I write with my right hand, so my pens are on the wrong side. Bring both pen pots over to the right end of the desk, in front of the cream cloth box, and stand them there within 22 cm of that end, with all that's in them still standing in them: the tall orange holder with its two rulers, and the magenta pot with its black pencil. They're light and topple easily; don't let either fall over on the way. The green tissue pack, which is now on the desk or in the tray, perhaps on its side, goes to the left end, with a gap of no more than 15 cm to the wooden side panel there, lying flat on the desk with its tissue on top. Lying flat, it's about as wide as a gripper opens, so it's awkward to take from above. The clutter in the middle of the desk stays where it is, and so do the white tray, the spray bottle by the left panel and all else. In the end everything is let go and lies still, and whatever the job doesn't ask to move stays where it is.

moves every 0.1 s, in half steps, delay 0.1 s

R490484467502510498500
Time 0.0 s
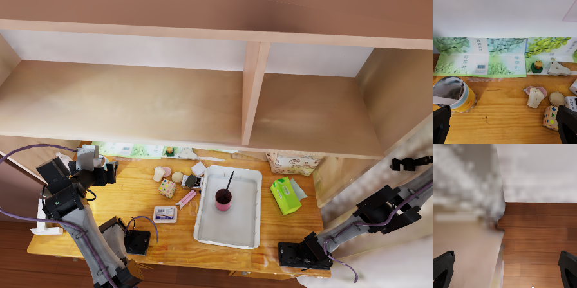C557 R657679349502588547600501496090 L402678348508557582600497492090

R481468435503520496500
R469458394503534495500
R468444367504546491500
R458448357504554489500
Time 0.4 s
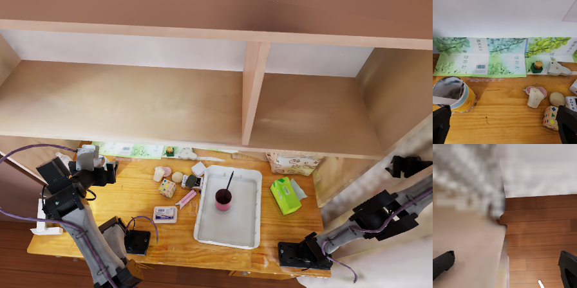C557 R654677339505589546599501486090 L402678348508557582600497492090

R453458360505556487500
R434472372503558486500
R422474384504558480500
R408482412507552477500
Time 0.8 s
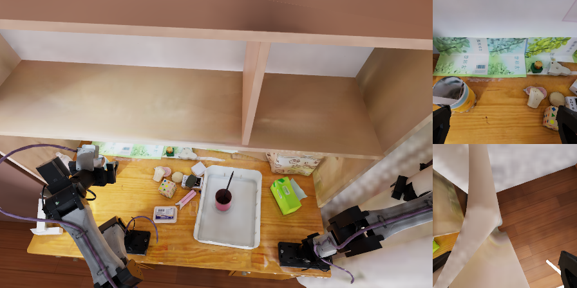C557 R644671316525587543590496457090 L402678348508557582600497492090

R400488430508546473500
R395504466510530471500
R394514488512518472500
R395532513515496477500
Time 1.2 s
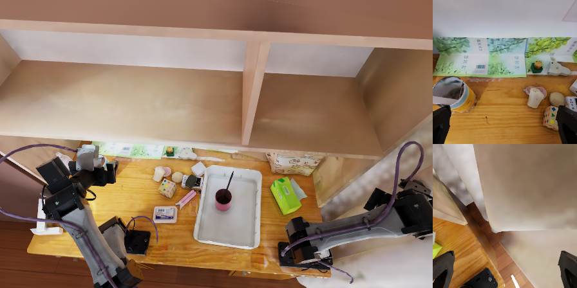C557 R625671305545581538578486439090 L402678348508557582600497492090

R394542527519478479500
R412558539518462490500
R423560545517452497500
R437562557511446506500
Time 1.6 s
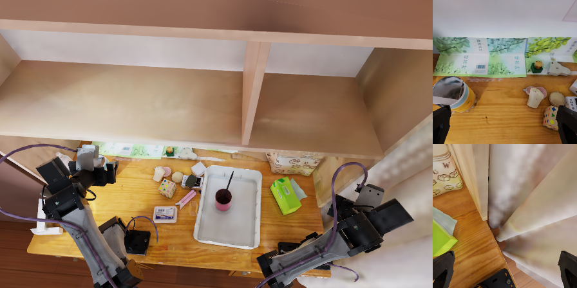C557 R605682309543575551586483452090 L402678348508557582600497492090

R439562567505436513500
R438570573494438517500
R448576573486448518500
R443584580483452513500
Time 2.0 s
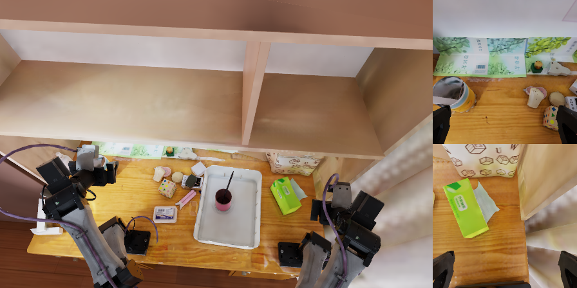C557 R591696317509580559600493495090 L402678348508557582600497492090

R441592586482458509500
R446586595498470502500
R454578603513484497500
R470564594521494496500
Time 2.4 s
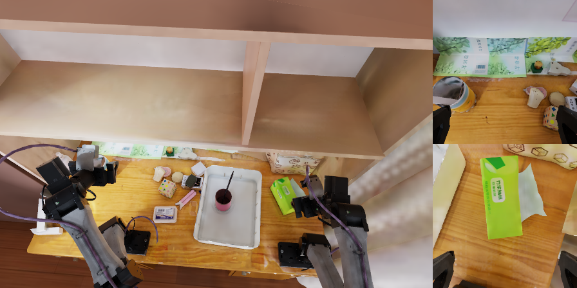C557 R579714326488589544597501525090 L402678348508557582600497492090

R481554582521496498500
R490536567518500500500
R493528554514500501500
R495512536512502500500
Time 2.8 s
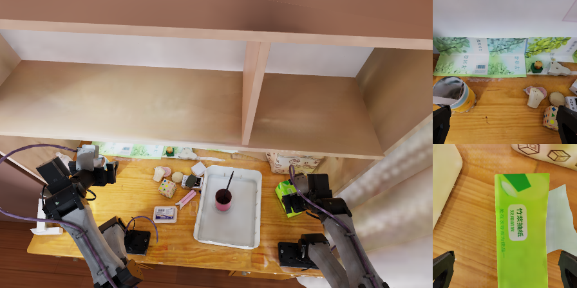C557 R576727333487589544596500529090 L402678348508557582600497492090

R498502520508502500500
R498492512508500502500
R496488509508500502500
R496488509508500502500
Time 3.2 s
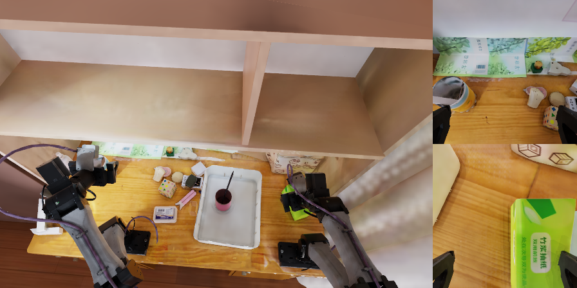C557 R576729335487589544596499529090 L402678348508557582600497492090

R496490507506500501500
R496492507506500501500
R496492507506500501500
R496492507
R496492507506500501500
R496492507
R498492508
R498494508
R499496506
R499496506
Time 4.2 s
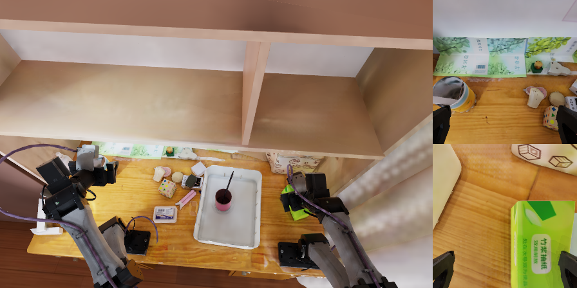C557 R575728335487588545596499529090 L402678348508557582600497492090

R501496506
R501496504
R501496504
R499496504
R501496504
R501496504
R499496504
R501496504
R501496504
R516492501498494500500
R533486499492488500500
R549494498480490496500
R553502499473490492500
R539532500469490490500
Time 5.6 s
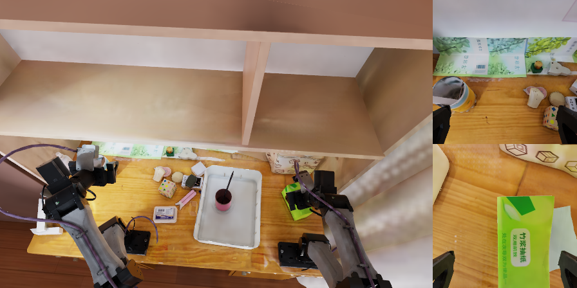C557 R582727336488590541596500528090 L402678348508557582600497492090

R528552502472494488500
R516554501480496490500
R511548506489500492500
R505544503495498495500
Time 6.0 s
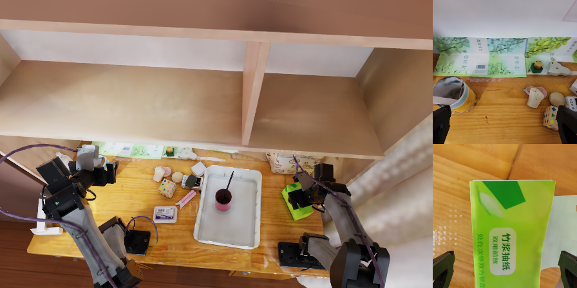C557 R586735336491596526595501530090 L402678348508557582600497492090

R504542501
R502528498
R501516494498500498500
R501504496
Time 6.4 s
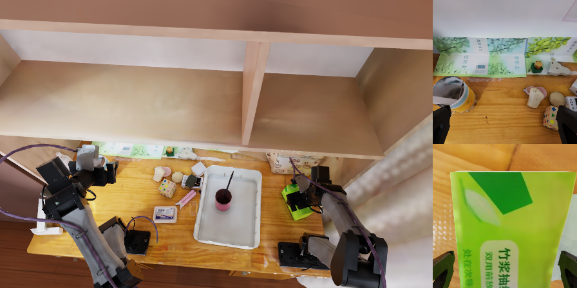C557 R586741335492597524595501530090 L402678348508557582600497492090

R501500496
hold
hold
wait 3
R501500496498500500495
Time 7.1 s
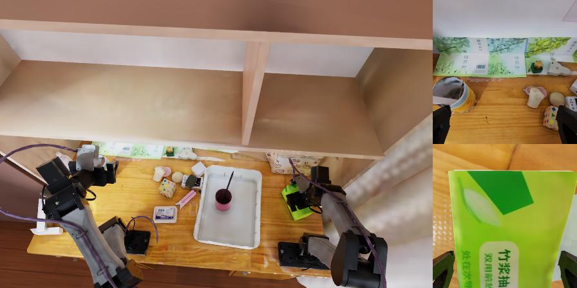C557 R586741335492597524595500530090 L402678348508557582600497492090

R500500498498500500495
R500498498498500500494
R500498500498500500494
R500498500500500502494
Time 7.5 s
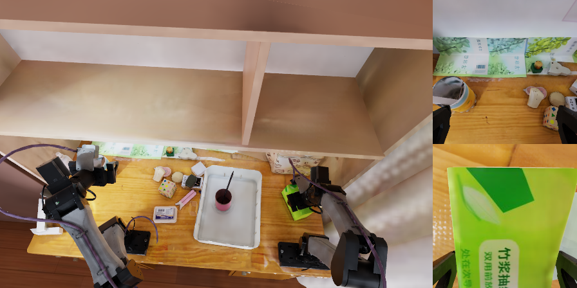C557 R586741335493597523595500530082 L402678348508557582600497492090

R500498502500500500494
R500498502500500500494
R500498502500500500494
R500498502500500500494
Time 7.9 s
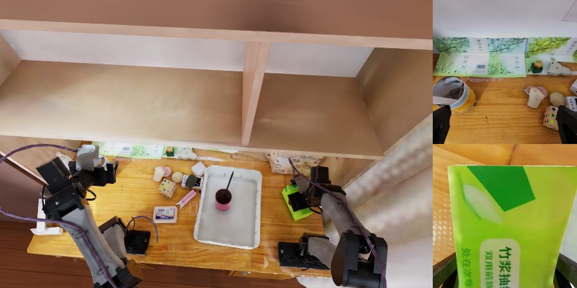C557 R586741335493597523595500530074 L402678348508557582600497492090

R500498502500500502494
R502498502500500502494
R502498502500500500494
R500498502500500500494
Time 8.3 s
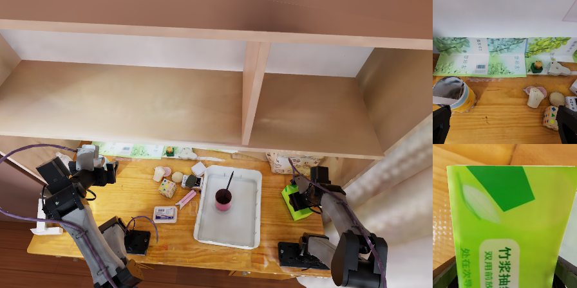C557 R586741335493597523595500530065 L402678348508557582600497492090

R500498502500500502494
R500498502500500502494
R500498502500500502494
R502498502500500502494
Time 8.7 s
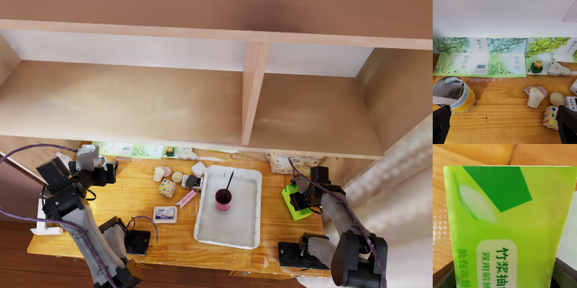C557 R586741335493597523595500530059 L402678348508557582600497492090

R502498502500500500494
R500498502500500500494
R500498502500500500494
R502498502500500500494
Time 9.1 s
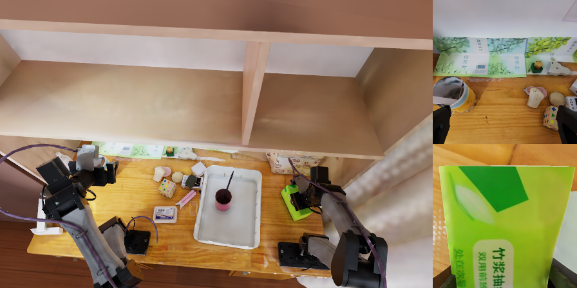C557 R586741335493597523595500530053 L402678348508557582600497492090

R502498502500500500494
R502498502500500500494
R502498502500500500495
R502498502500500500507
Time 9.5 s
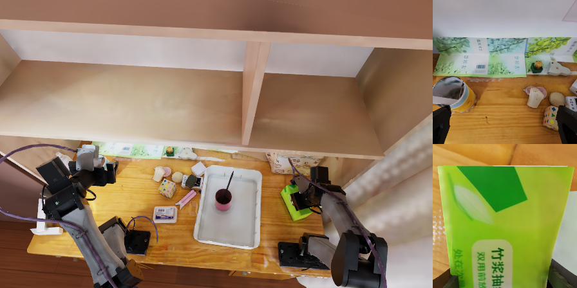C557 R586741335493597523595500530050 L402678348508557582600497492090

hold
hold
hold
hold
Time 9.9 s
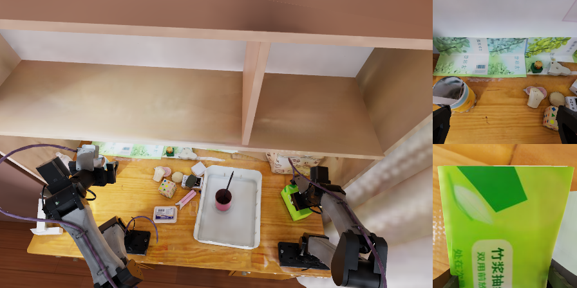C557 R586741335493597523595500530050 L402678348508557582600497492090

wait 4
R497464495500498502500
R495428487
R476390487504486503500
R455372482507474506500
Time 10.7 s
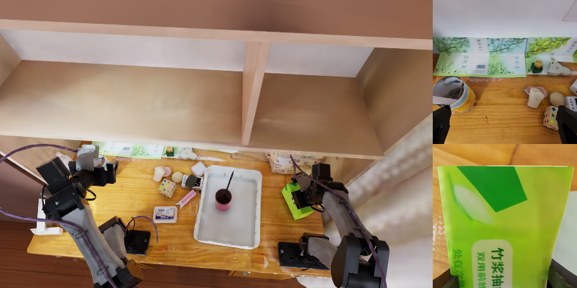C557 R586734335493597524595500531050 L402678348508557582600497492090

R425382466504458509500
R408398452501448513500
R391426435493436515500
R382444427485430513500
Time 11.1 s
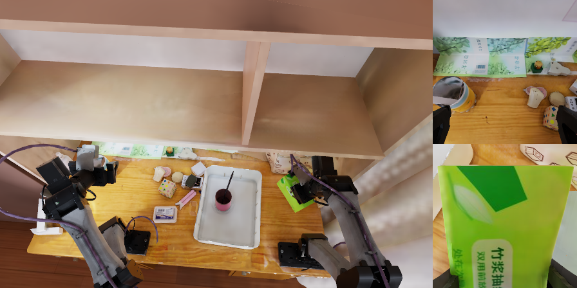C557 R575713335485594529586498550050 L402678348508557582600497492090

R378468420478422508500
R378482418475420503500
R382496419478424496500
R385500423486428491500
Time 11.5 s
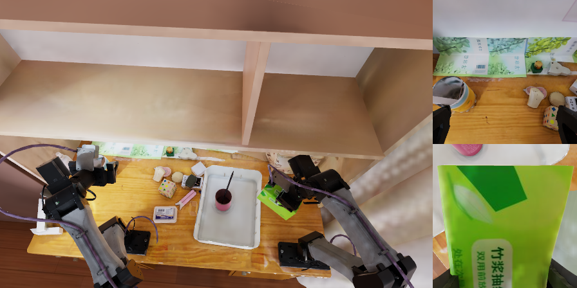C557 R556707324474596512556505582050 L402678348508557582600497492090

R372496437498436498500
R362490455509446506500
R353492472515460515500
R344494482518470522500
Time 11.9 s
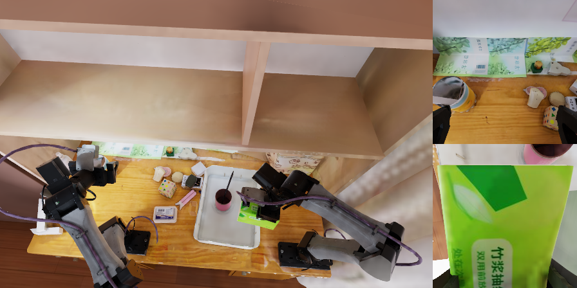C557 R535707312475597498518507598050 L402678348508557582600497492090

R366532497515486515500
R386564509514498509500
R422600521511508504500
R448626524510512502500
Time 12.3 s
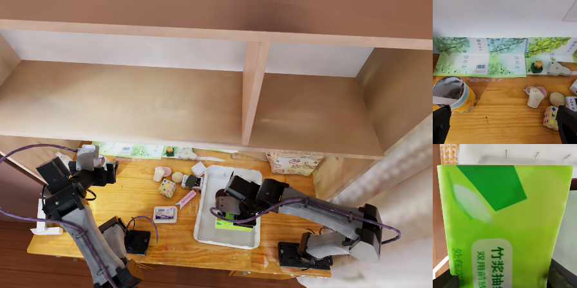C557 R516713310472596500506501600050 L402678348508557582600497492090

R474624517506510501500
R480608510505506505500
R485576505505502507500
R489556502503500507500
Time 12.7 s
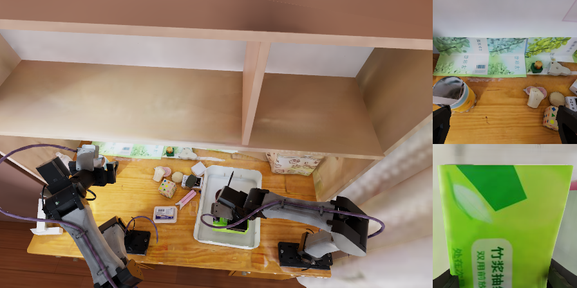C557 R514732311477597502509500600050 L402678348508557582600497492090

R492542500503500507500
R494540499
R501530496500500500500
R503522495
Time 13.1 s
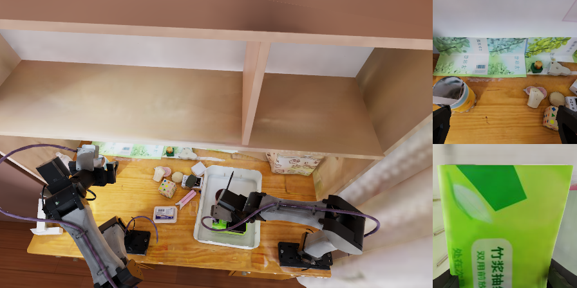C557 R513738311475597503509499600050 L402678348508557582600497492090

R503512495
R503506495
R503506495
R503508495
R503508495
R503508495
R503508495
R503508495
R505506495
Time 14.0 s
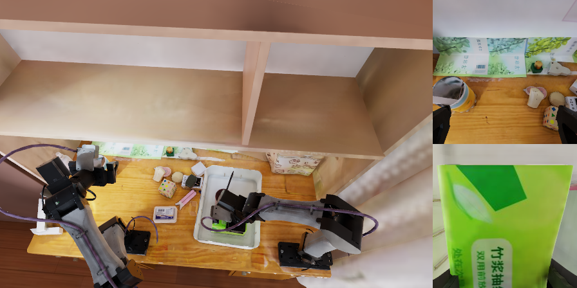C557 R513739311475597503509499600050 L402678348508557582600497492090

R505506497
R502504498
hold
hold
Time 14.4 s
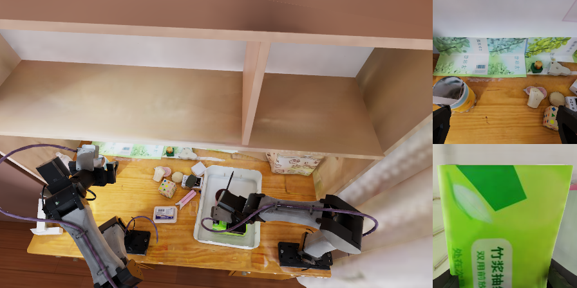C557 R514740311475597503509500600050 L402678348508557582600497492090

hold
hold
R502500498500502500539
R502500498500502500539
R502500500500500500520
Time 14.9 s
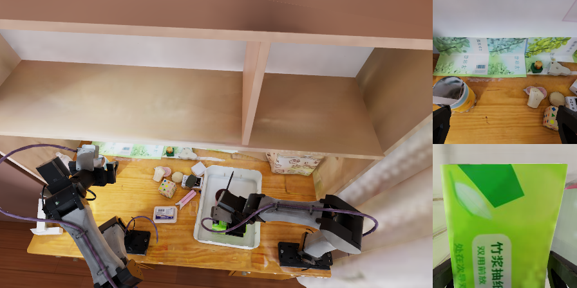C557 R514740311475597503509500600078 L402678348508557582600497492090

hold
R504500499
R504500499
R504500499
R504500499
R495458503505500513500
R486414507512500529500
R484386517517516536500
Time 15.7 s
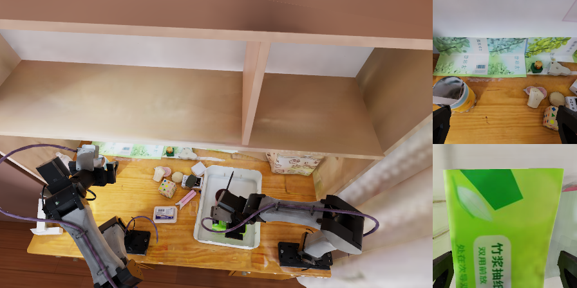C557 R513738311472596504510499600088 L402678348508557582600497492090

R489382524515532534500
R499432535505560513500
R505470546496584499500
R506484552494598499500
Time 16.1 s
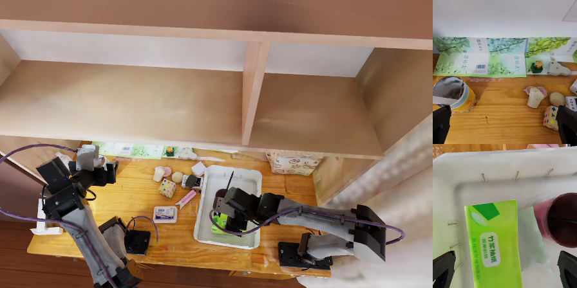C557 R510723314458589517527494596088 L402678348508557582600497492090

R509484555496606499500
R509478553501606504500
R508474553504604509500
R508480549508592510500
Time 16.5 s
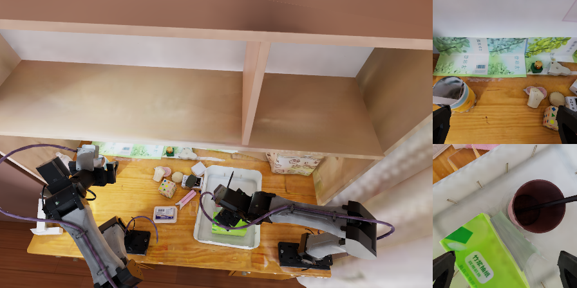C557 R509721321470590532568497574088 L402678348508557582600497492090

R510482543509580508500
R509484535509562506500
R507484528509548506500
R504488519508528502500
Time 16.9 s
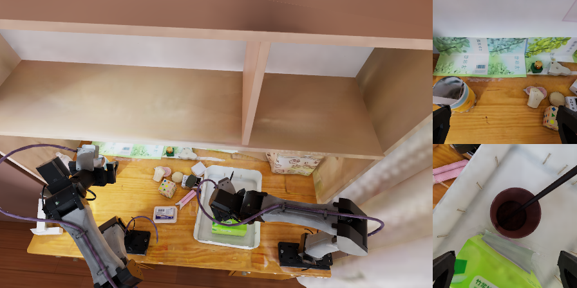C557 R509719325480588543589499545088 L402678348508557582600497492090

R501490513504514499500
R500494508503504496500
R501498506500500498500
R501498506
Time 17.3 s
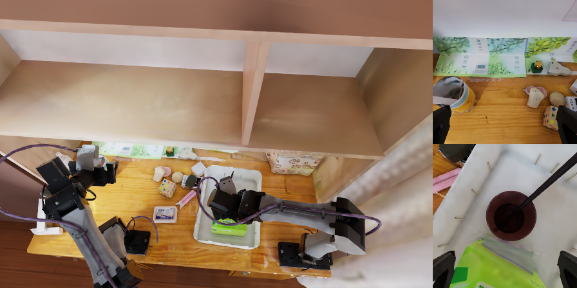C557 R509719326482588545592499538088 L402678348508557582600497492090

R501498506
R501498506
R501498506
R501498504
R499498504
R499496504
R500496502
R500496502
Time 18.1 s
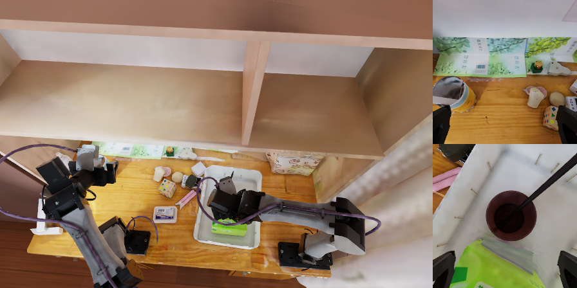C557 R509719326482588545592499539088 L402678348508557582600497492090

R500496502
R500496502
R500496502
R500496502
R500496502
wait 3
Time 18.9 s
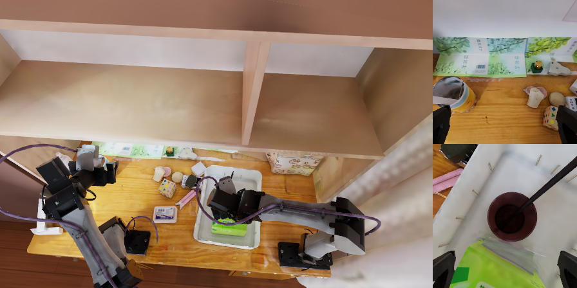C557 R508719326482588545592499539088 L402678348508557582600497492090

hold
R497522516502504500500
R490542529504508503500
R490560539503510505500
R494570540504512503500
R494568538504512503500
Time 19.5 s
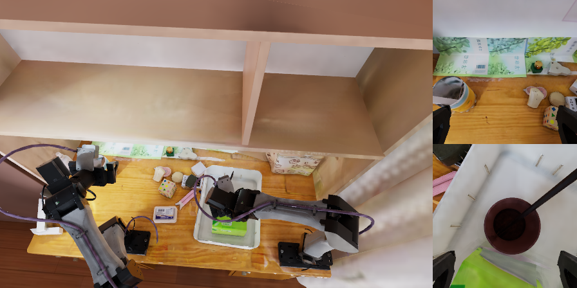C557 R507725330484588545593499536088 L402678348508557582600497492090

R490564539503510505500
R495554534503510505500
R501546527504508503500
R500538520502506502500
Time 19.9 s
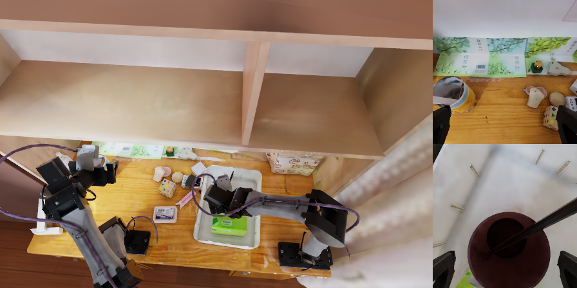C557 R506734335487588546595498531088 L402678348508557582600497492090

R501536516
R506528511502504500500
R509522504500502498500
R508512500
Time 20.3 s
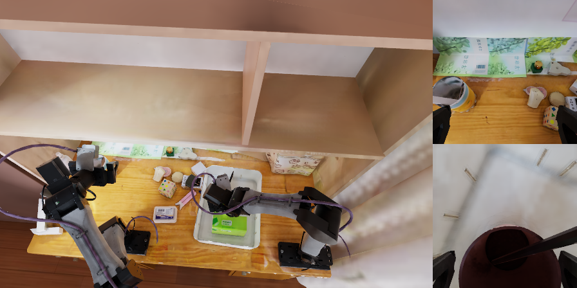C557 R506738337487588546596499529088 L402678348508557582600497492090

R507506497
R505506497
R507506497
R507506497
R506506499
R506506499
R506506499
R507506497
R507506497
R507506497
R507506497
R506506499
R506506499
R506506499
R506506499500500500495
R506506499500500500495
R505506497500500500493
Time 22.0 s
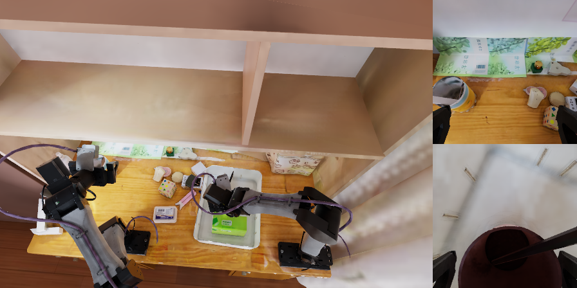C557 R506738337487588546596499529085 L402678348508557582600497492090

R502502500500500500493
R500502500500500500493
R500502500500500500493
R500502500500500502493
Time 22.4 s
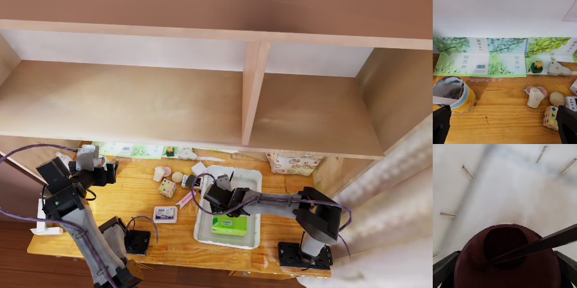C557 R506738337487588546596498529075 L402678348508557582600497492090

R500502500500500502493
R500502500500500500493
R500502500500500500493
R500502500500500502493
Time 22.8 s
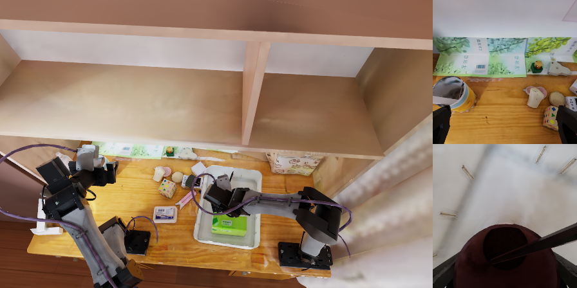C557 R506738337487588546596498529068 L402678348508557582600497492090

R500502500500500502495
R500502500500500502506
hold
hold
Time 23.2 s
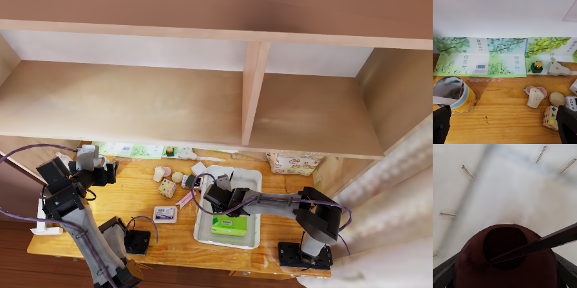C557 R506738337487588546596498529068 L402678348508557582600497492090

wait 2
R507458497
R511414496502502502500
R530374504505510503500
R541342517511520506500
R569346524515530505500
R597368524516538499500
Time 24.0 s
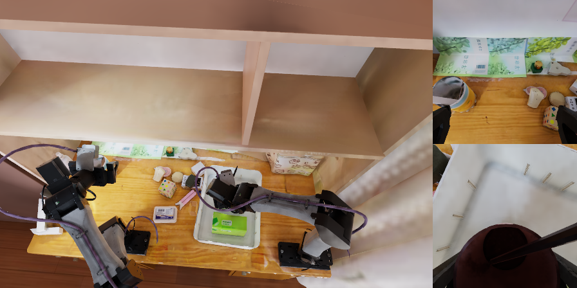C557 R509723338487587548597501526068 L402678348508557582600497492090

R623396517516542491500
R636406516515544489500
R647424512513544484500
R656438508512544482500
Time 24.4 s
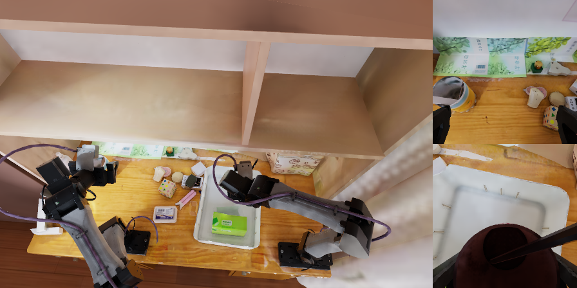C557 R526710341499584554600497507068 L402678348508557582600497492090

R655458503508538481500
R653474499504532480500
R641496500496522489500
R624506505494512499500
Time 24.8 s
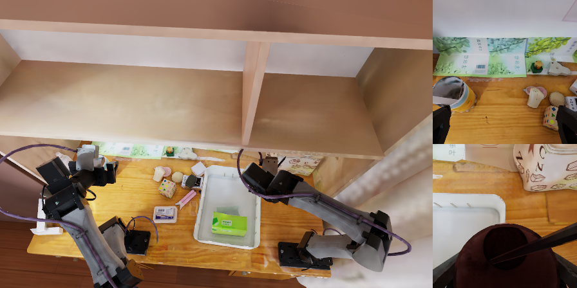C557 R548705343515583554599492486068 L402678348508557582600497492090

R603526513492494509500
R581540521492478517500
R562550535498460518500
R547554549507446518500
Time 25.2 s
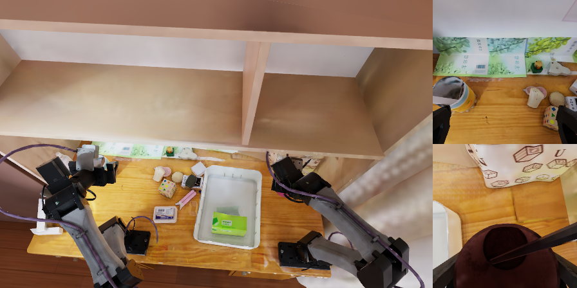C557 R570713344516587547597493479068 L402678348508557582600497492090

R539558551516440513500
R534558552523440509500
R518558541521456506500
R507554534520474504500
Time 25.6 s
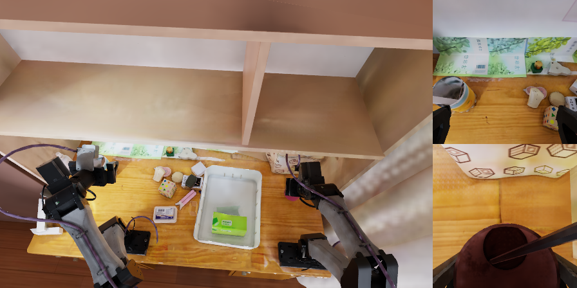C557 R583729345504589546600499493068 L402678348508557582600497492090

R494538529516484503500
R493524523511492504500
R495506525512496502500
R495504524512496502500
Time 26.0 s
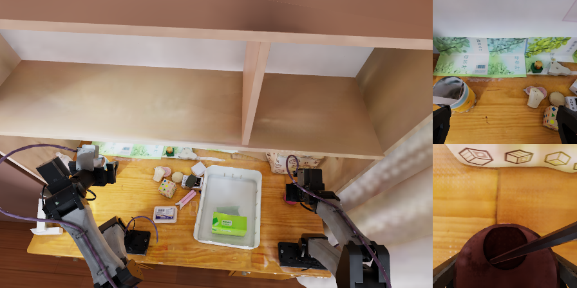C557 R584739346500588547600500500068 L402678348508557582600497492090

R494504511505496503500
R493506503
R496504497496498501500
R499502496494500501500
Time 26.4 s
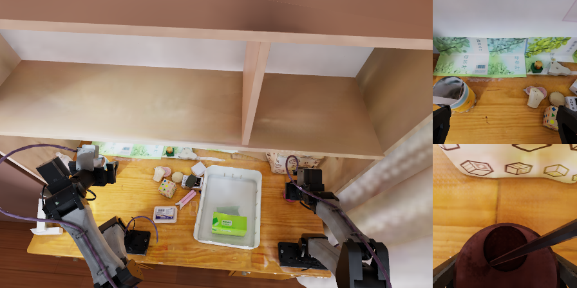C557 R584739348500586551600500500068 L402678348508557582600497492090

R499502496
R499502496
R497500495
R497502493
R497502493
R497502493
R497502493
R497502493
R497502493
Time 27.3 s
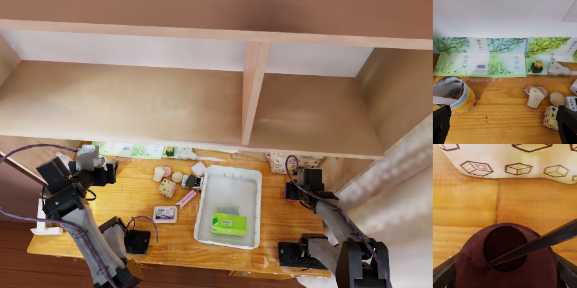C557 R584739348500586550600500500068 L402678348508557582600497492090

R497502493
R499502494
R499502494
R499502494
R497502493496500501521
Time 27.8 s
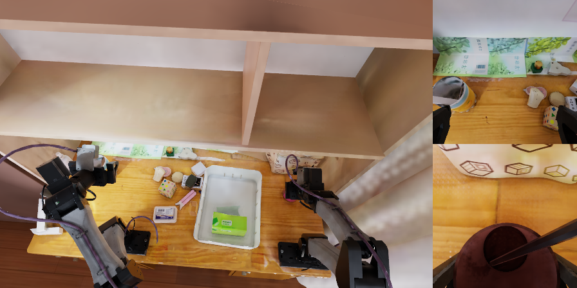C557 R584739348500587550600500500068 L402678348508557582600497492090

R499502494496500501521
R498498500500500500513
R498490510506500499500
R499486514508500500500
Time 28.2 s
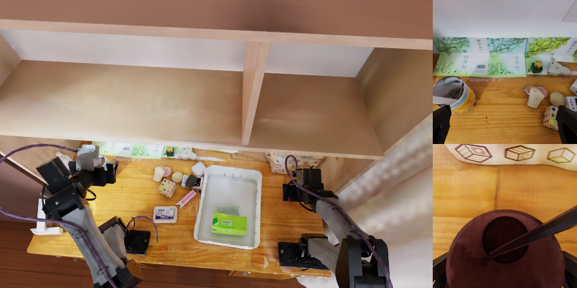C557 R584741346500589545600500500088 L402678348508557582600497492090

R499486514508500500500
R497486514508500500500
R497486514510500500500
R498454522522500501500
R498422528536500501500
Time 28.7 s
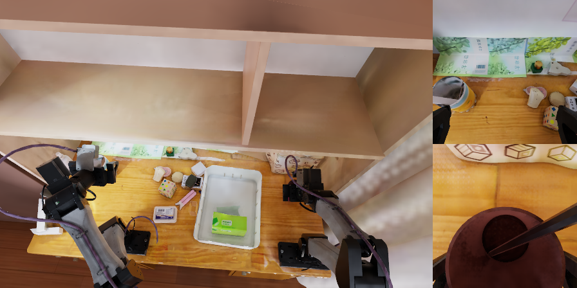C557 R584741345500589545600500500088 L402678348508557582600497492090

R492400519541496500500
R489398506537494497500
R458426475515476495500
R430450451500460490500
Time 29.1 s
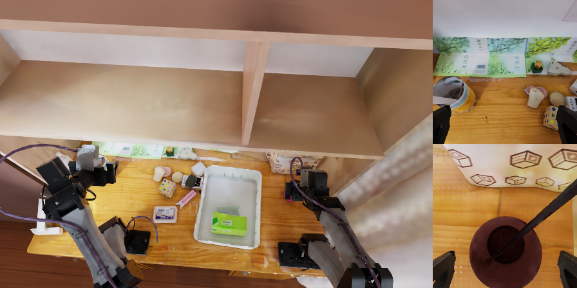C557 R583729346499581558600500502088 L402678348508557582600497492090

R400470428486440487500
R393478415483430484500
R394472409485424485500
R399464408490422488500
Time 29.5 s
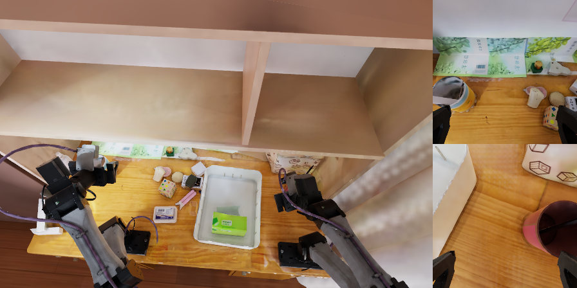C557 R566725334484586549593496536088 L402678348508557582600497492090

R408460403493422493500
R410458400495422495500
R422456392495420497500
R430454385493420496500
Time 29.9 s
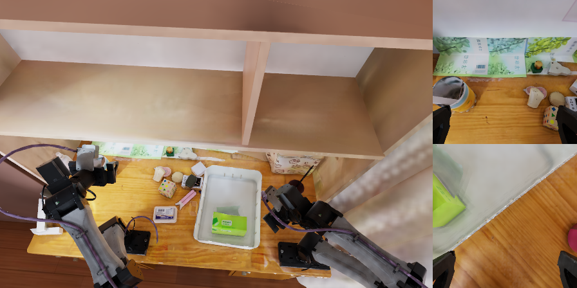C557 R551721316470590532566495575088 L402678348508557582600497492090

R443454380493420496500
R450452375492420498500
R463450372494422501500
R472446370495422503500
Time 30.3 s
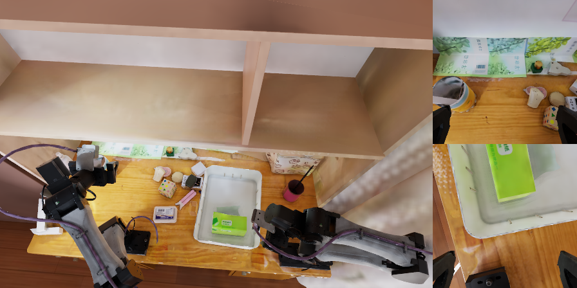C557 R542715296464593512525497597088 L402678348508557582600497492090

R484444370495424505500
R491444374493430507500
R498448389493440507500
R500450402492448509500
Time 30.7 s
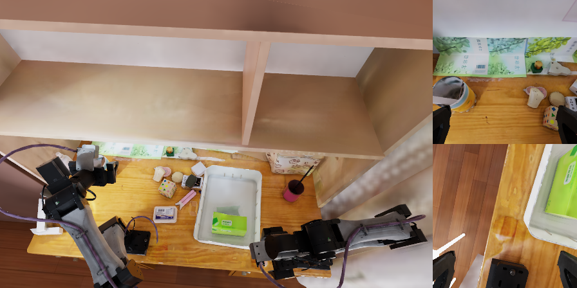C557 R541708276464593494479499598088 L402678348508557582600497492090

R502458423492460509500
R501462437492468509500
R498470461492482509500
R493476476494492509500
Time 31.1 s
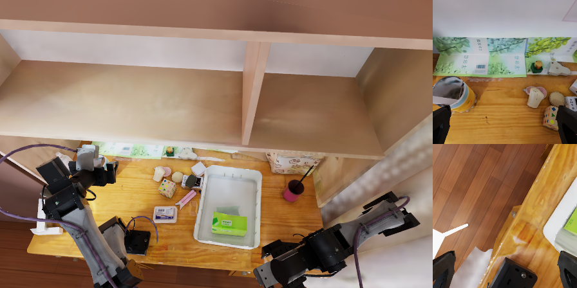C557 R542704264467593484457500590088 L402678348508557582600497492090

R484482487493498513500
R476484487495498515500
R476484489495498515500
R478484489495498513500
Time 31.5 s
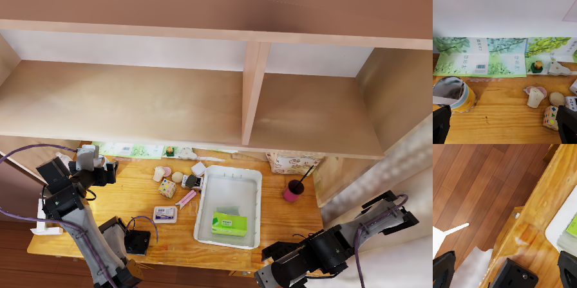C557 R542703263467593483456500590088 L402678348508557582600497492090

R482486488495498513500
R482486488496498511500
R482486490496498511500
R484486489496498511500
R484484489495498513500
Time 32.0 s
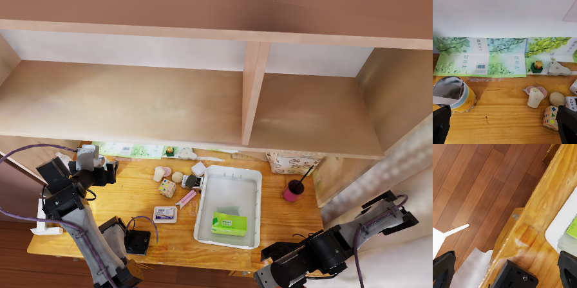C557 R541703263466593483456500590088 L402678348508557582600497492090

R484484489495498513500
R484484489495498513500
R484486490496498511500
R484484490496498511500
R484484490495498513500
R484484490495500513500
R486484491495500513500 L475518503505488503500
R486486491496498511500 L452536504509474506500
R486486491496498511500 L424566503513460509500
R484486490496498511500 L406576501516452511500
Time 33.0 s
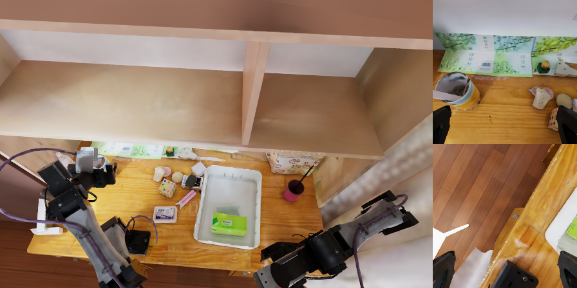C557 R541703263466593483456500590088 L398684348502556583600498499090

R486484491496500511500 L392584498518446512500
R486484491496500511500 L389582495520446514500
R486484491495498513500 L393574494521450517500
R486484491495498513500 L397568493521454517500
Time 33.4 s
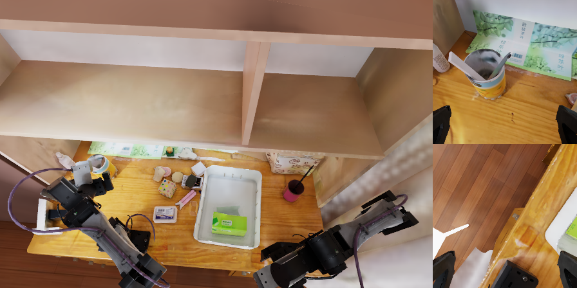C557 R541703263466593483456500590088 L384703346478553582596499526090

R486484491496498511500 L418550514519472516500
R484486490496498511500 L438534532515490515500
R484486490496500511500 L459514549512504513500
R486484491494500511500 L473508554510510510500
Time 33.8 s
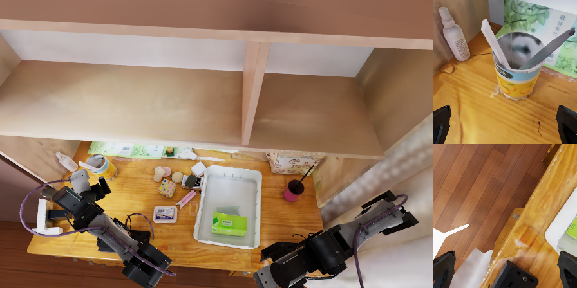C557 R541703263466593483456500590088 L374716346467550580592499539090

R486484491496500511500 L480502547508510510500
R486484491495498513500 L484500538507508507500
R486484491495498513500 L489498522505504507500
R486484491496498511500 L496500509503500505500
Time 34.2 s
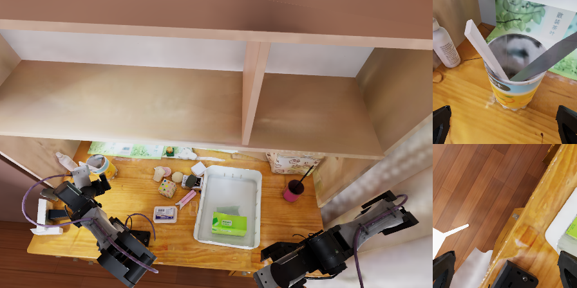C557 R541703263466593483456500590088 L372720353472550582594499533090

R484486490496498511500 L499494504
R484486490496500511500 L500492502504500503500
R486484491494500511500 L498492500
R486484491496498511500 L498494500
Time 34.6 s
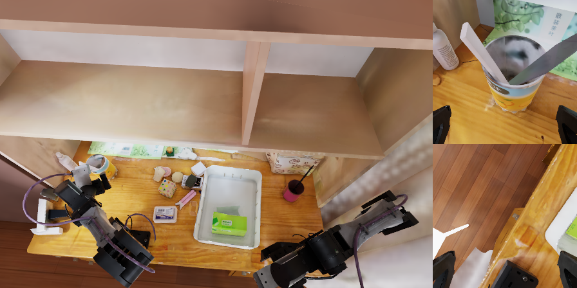C557 R541703263466593483456500590088 L372720354472549583595499532090

R486484491496498511500 L500494502
R486484489495498513500 L500494502
R486484491496500511500 L500494502
R486484491496498511500 L500494502
R486486491496498511500 L500494502
R486484491495498513500 L500494502
R486484491493500513500 L500494502
R486486491496500511500 L500494502
R484486490496498511500 L500494502
R484486490496498511500 L500494502
R486484491496498511500 L500494502
R486484491494498511500
R486484491496500511500
R486484491495498513500
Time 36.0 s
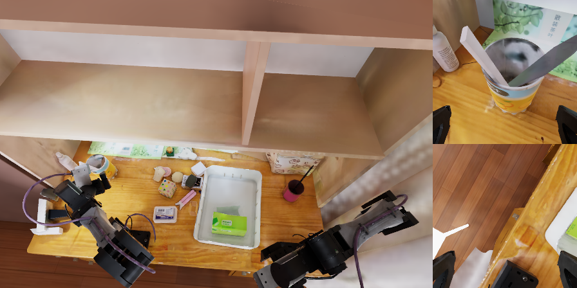C557 R541703263466593483456500590088 L372719354472548583595500532090

R486484489496498511500
R486484491496498511500 L495502524503506505500
R486486491496498511500 L489502545506512509500
R486484491496498511500 L485508562508516510500
R486484491494500511500 L484508570508516510500
R486484491496500511500 L484502570510516510500
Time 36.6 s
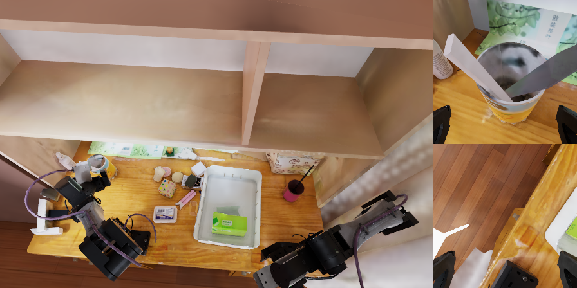C557 R541703263466593483456500590088 L371723360477548584596500527090

R486484491496498511500 L484498570512514513500
R486484491496498511500 L483492562510512510500
R486484491495498513500 L485490554508510510500
R486484491494500511500 L484486546509506508500
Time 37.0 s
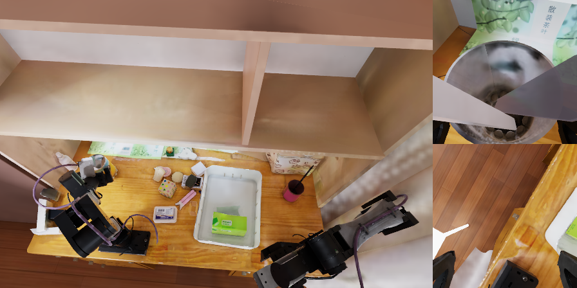C557 R541703263466593483456500590088 L371728368484549586598499520090

R486484491496500511500 L488492540507506507500
R486486491496498511500 L492496527503504505500
R486484491496498511500 L494496517
R486484491496498511500 L498496508500502502500
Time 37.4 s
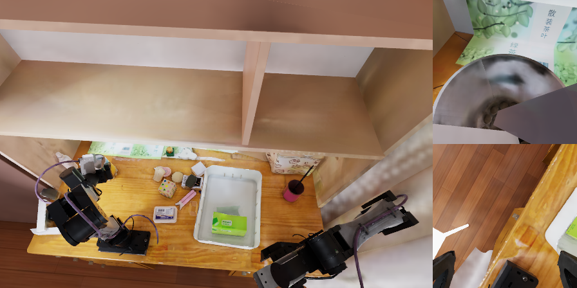C557 R541703263466593483456500590088 L370729372485548587599500517090

R486484491496500511500 L500504502498500500500
R486484491493500513500 L502506502
R486484491496498511500 L502504502
R486486491496498511500 L502504502
R486486491496498511500 L500504502
R486484491496500511500 L502504502
R486484491496500511500 L502504502
R486484491496498511500 L502504502
R486484491496498511500 L500504502
R486484491496498511500 L500504502
R486484491494500511500 L500504502
R486484491494500511500 L500504502
R486486491496500511500 L500504502
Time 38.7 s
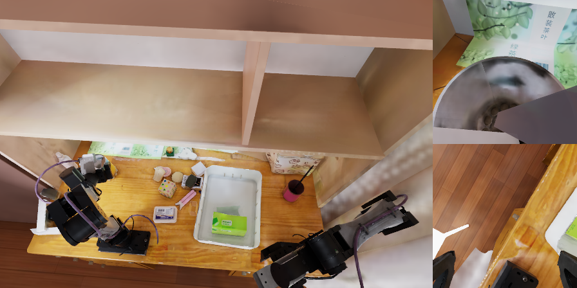C557 R541703263466593483456500590088 L370729372485547587599500517090

R487486491496498511500 L500504502
R487488491496498509500 L500504502
R489488492496498509500 L500504502
R489490492496500507500
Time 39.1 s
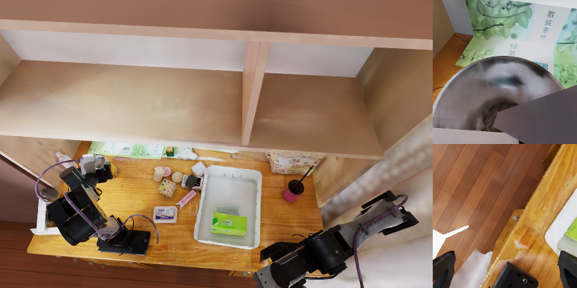C557 R541703263465592483456500590088 L370729372486548587599500517090

R489488492496500509500
R489488492496498509500
R489488494496498509500
R489490494496500507500
R489490494496500507500
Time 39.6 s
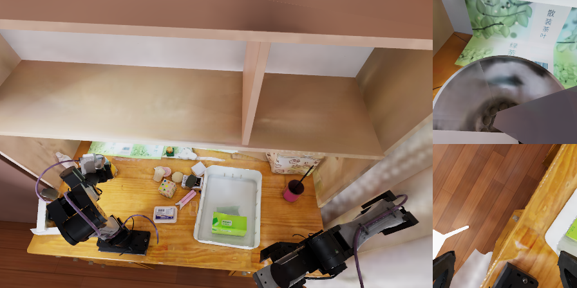C557 R541703263465592483456500590088 L370729372486548587599500517090

R489490492496500507500
R489488494496500509500
R489488494496500509500
R489488494496500509500
R489490494496500507500 L500500500500502500495
R489490494496498507500 L500500500500502500495
R491492494496500507500 L500500500500502500493
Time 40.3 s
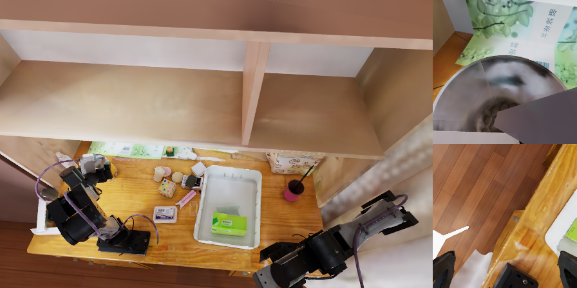C557 R540703262465592482456500590088 L369729372485548586599500517087

R493492494497500505500 L500500498500500500493
R493492494497500505500 L500500498500500500493
R493492494 L502500498500500500493
R495492495 L500500498500500500495
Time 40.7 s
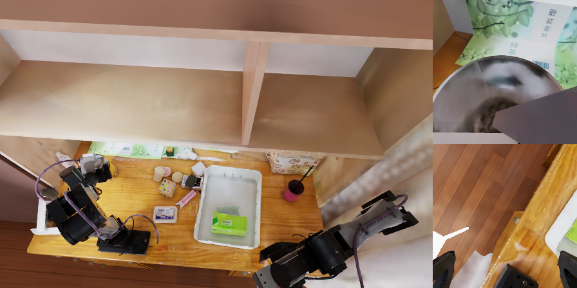C557 R540703262464592482456500590088 L369729373485548586599500517082

R495492495 L500500498500500500495
R495492495 L500500498500500500506
R495494495
R495494495
R495494495
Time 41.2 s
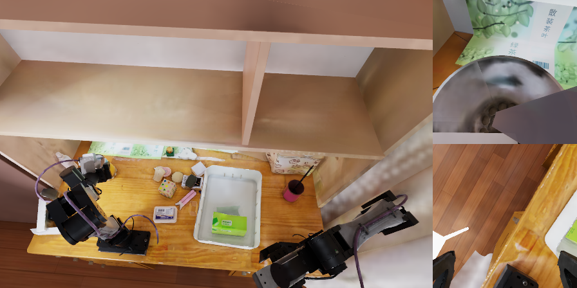C557 R540703262464592482455500590088 L369729373485548586599500517082

R495494497
R496494497
R496494497
R496494497
R496494497
R496494497
R496494497
R496496497
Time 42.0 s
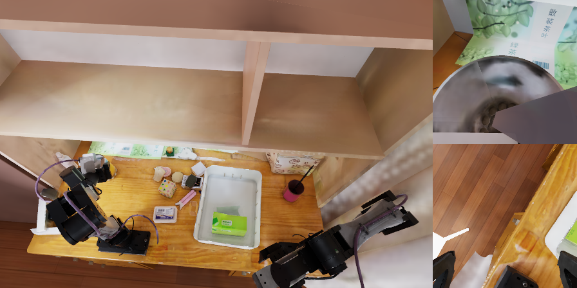C557 R540702262463591482455500590088 L369729373485548586599500517082

R498498498
hold
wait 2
L504480499
L505460497498502498500
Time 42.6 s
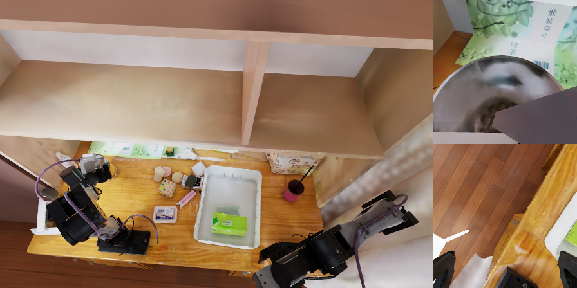C557 R539702262462591481455500590089 L370729372486549586599499517082

L514438509
L521422527501504496500
L556420554501510496500
L583426572502514492500
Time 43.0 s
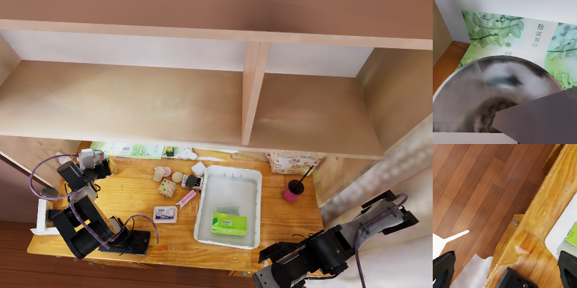C557 R539702262462591481455500590089 L373720374488548587599499514082

L608442581500514492500
L612452582499510494500
L613452578502502498500
L611450576506496501500
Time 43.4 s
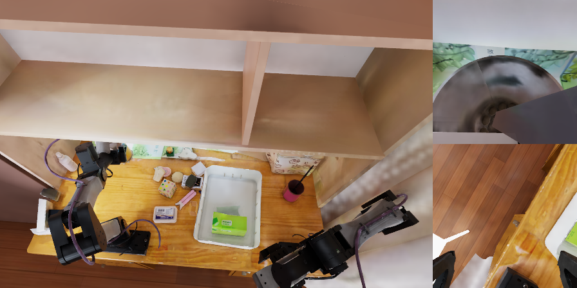C557 R539702262462591481455500590089 L394711387504549587600497497082

L615442567512492500500
L618436563518488500500
L628444545519490498500
L635452530519494496500
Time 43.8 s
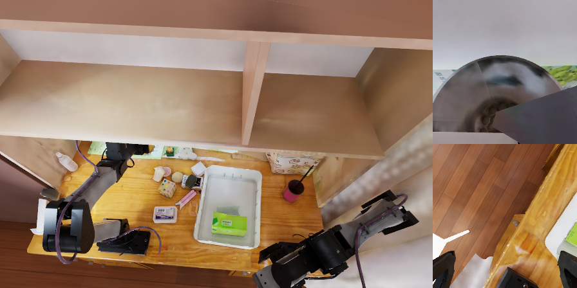C557 R539702262462591481455500590089 L420707395511549587599498489082

L641456511518502493500
L645456501518510493500
L645450489518516493500
L649446480518520493500
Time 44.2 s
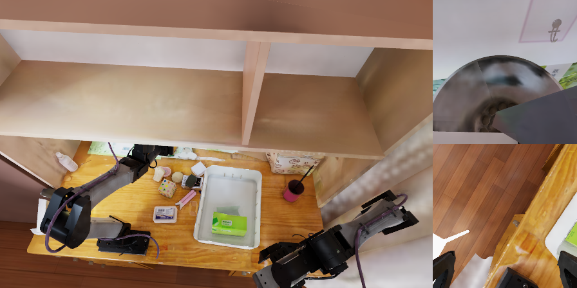C557 R539702262462591481455500590089 L447705393521547586597499477082

L650444468518524491500
L647444459518528491500
L643448448516530493500
L643448442516532493500
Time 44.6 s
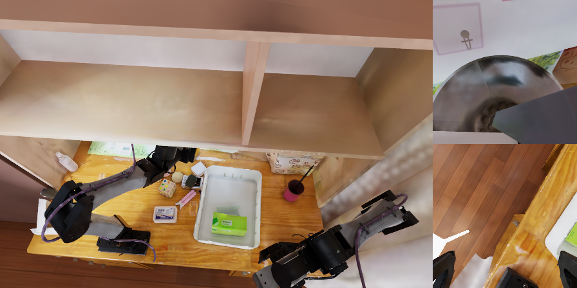C557 R539702262462591481455500590089 L473701384539544581590500457082

L642448433513532495500
L640452427513534497500
L637456420511536496500
L634460413511536498500
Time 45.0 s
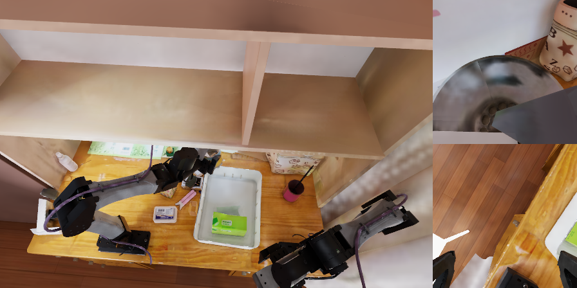C557 R539702262462591481455500590089 L497696370557541571578500437082

L636468405509538498500
L637470400509540498500
L637476398506540499500
L637482398506540499500
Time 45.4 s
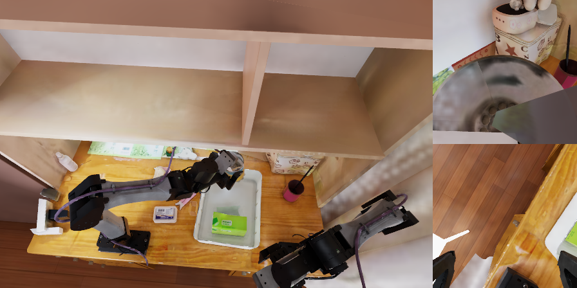C557 R539702262462591481455500590089 L518693353572540557561502421082

L639494400506540501500
L641506400504540503500
L643528409503540505500
L646544418501540506500
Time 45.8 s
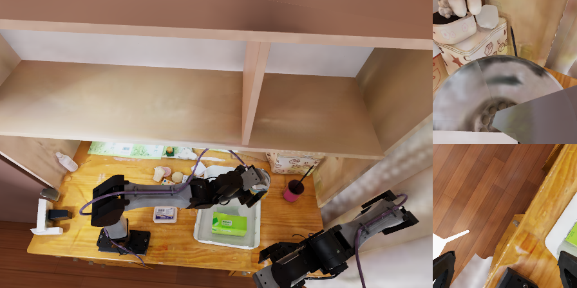C557 R539702262462591481455500590089 L541694336582542539542503409082

L640570433499536506500
L636588442498534508500
L621604460498530508500
L608608471497526505500
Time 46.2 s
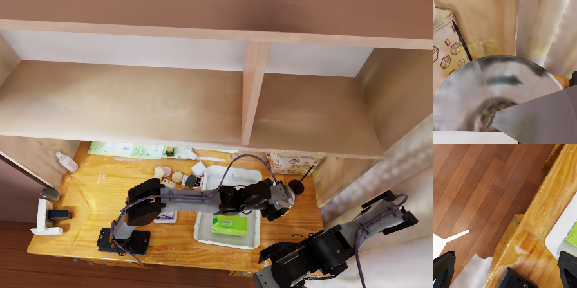C557 R539702262462591481455500590089 L563707325585547522524502403082

L580592488498518500500
L564572499502512492500
L536556503504506493500
L524542505504502489500
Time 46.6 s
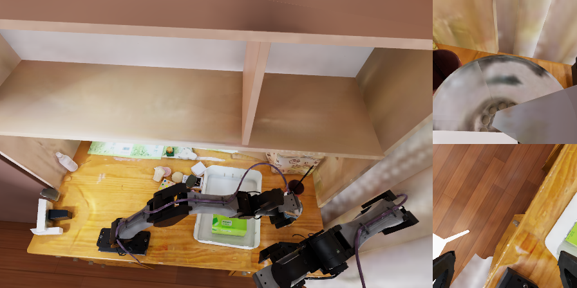C557 R539702262462591481455500590089 L573726322583554513515500401082

L517526506504500489500
L513532507504500491500
L509538504
L505536505502500498500
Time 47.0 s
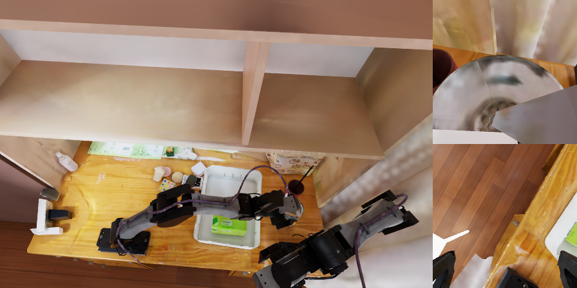C557 R539702262462591481455500590089 L575728322585551513515500401082

L505518505
L505506507502498498500
L505506507
L505508507
L505508507
L505508507
L505508507
L505508507
L505508507
L505508507
L505508507
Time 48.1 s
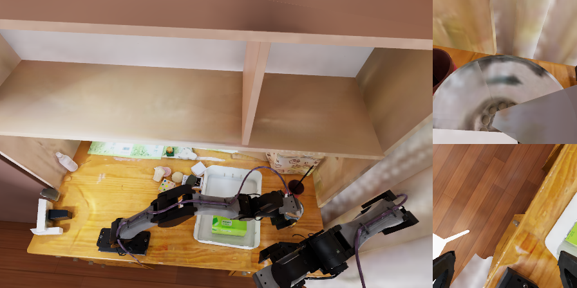C557 R539702262462591481455500590089 L575729322586550513515500401082

L503506505
L501506504
L499506504
L497506504
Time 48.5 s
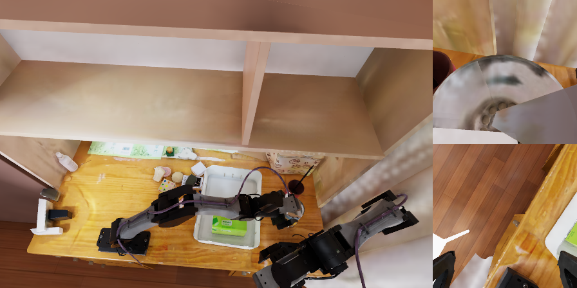C557 R539702262462591481455500590089 L576729323586549513514500401082

L498506502
L497506504
L497506504
L497506504
L497506504
L497506504
L498506502502500502514
L497506504500500502508
L498506502500500502506
hold
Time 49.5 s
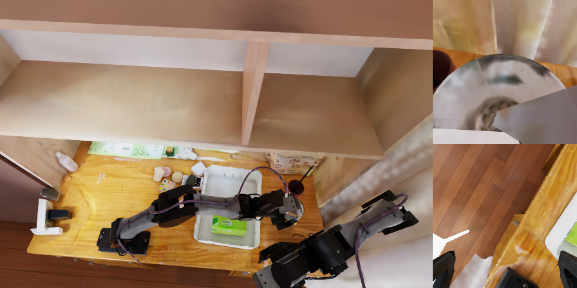C557 R539702262462591481455500590089 L576729323586549513515501401089

hold
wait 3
L483438494502500490500
L467378491502500480500
L426374485504502489500
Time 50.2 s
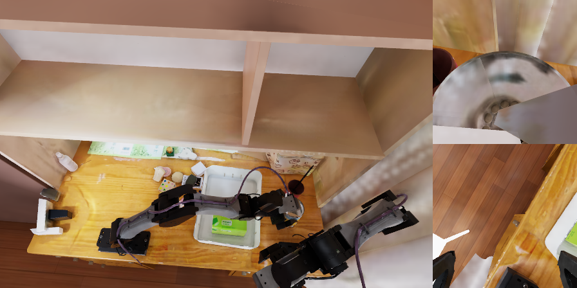C557 R539702262462591481455500590089 L574730323586550513515501401089

L402364482505502495500
L388406479507506518500
L381468475506510542500
L382498476507512555500
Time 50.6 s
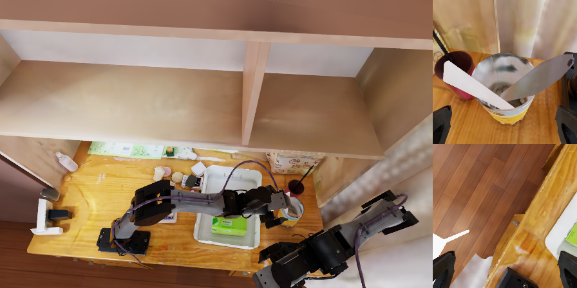C557 R539702262462591481455500590089 L561714321585551513513503401089

L377508475506514560500
L369500473506514560500
L364482474504516558500
L362470474505516556500
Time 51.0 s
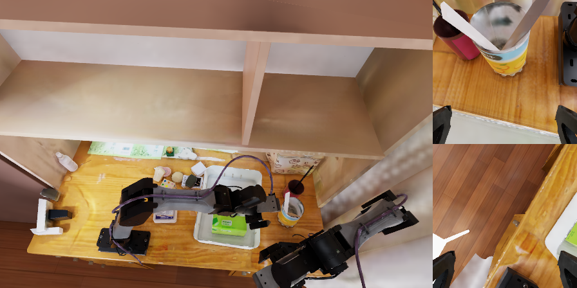C557 R539702262462591481455500590089 L545716319568572510506509401089

L360464475503516556500
L352468474502516558500
L344474474502518560500
L354488476502516560500
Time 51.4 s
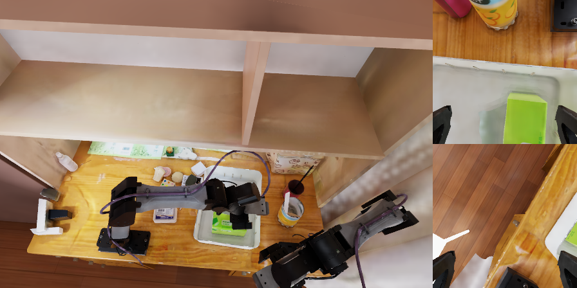C557 R539702262462591481455500590089 L528713316547588507496510401089

L366498478500516557500
L404532482498512551500
L434564484496508548500
L462574488496504538500
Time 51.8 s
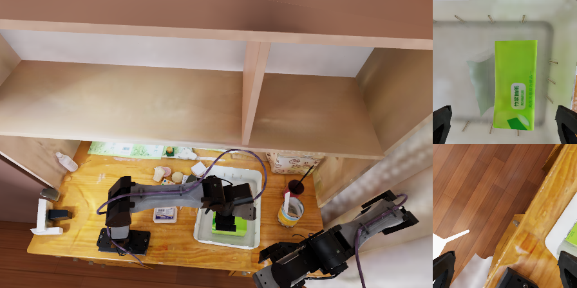C557 R539702262462591481455500590089 L514715314525597504487508401089

L475574491497504532500
L479538492498502520500
L483508492500502510500
L491494492500500502500
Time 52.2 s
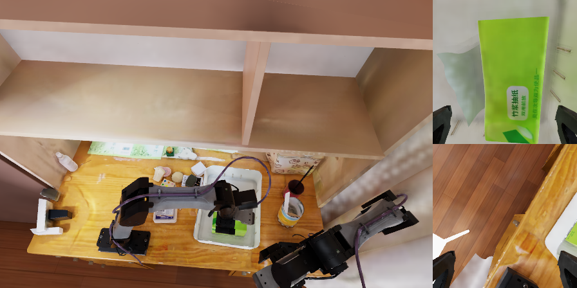C557 R539702262462591481455500590089 L512726314511599503486505401089

L502492492499500496500
L502492492
L496494491
L489494492
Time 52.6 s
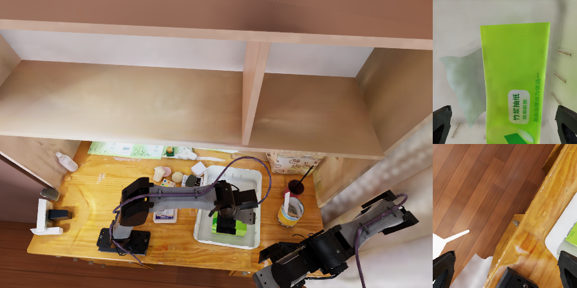C557 R539702262462591481455500590089 L513726314513599503486505401089

L485494493
L483496492
L483496492
L483494492
L481494492
L481496492
L481496492
L481496492
L481496492
L481496492
L475532483496502522500
L469570473494504540500
L473584474494504540500
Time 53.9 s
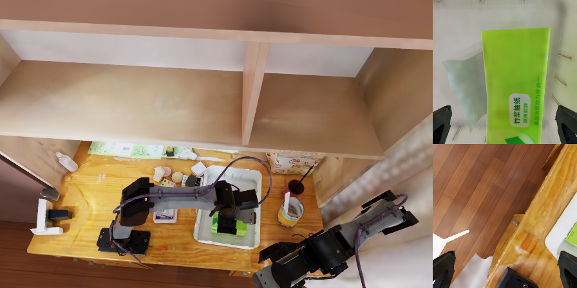C557 R539702262462591481455500590089 L514728314512599503485505401089

L476580479495502536500
L478550487497500524500
L487530493497500516500
L489514494498500510500
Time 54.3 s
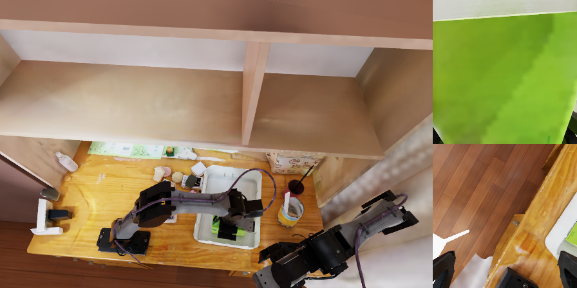C557 R539702262462591481455500590089 L512741312496600501483500401089

L489506494498500508500
L496490499500500502500
L505482503501500494500
L505482503
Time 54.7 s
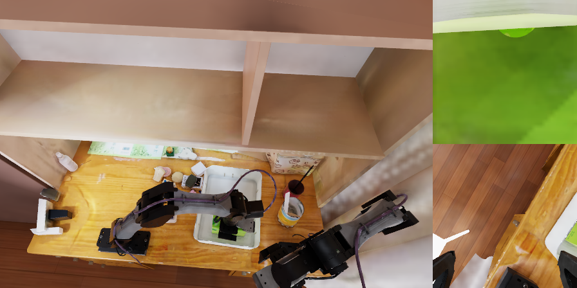C557 R539702262462591481455500590089 L512743312495600501483500401089

L504482503
L498482500
L496482499
L494482499
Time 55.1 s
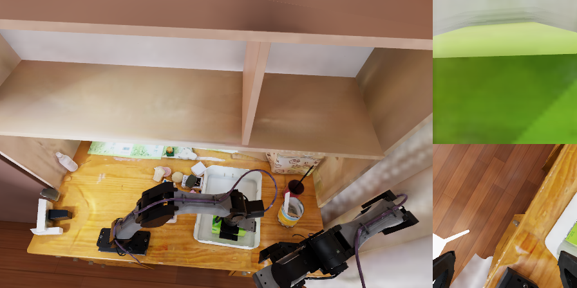C557 R539702262462591481455500590089 L514743312498600501483501401089

L494482499
L494482499
L494482499
L494482499
L494482499
L496484499
L498490500
L500496500
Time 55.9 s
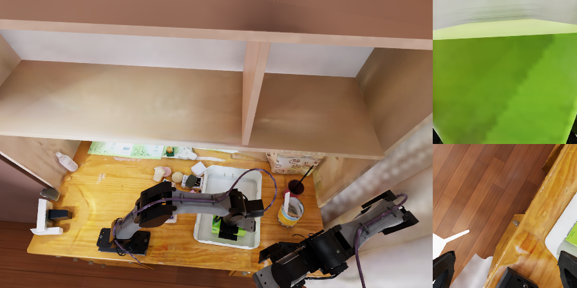C557 R539702262462591481455500590089 L513741312498600501483501401089

hold
hold
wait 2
L502500500500500500495
L502500500500500500495
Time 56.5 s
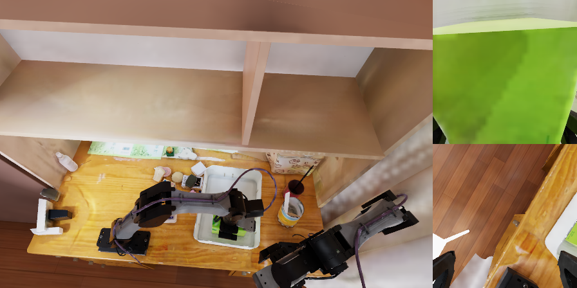C557 R539702262462591481455500590089 L513740312498600501483501401088

L500502500500500502494
L500504500500500502494
L498504500500500502494
L498506500500500502494
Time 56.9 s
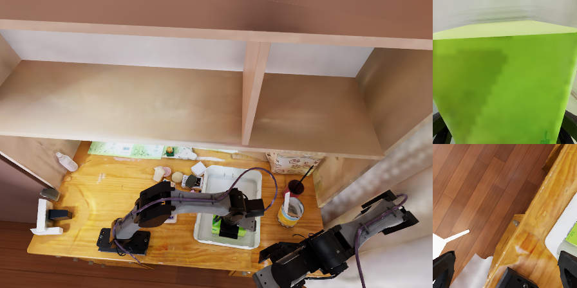C557 R539702262462591481455500590089 L514739312498600501483501401080

L496508499500500502494
L496508499500500502494
L498508500500500502494
L498508502500500502494
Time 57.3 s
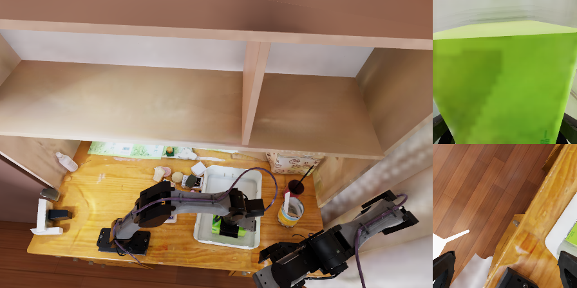C557 R539702262462591481455500590089 L514739312498600501483501401072

L498508502500500502494
L498508500500500502494
L496508499500500502494
L496508499500500502494
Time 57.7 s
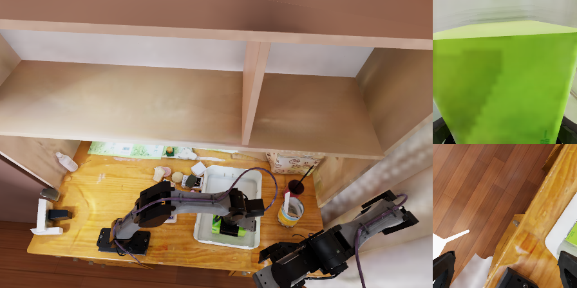C557 R539702262462591481455500590089 L514739312498600501483501402063

L496508499500500502494
L496508497500500502494
L498508498498500502494
L496508497498500502494
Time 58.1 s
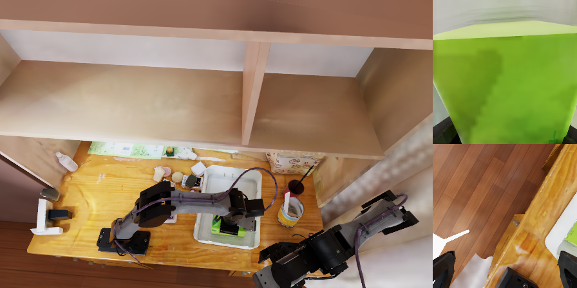C557 R539702262462591481455500590089 L514739312498600502483501402055

L496508497498500502494
L496508497498500502494
L496508497498500502494
L496508497498500502507
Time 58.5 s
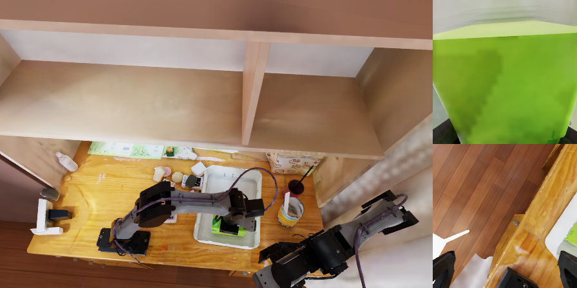C557 R539702262462591481455500590089 L514739312498600502483501402052

L496508497
L496508497
L497508495
L497508495
L496508497
L496508497
L496508497
L498508498
L498506498
L498506498
L498506498
L498506498
L498506498
L498506498
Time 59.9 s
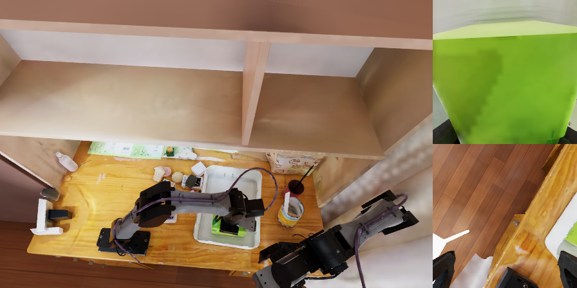C557 R539702262462591481455500590089 L513739312498600501482501402052

L492448498500498498500
L488390498501500494500
L500368529505500475500
L522358562512502451500
L528374604518504432500
L526402632522506421500
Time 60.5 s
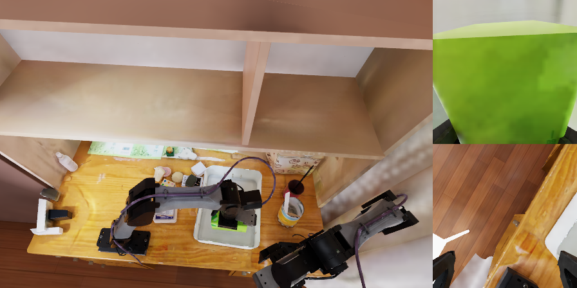C557 R539702262462591481455500590089 L513724316510599502483504402052

L514416640529510420500
L513410635535516417500
L510388631547522412500
L504372628555528409500
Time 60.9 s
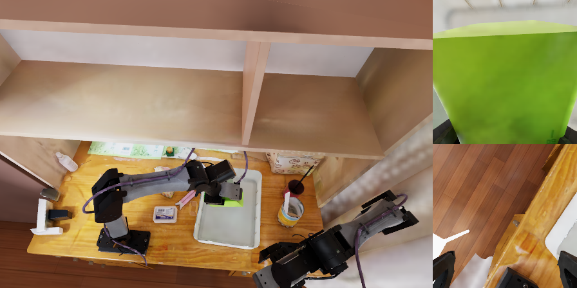C557 R539702262462591481455500590089 L506716336540591511486518403052

L488364628569530414500
L476360628580532420500
L455366621592528431500
L437370616600526439500
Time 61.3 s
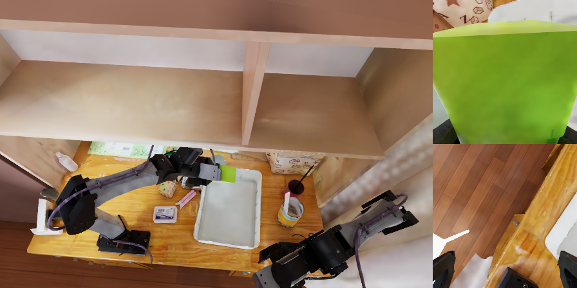C557 R539702262462591481455500590089 L496706355568568526489545411052

L419390608603518454500
L405404605603510464500
L394434597594500479500
L385456591584492489500
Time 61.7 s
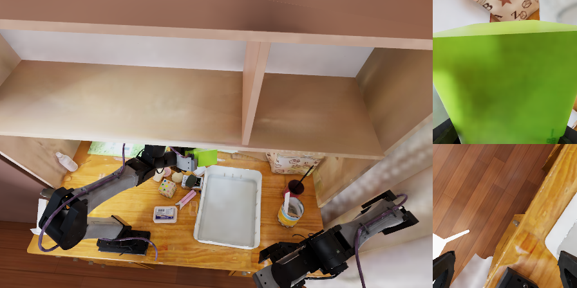C557 R539702262462591481455500590089 L477702372578543546498575434052

L380478579570484498500
L374494574560478504500
L370506567551472509500
L363512562544466513500
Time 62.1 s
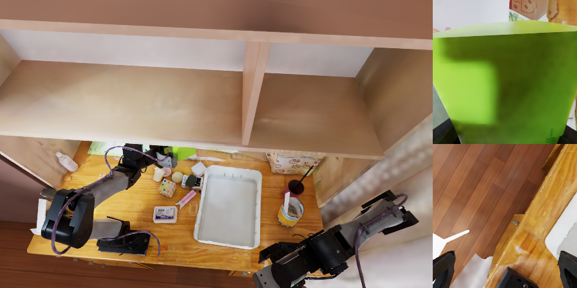C557 R539702262462591481455500590089 L454708383569533565503588452052

L354508556539460518500
L346502554536454522500
L338498550532448525500
L331500547525444528500
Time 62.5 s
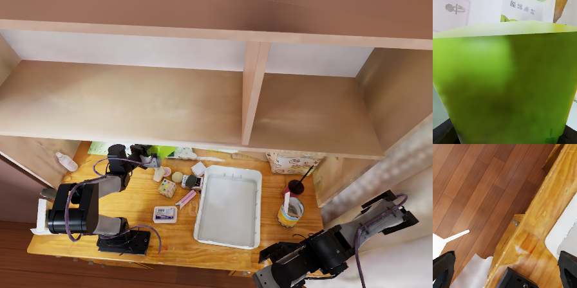C557 R539702262462591481455500590089 L429718389549533581505591460052

L323488547521438529500
L317476548518436530500
L313482537510432529500
L310488532503428527500
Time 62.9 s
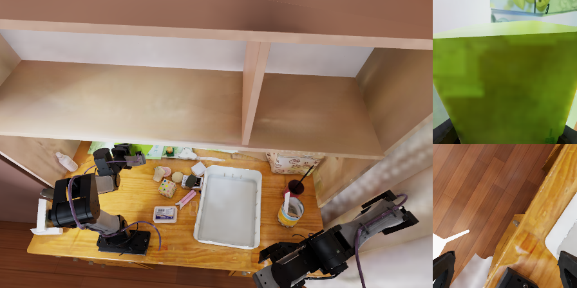C557 R539702262462591481455500590089 L403724393517538591506592461052

L308492520499424524500
L307500507494422519500
L318502499499424516500
L333502496503430515500
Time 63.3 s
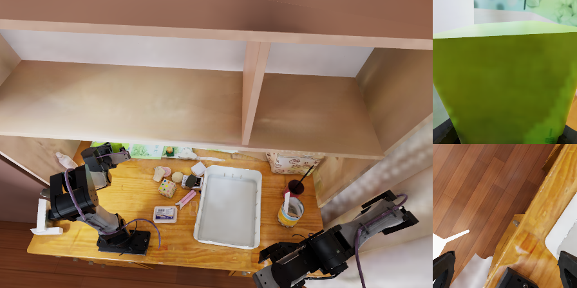C557 R539702262462591481455500590089 L376729394481545587512589457052

L386512499508450510500
L428514504514468509500
L459504512519484508500
L472496515519490508500
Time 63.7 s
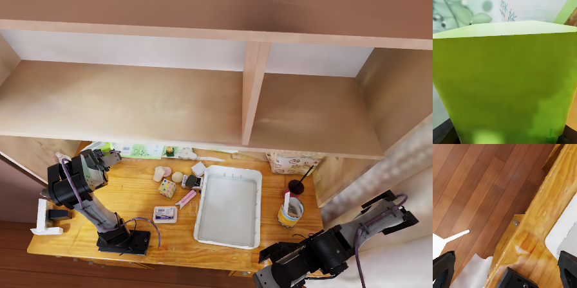C557 R539702262462591481455500590089 L362739390462551577519586453052

L477486514519492508500
L481488512517492506500
L482488509515492505500
L484488507512492502500
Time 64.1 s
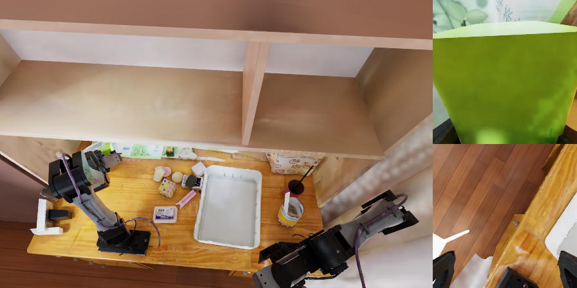C557 R539702262462591481455500590089 L361741391460548578518588455052

L489494506506494501500
L491498506502496498500
L491498506
L491498506
L491498506
L491498506
L491498506
L491498506
L491498506
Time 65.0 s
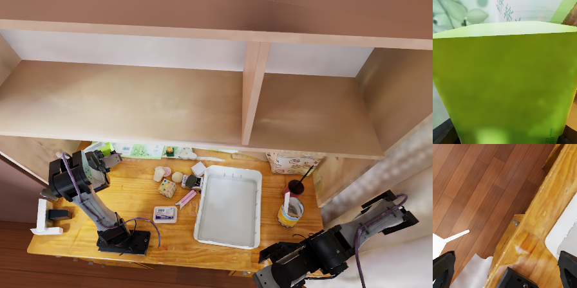C557 R539702262462591481455500590089 L360741391460548578518588456052

L493498505
L495498503
L496498501
hold
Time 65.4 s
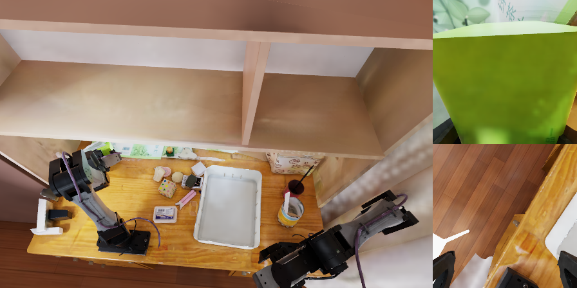C557 R539702262462591481455500590089 L360741392460547578518588456052

hold
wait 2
L498500500500498500538
L498500500500498500538
L498498500502500502521
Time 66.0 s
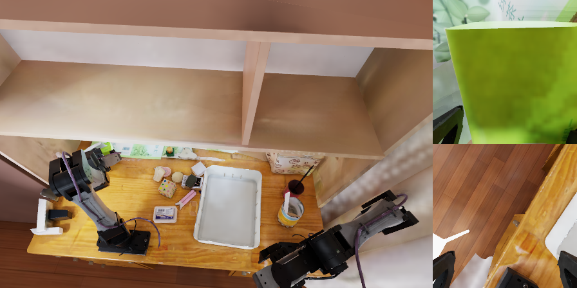C557 R539702262462591481455500590089 L360742392459548578520588456078

L498492502
L497490504
L497488504
L497488504
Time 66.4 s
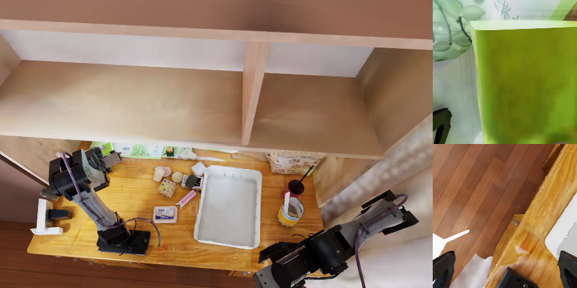C557 R539702262462591481455500590089 L360743392459549577520587455089

L497488504
L513470478507502506500
L527454450511502508500
L546458416507502506500
L553460403505502505500
L543460421500502502500
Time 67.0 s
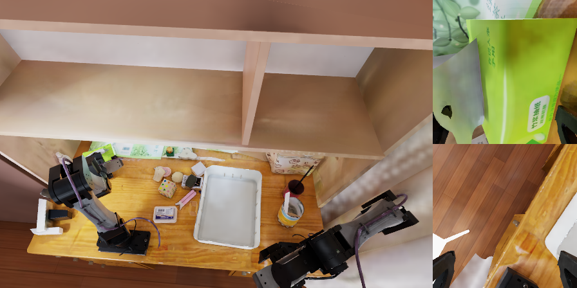C557 R539702262462591481455500590089 L365741382459549577521587455089

L533466439492502498500
L519446465493502496500
L516442473491502496500
L518442471489502496500
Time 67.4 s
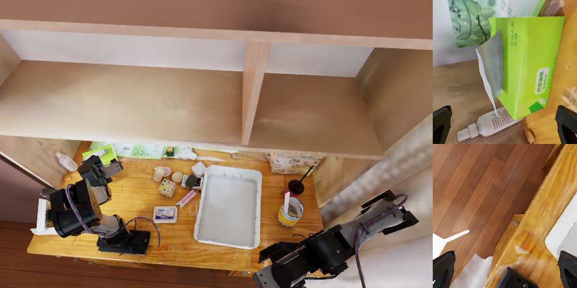C557 R539702262462591481455500590089 L368730374458546578519589458089

L518438471489502496500
L519444467491500496500
L521452468491500496500
L518462471493500496500
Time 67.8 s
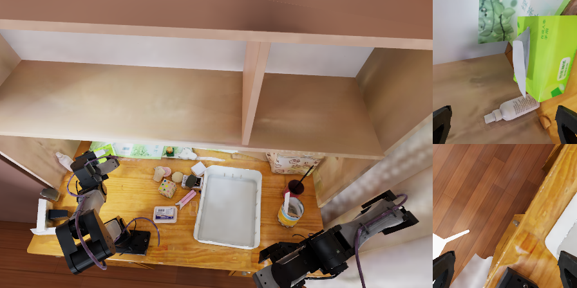C557 R539702262462591481455500590089 L370716371458545579519589459089

L515466477496500499500
L509474487500500500500
L505476497502502502500
L504490501
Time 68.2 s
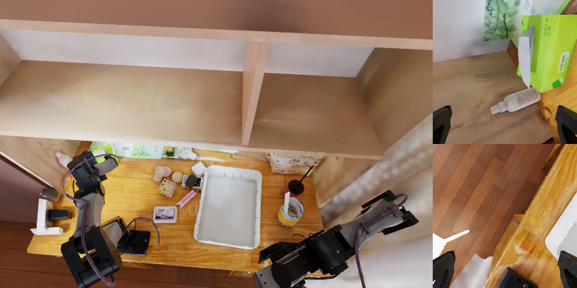C557 R539702262462591481455500590089 L371712368458547578520588458089

L506498501500504502500
L506498501
L506498501
L508496502
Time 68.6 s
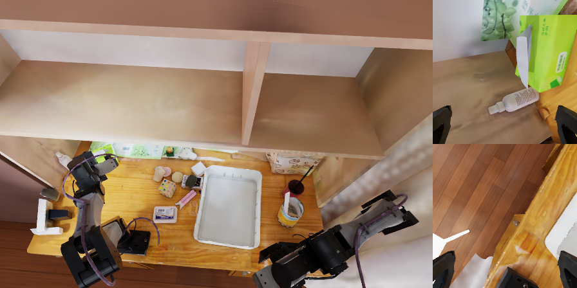C557 R539702262462591481455500590089 L371712368458547577521588457089

L508496502
L506496501
L504496501
L506496501
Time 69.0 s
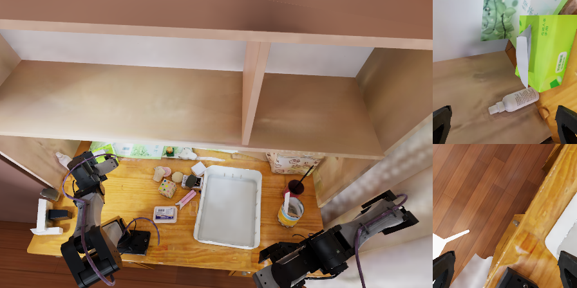C557 R539702262462591481455500590089 L371712368458547577521588457089

L506496501
L506494501
L506494501
L506496501
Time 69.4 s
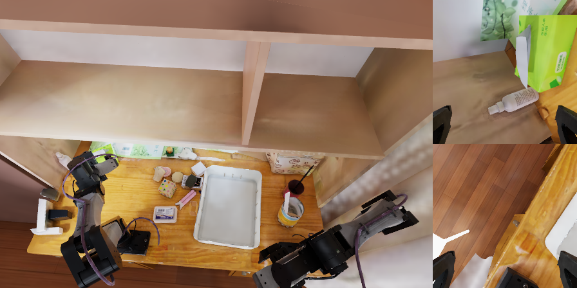C557 R539702262462591481455500590089 L371713368458548577521588457089

L506496501
L506494501
L508496502
L506494501
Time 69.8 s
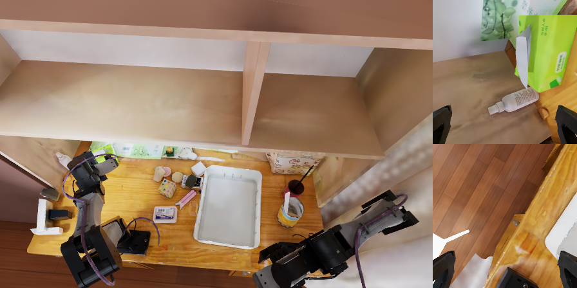C557 R539702262462591481455500590089 L371713368458548577521588457089

L506494501
L506494501
L506494501
L506494501
L506494501
L506496501
L506494501
L506494501
done
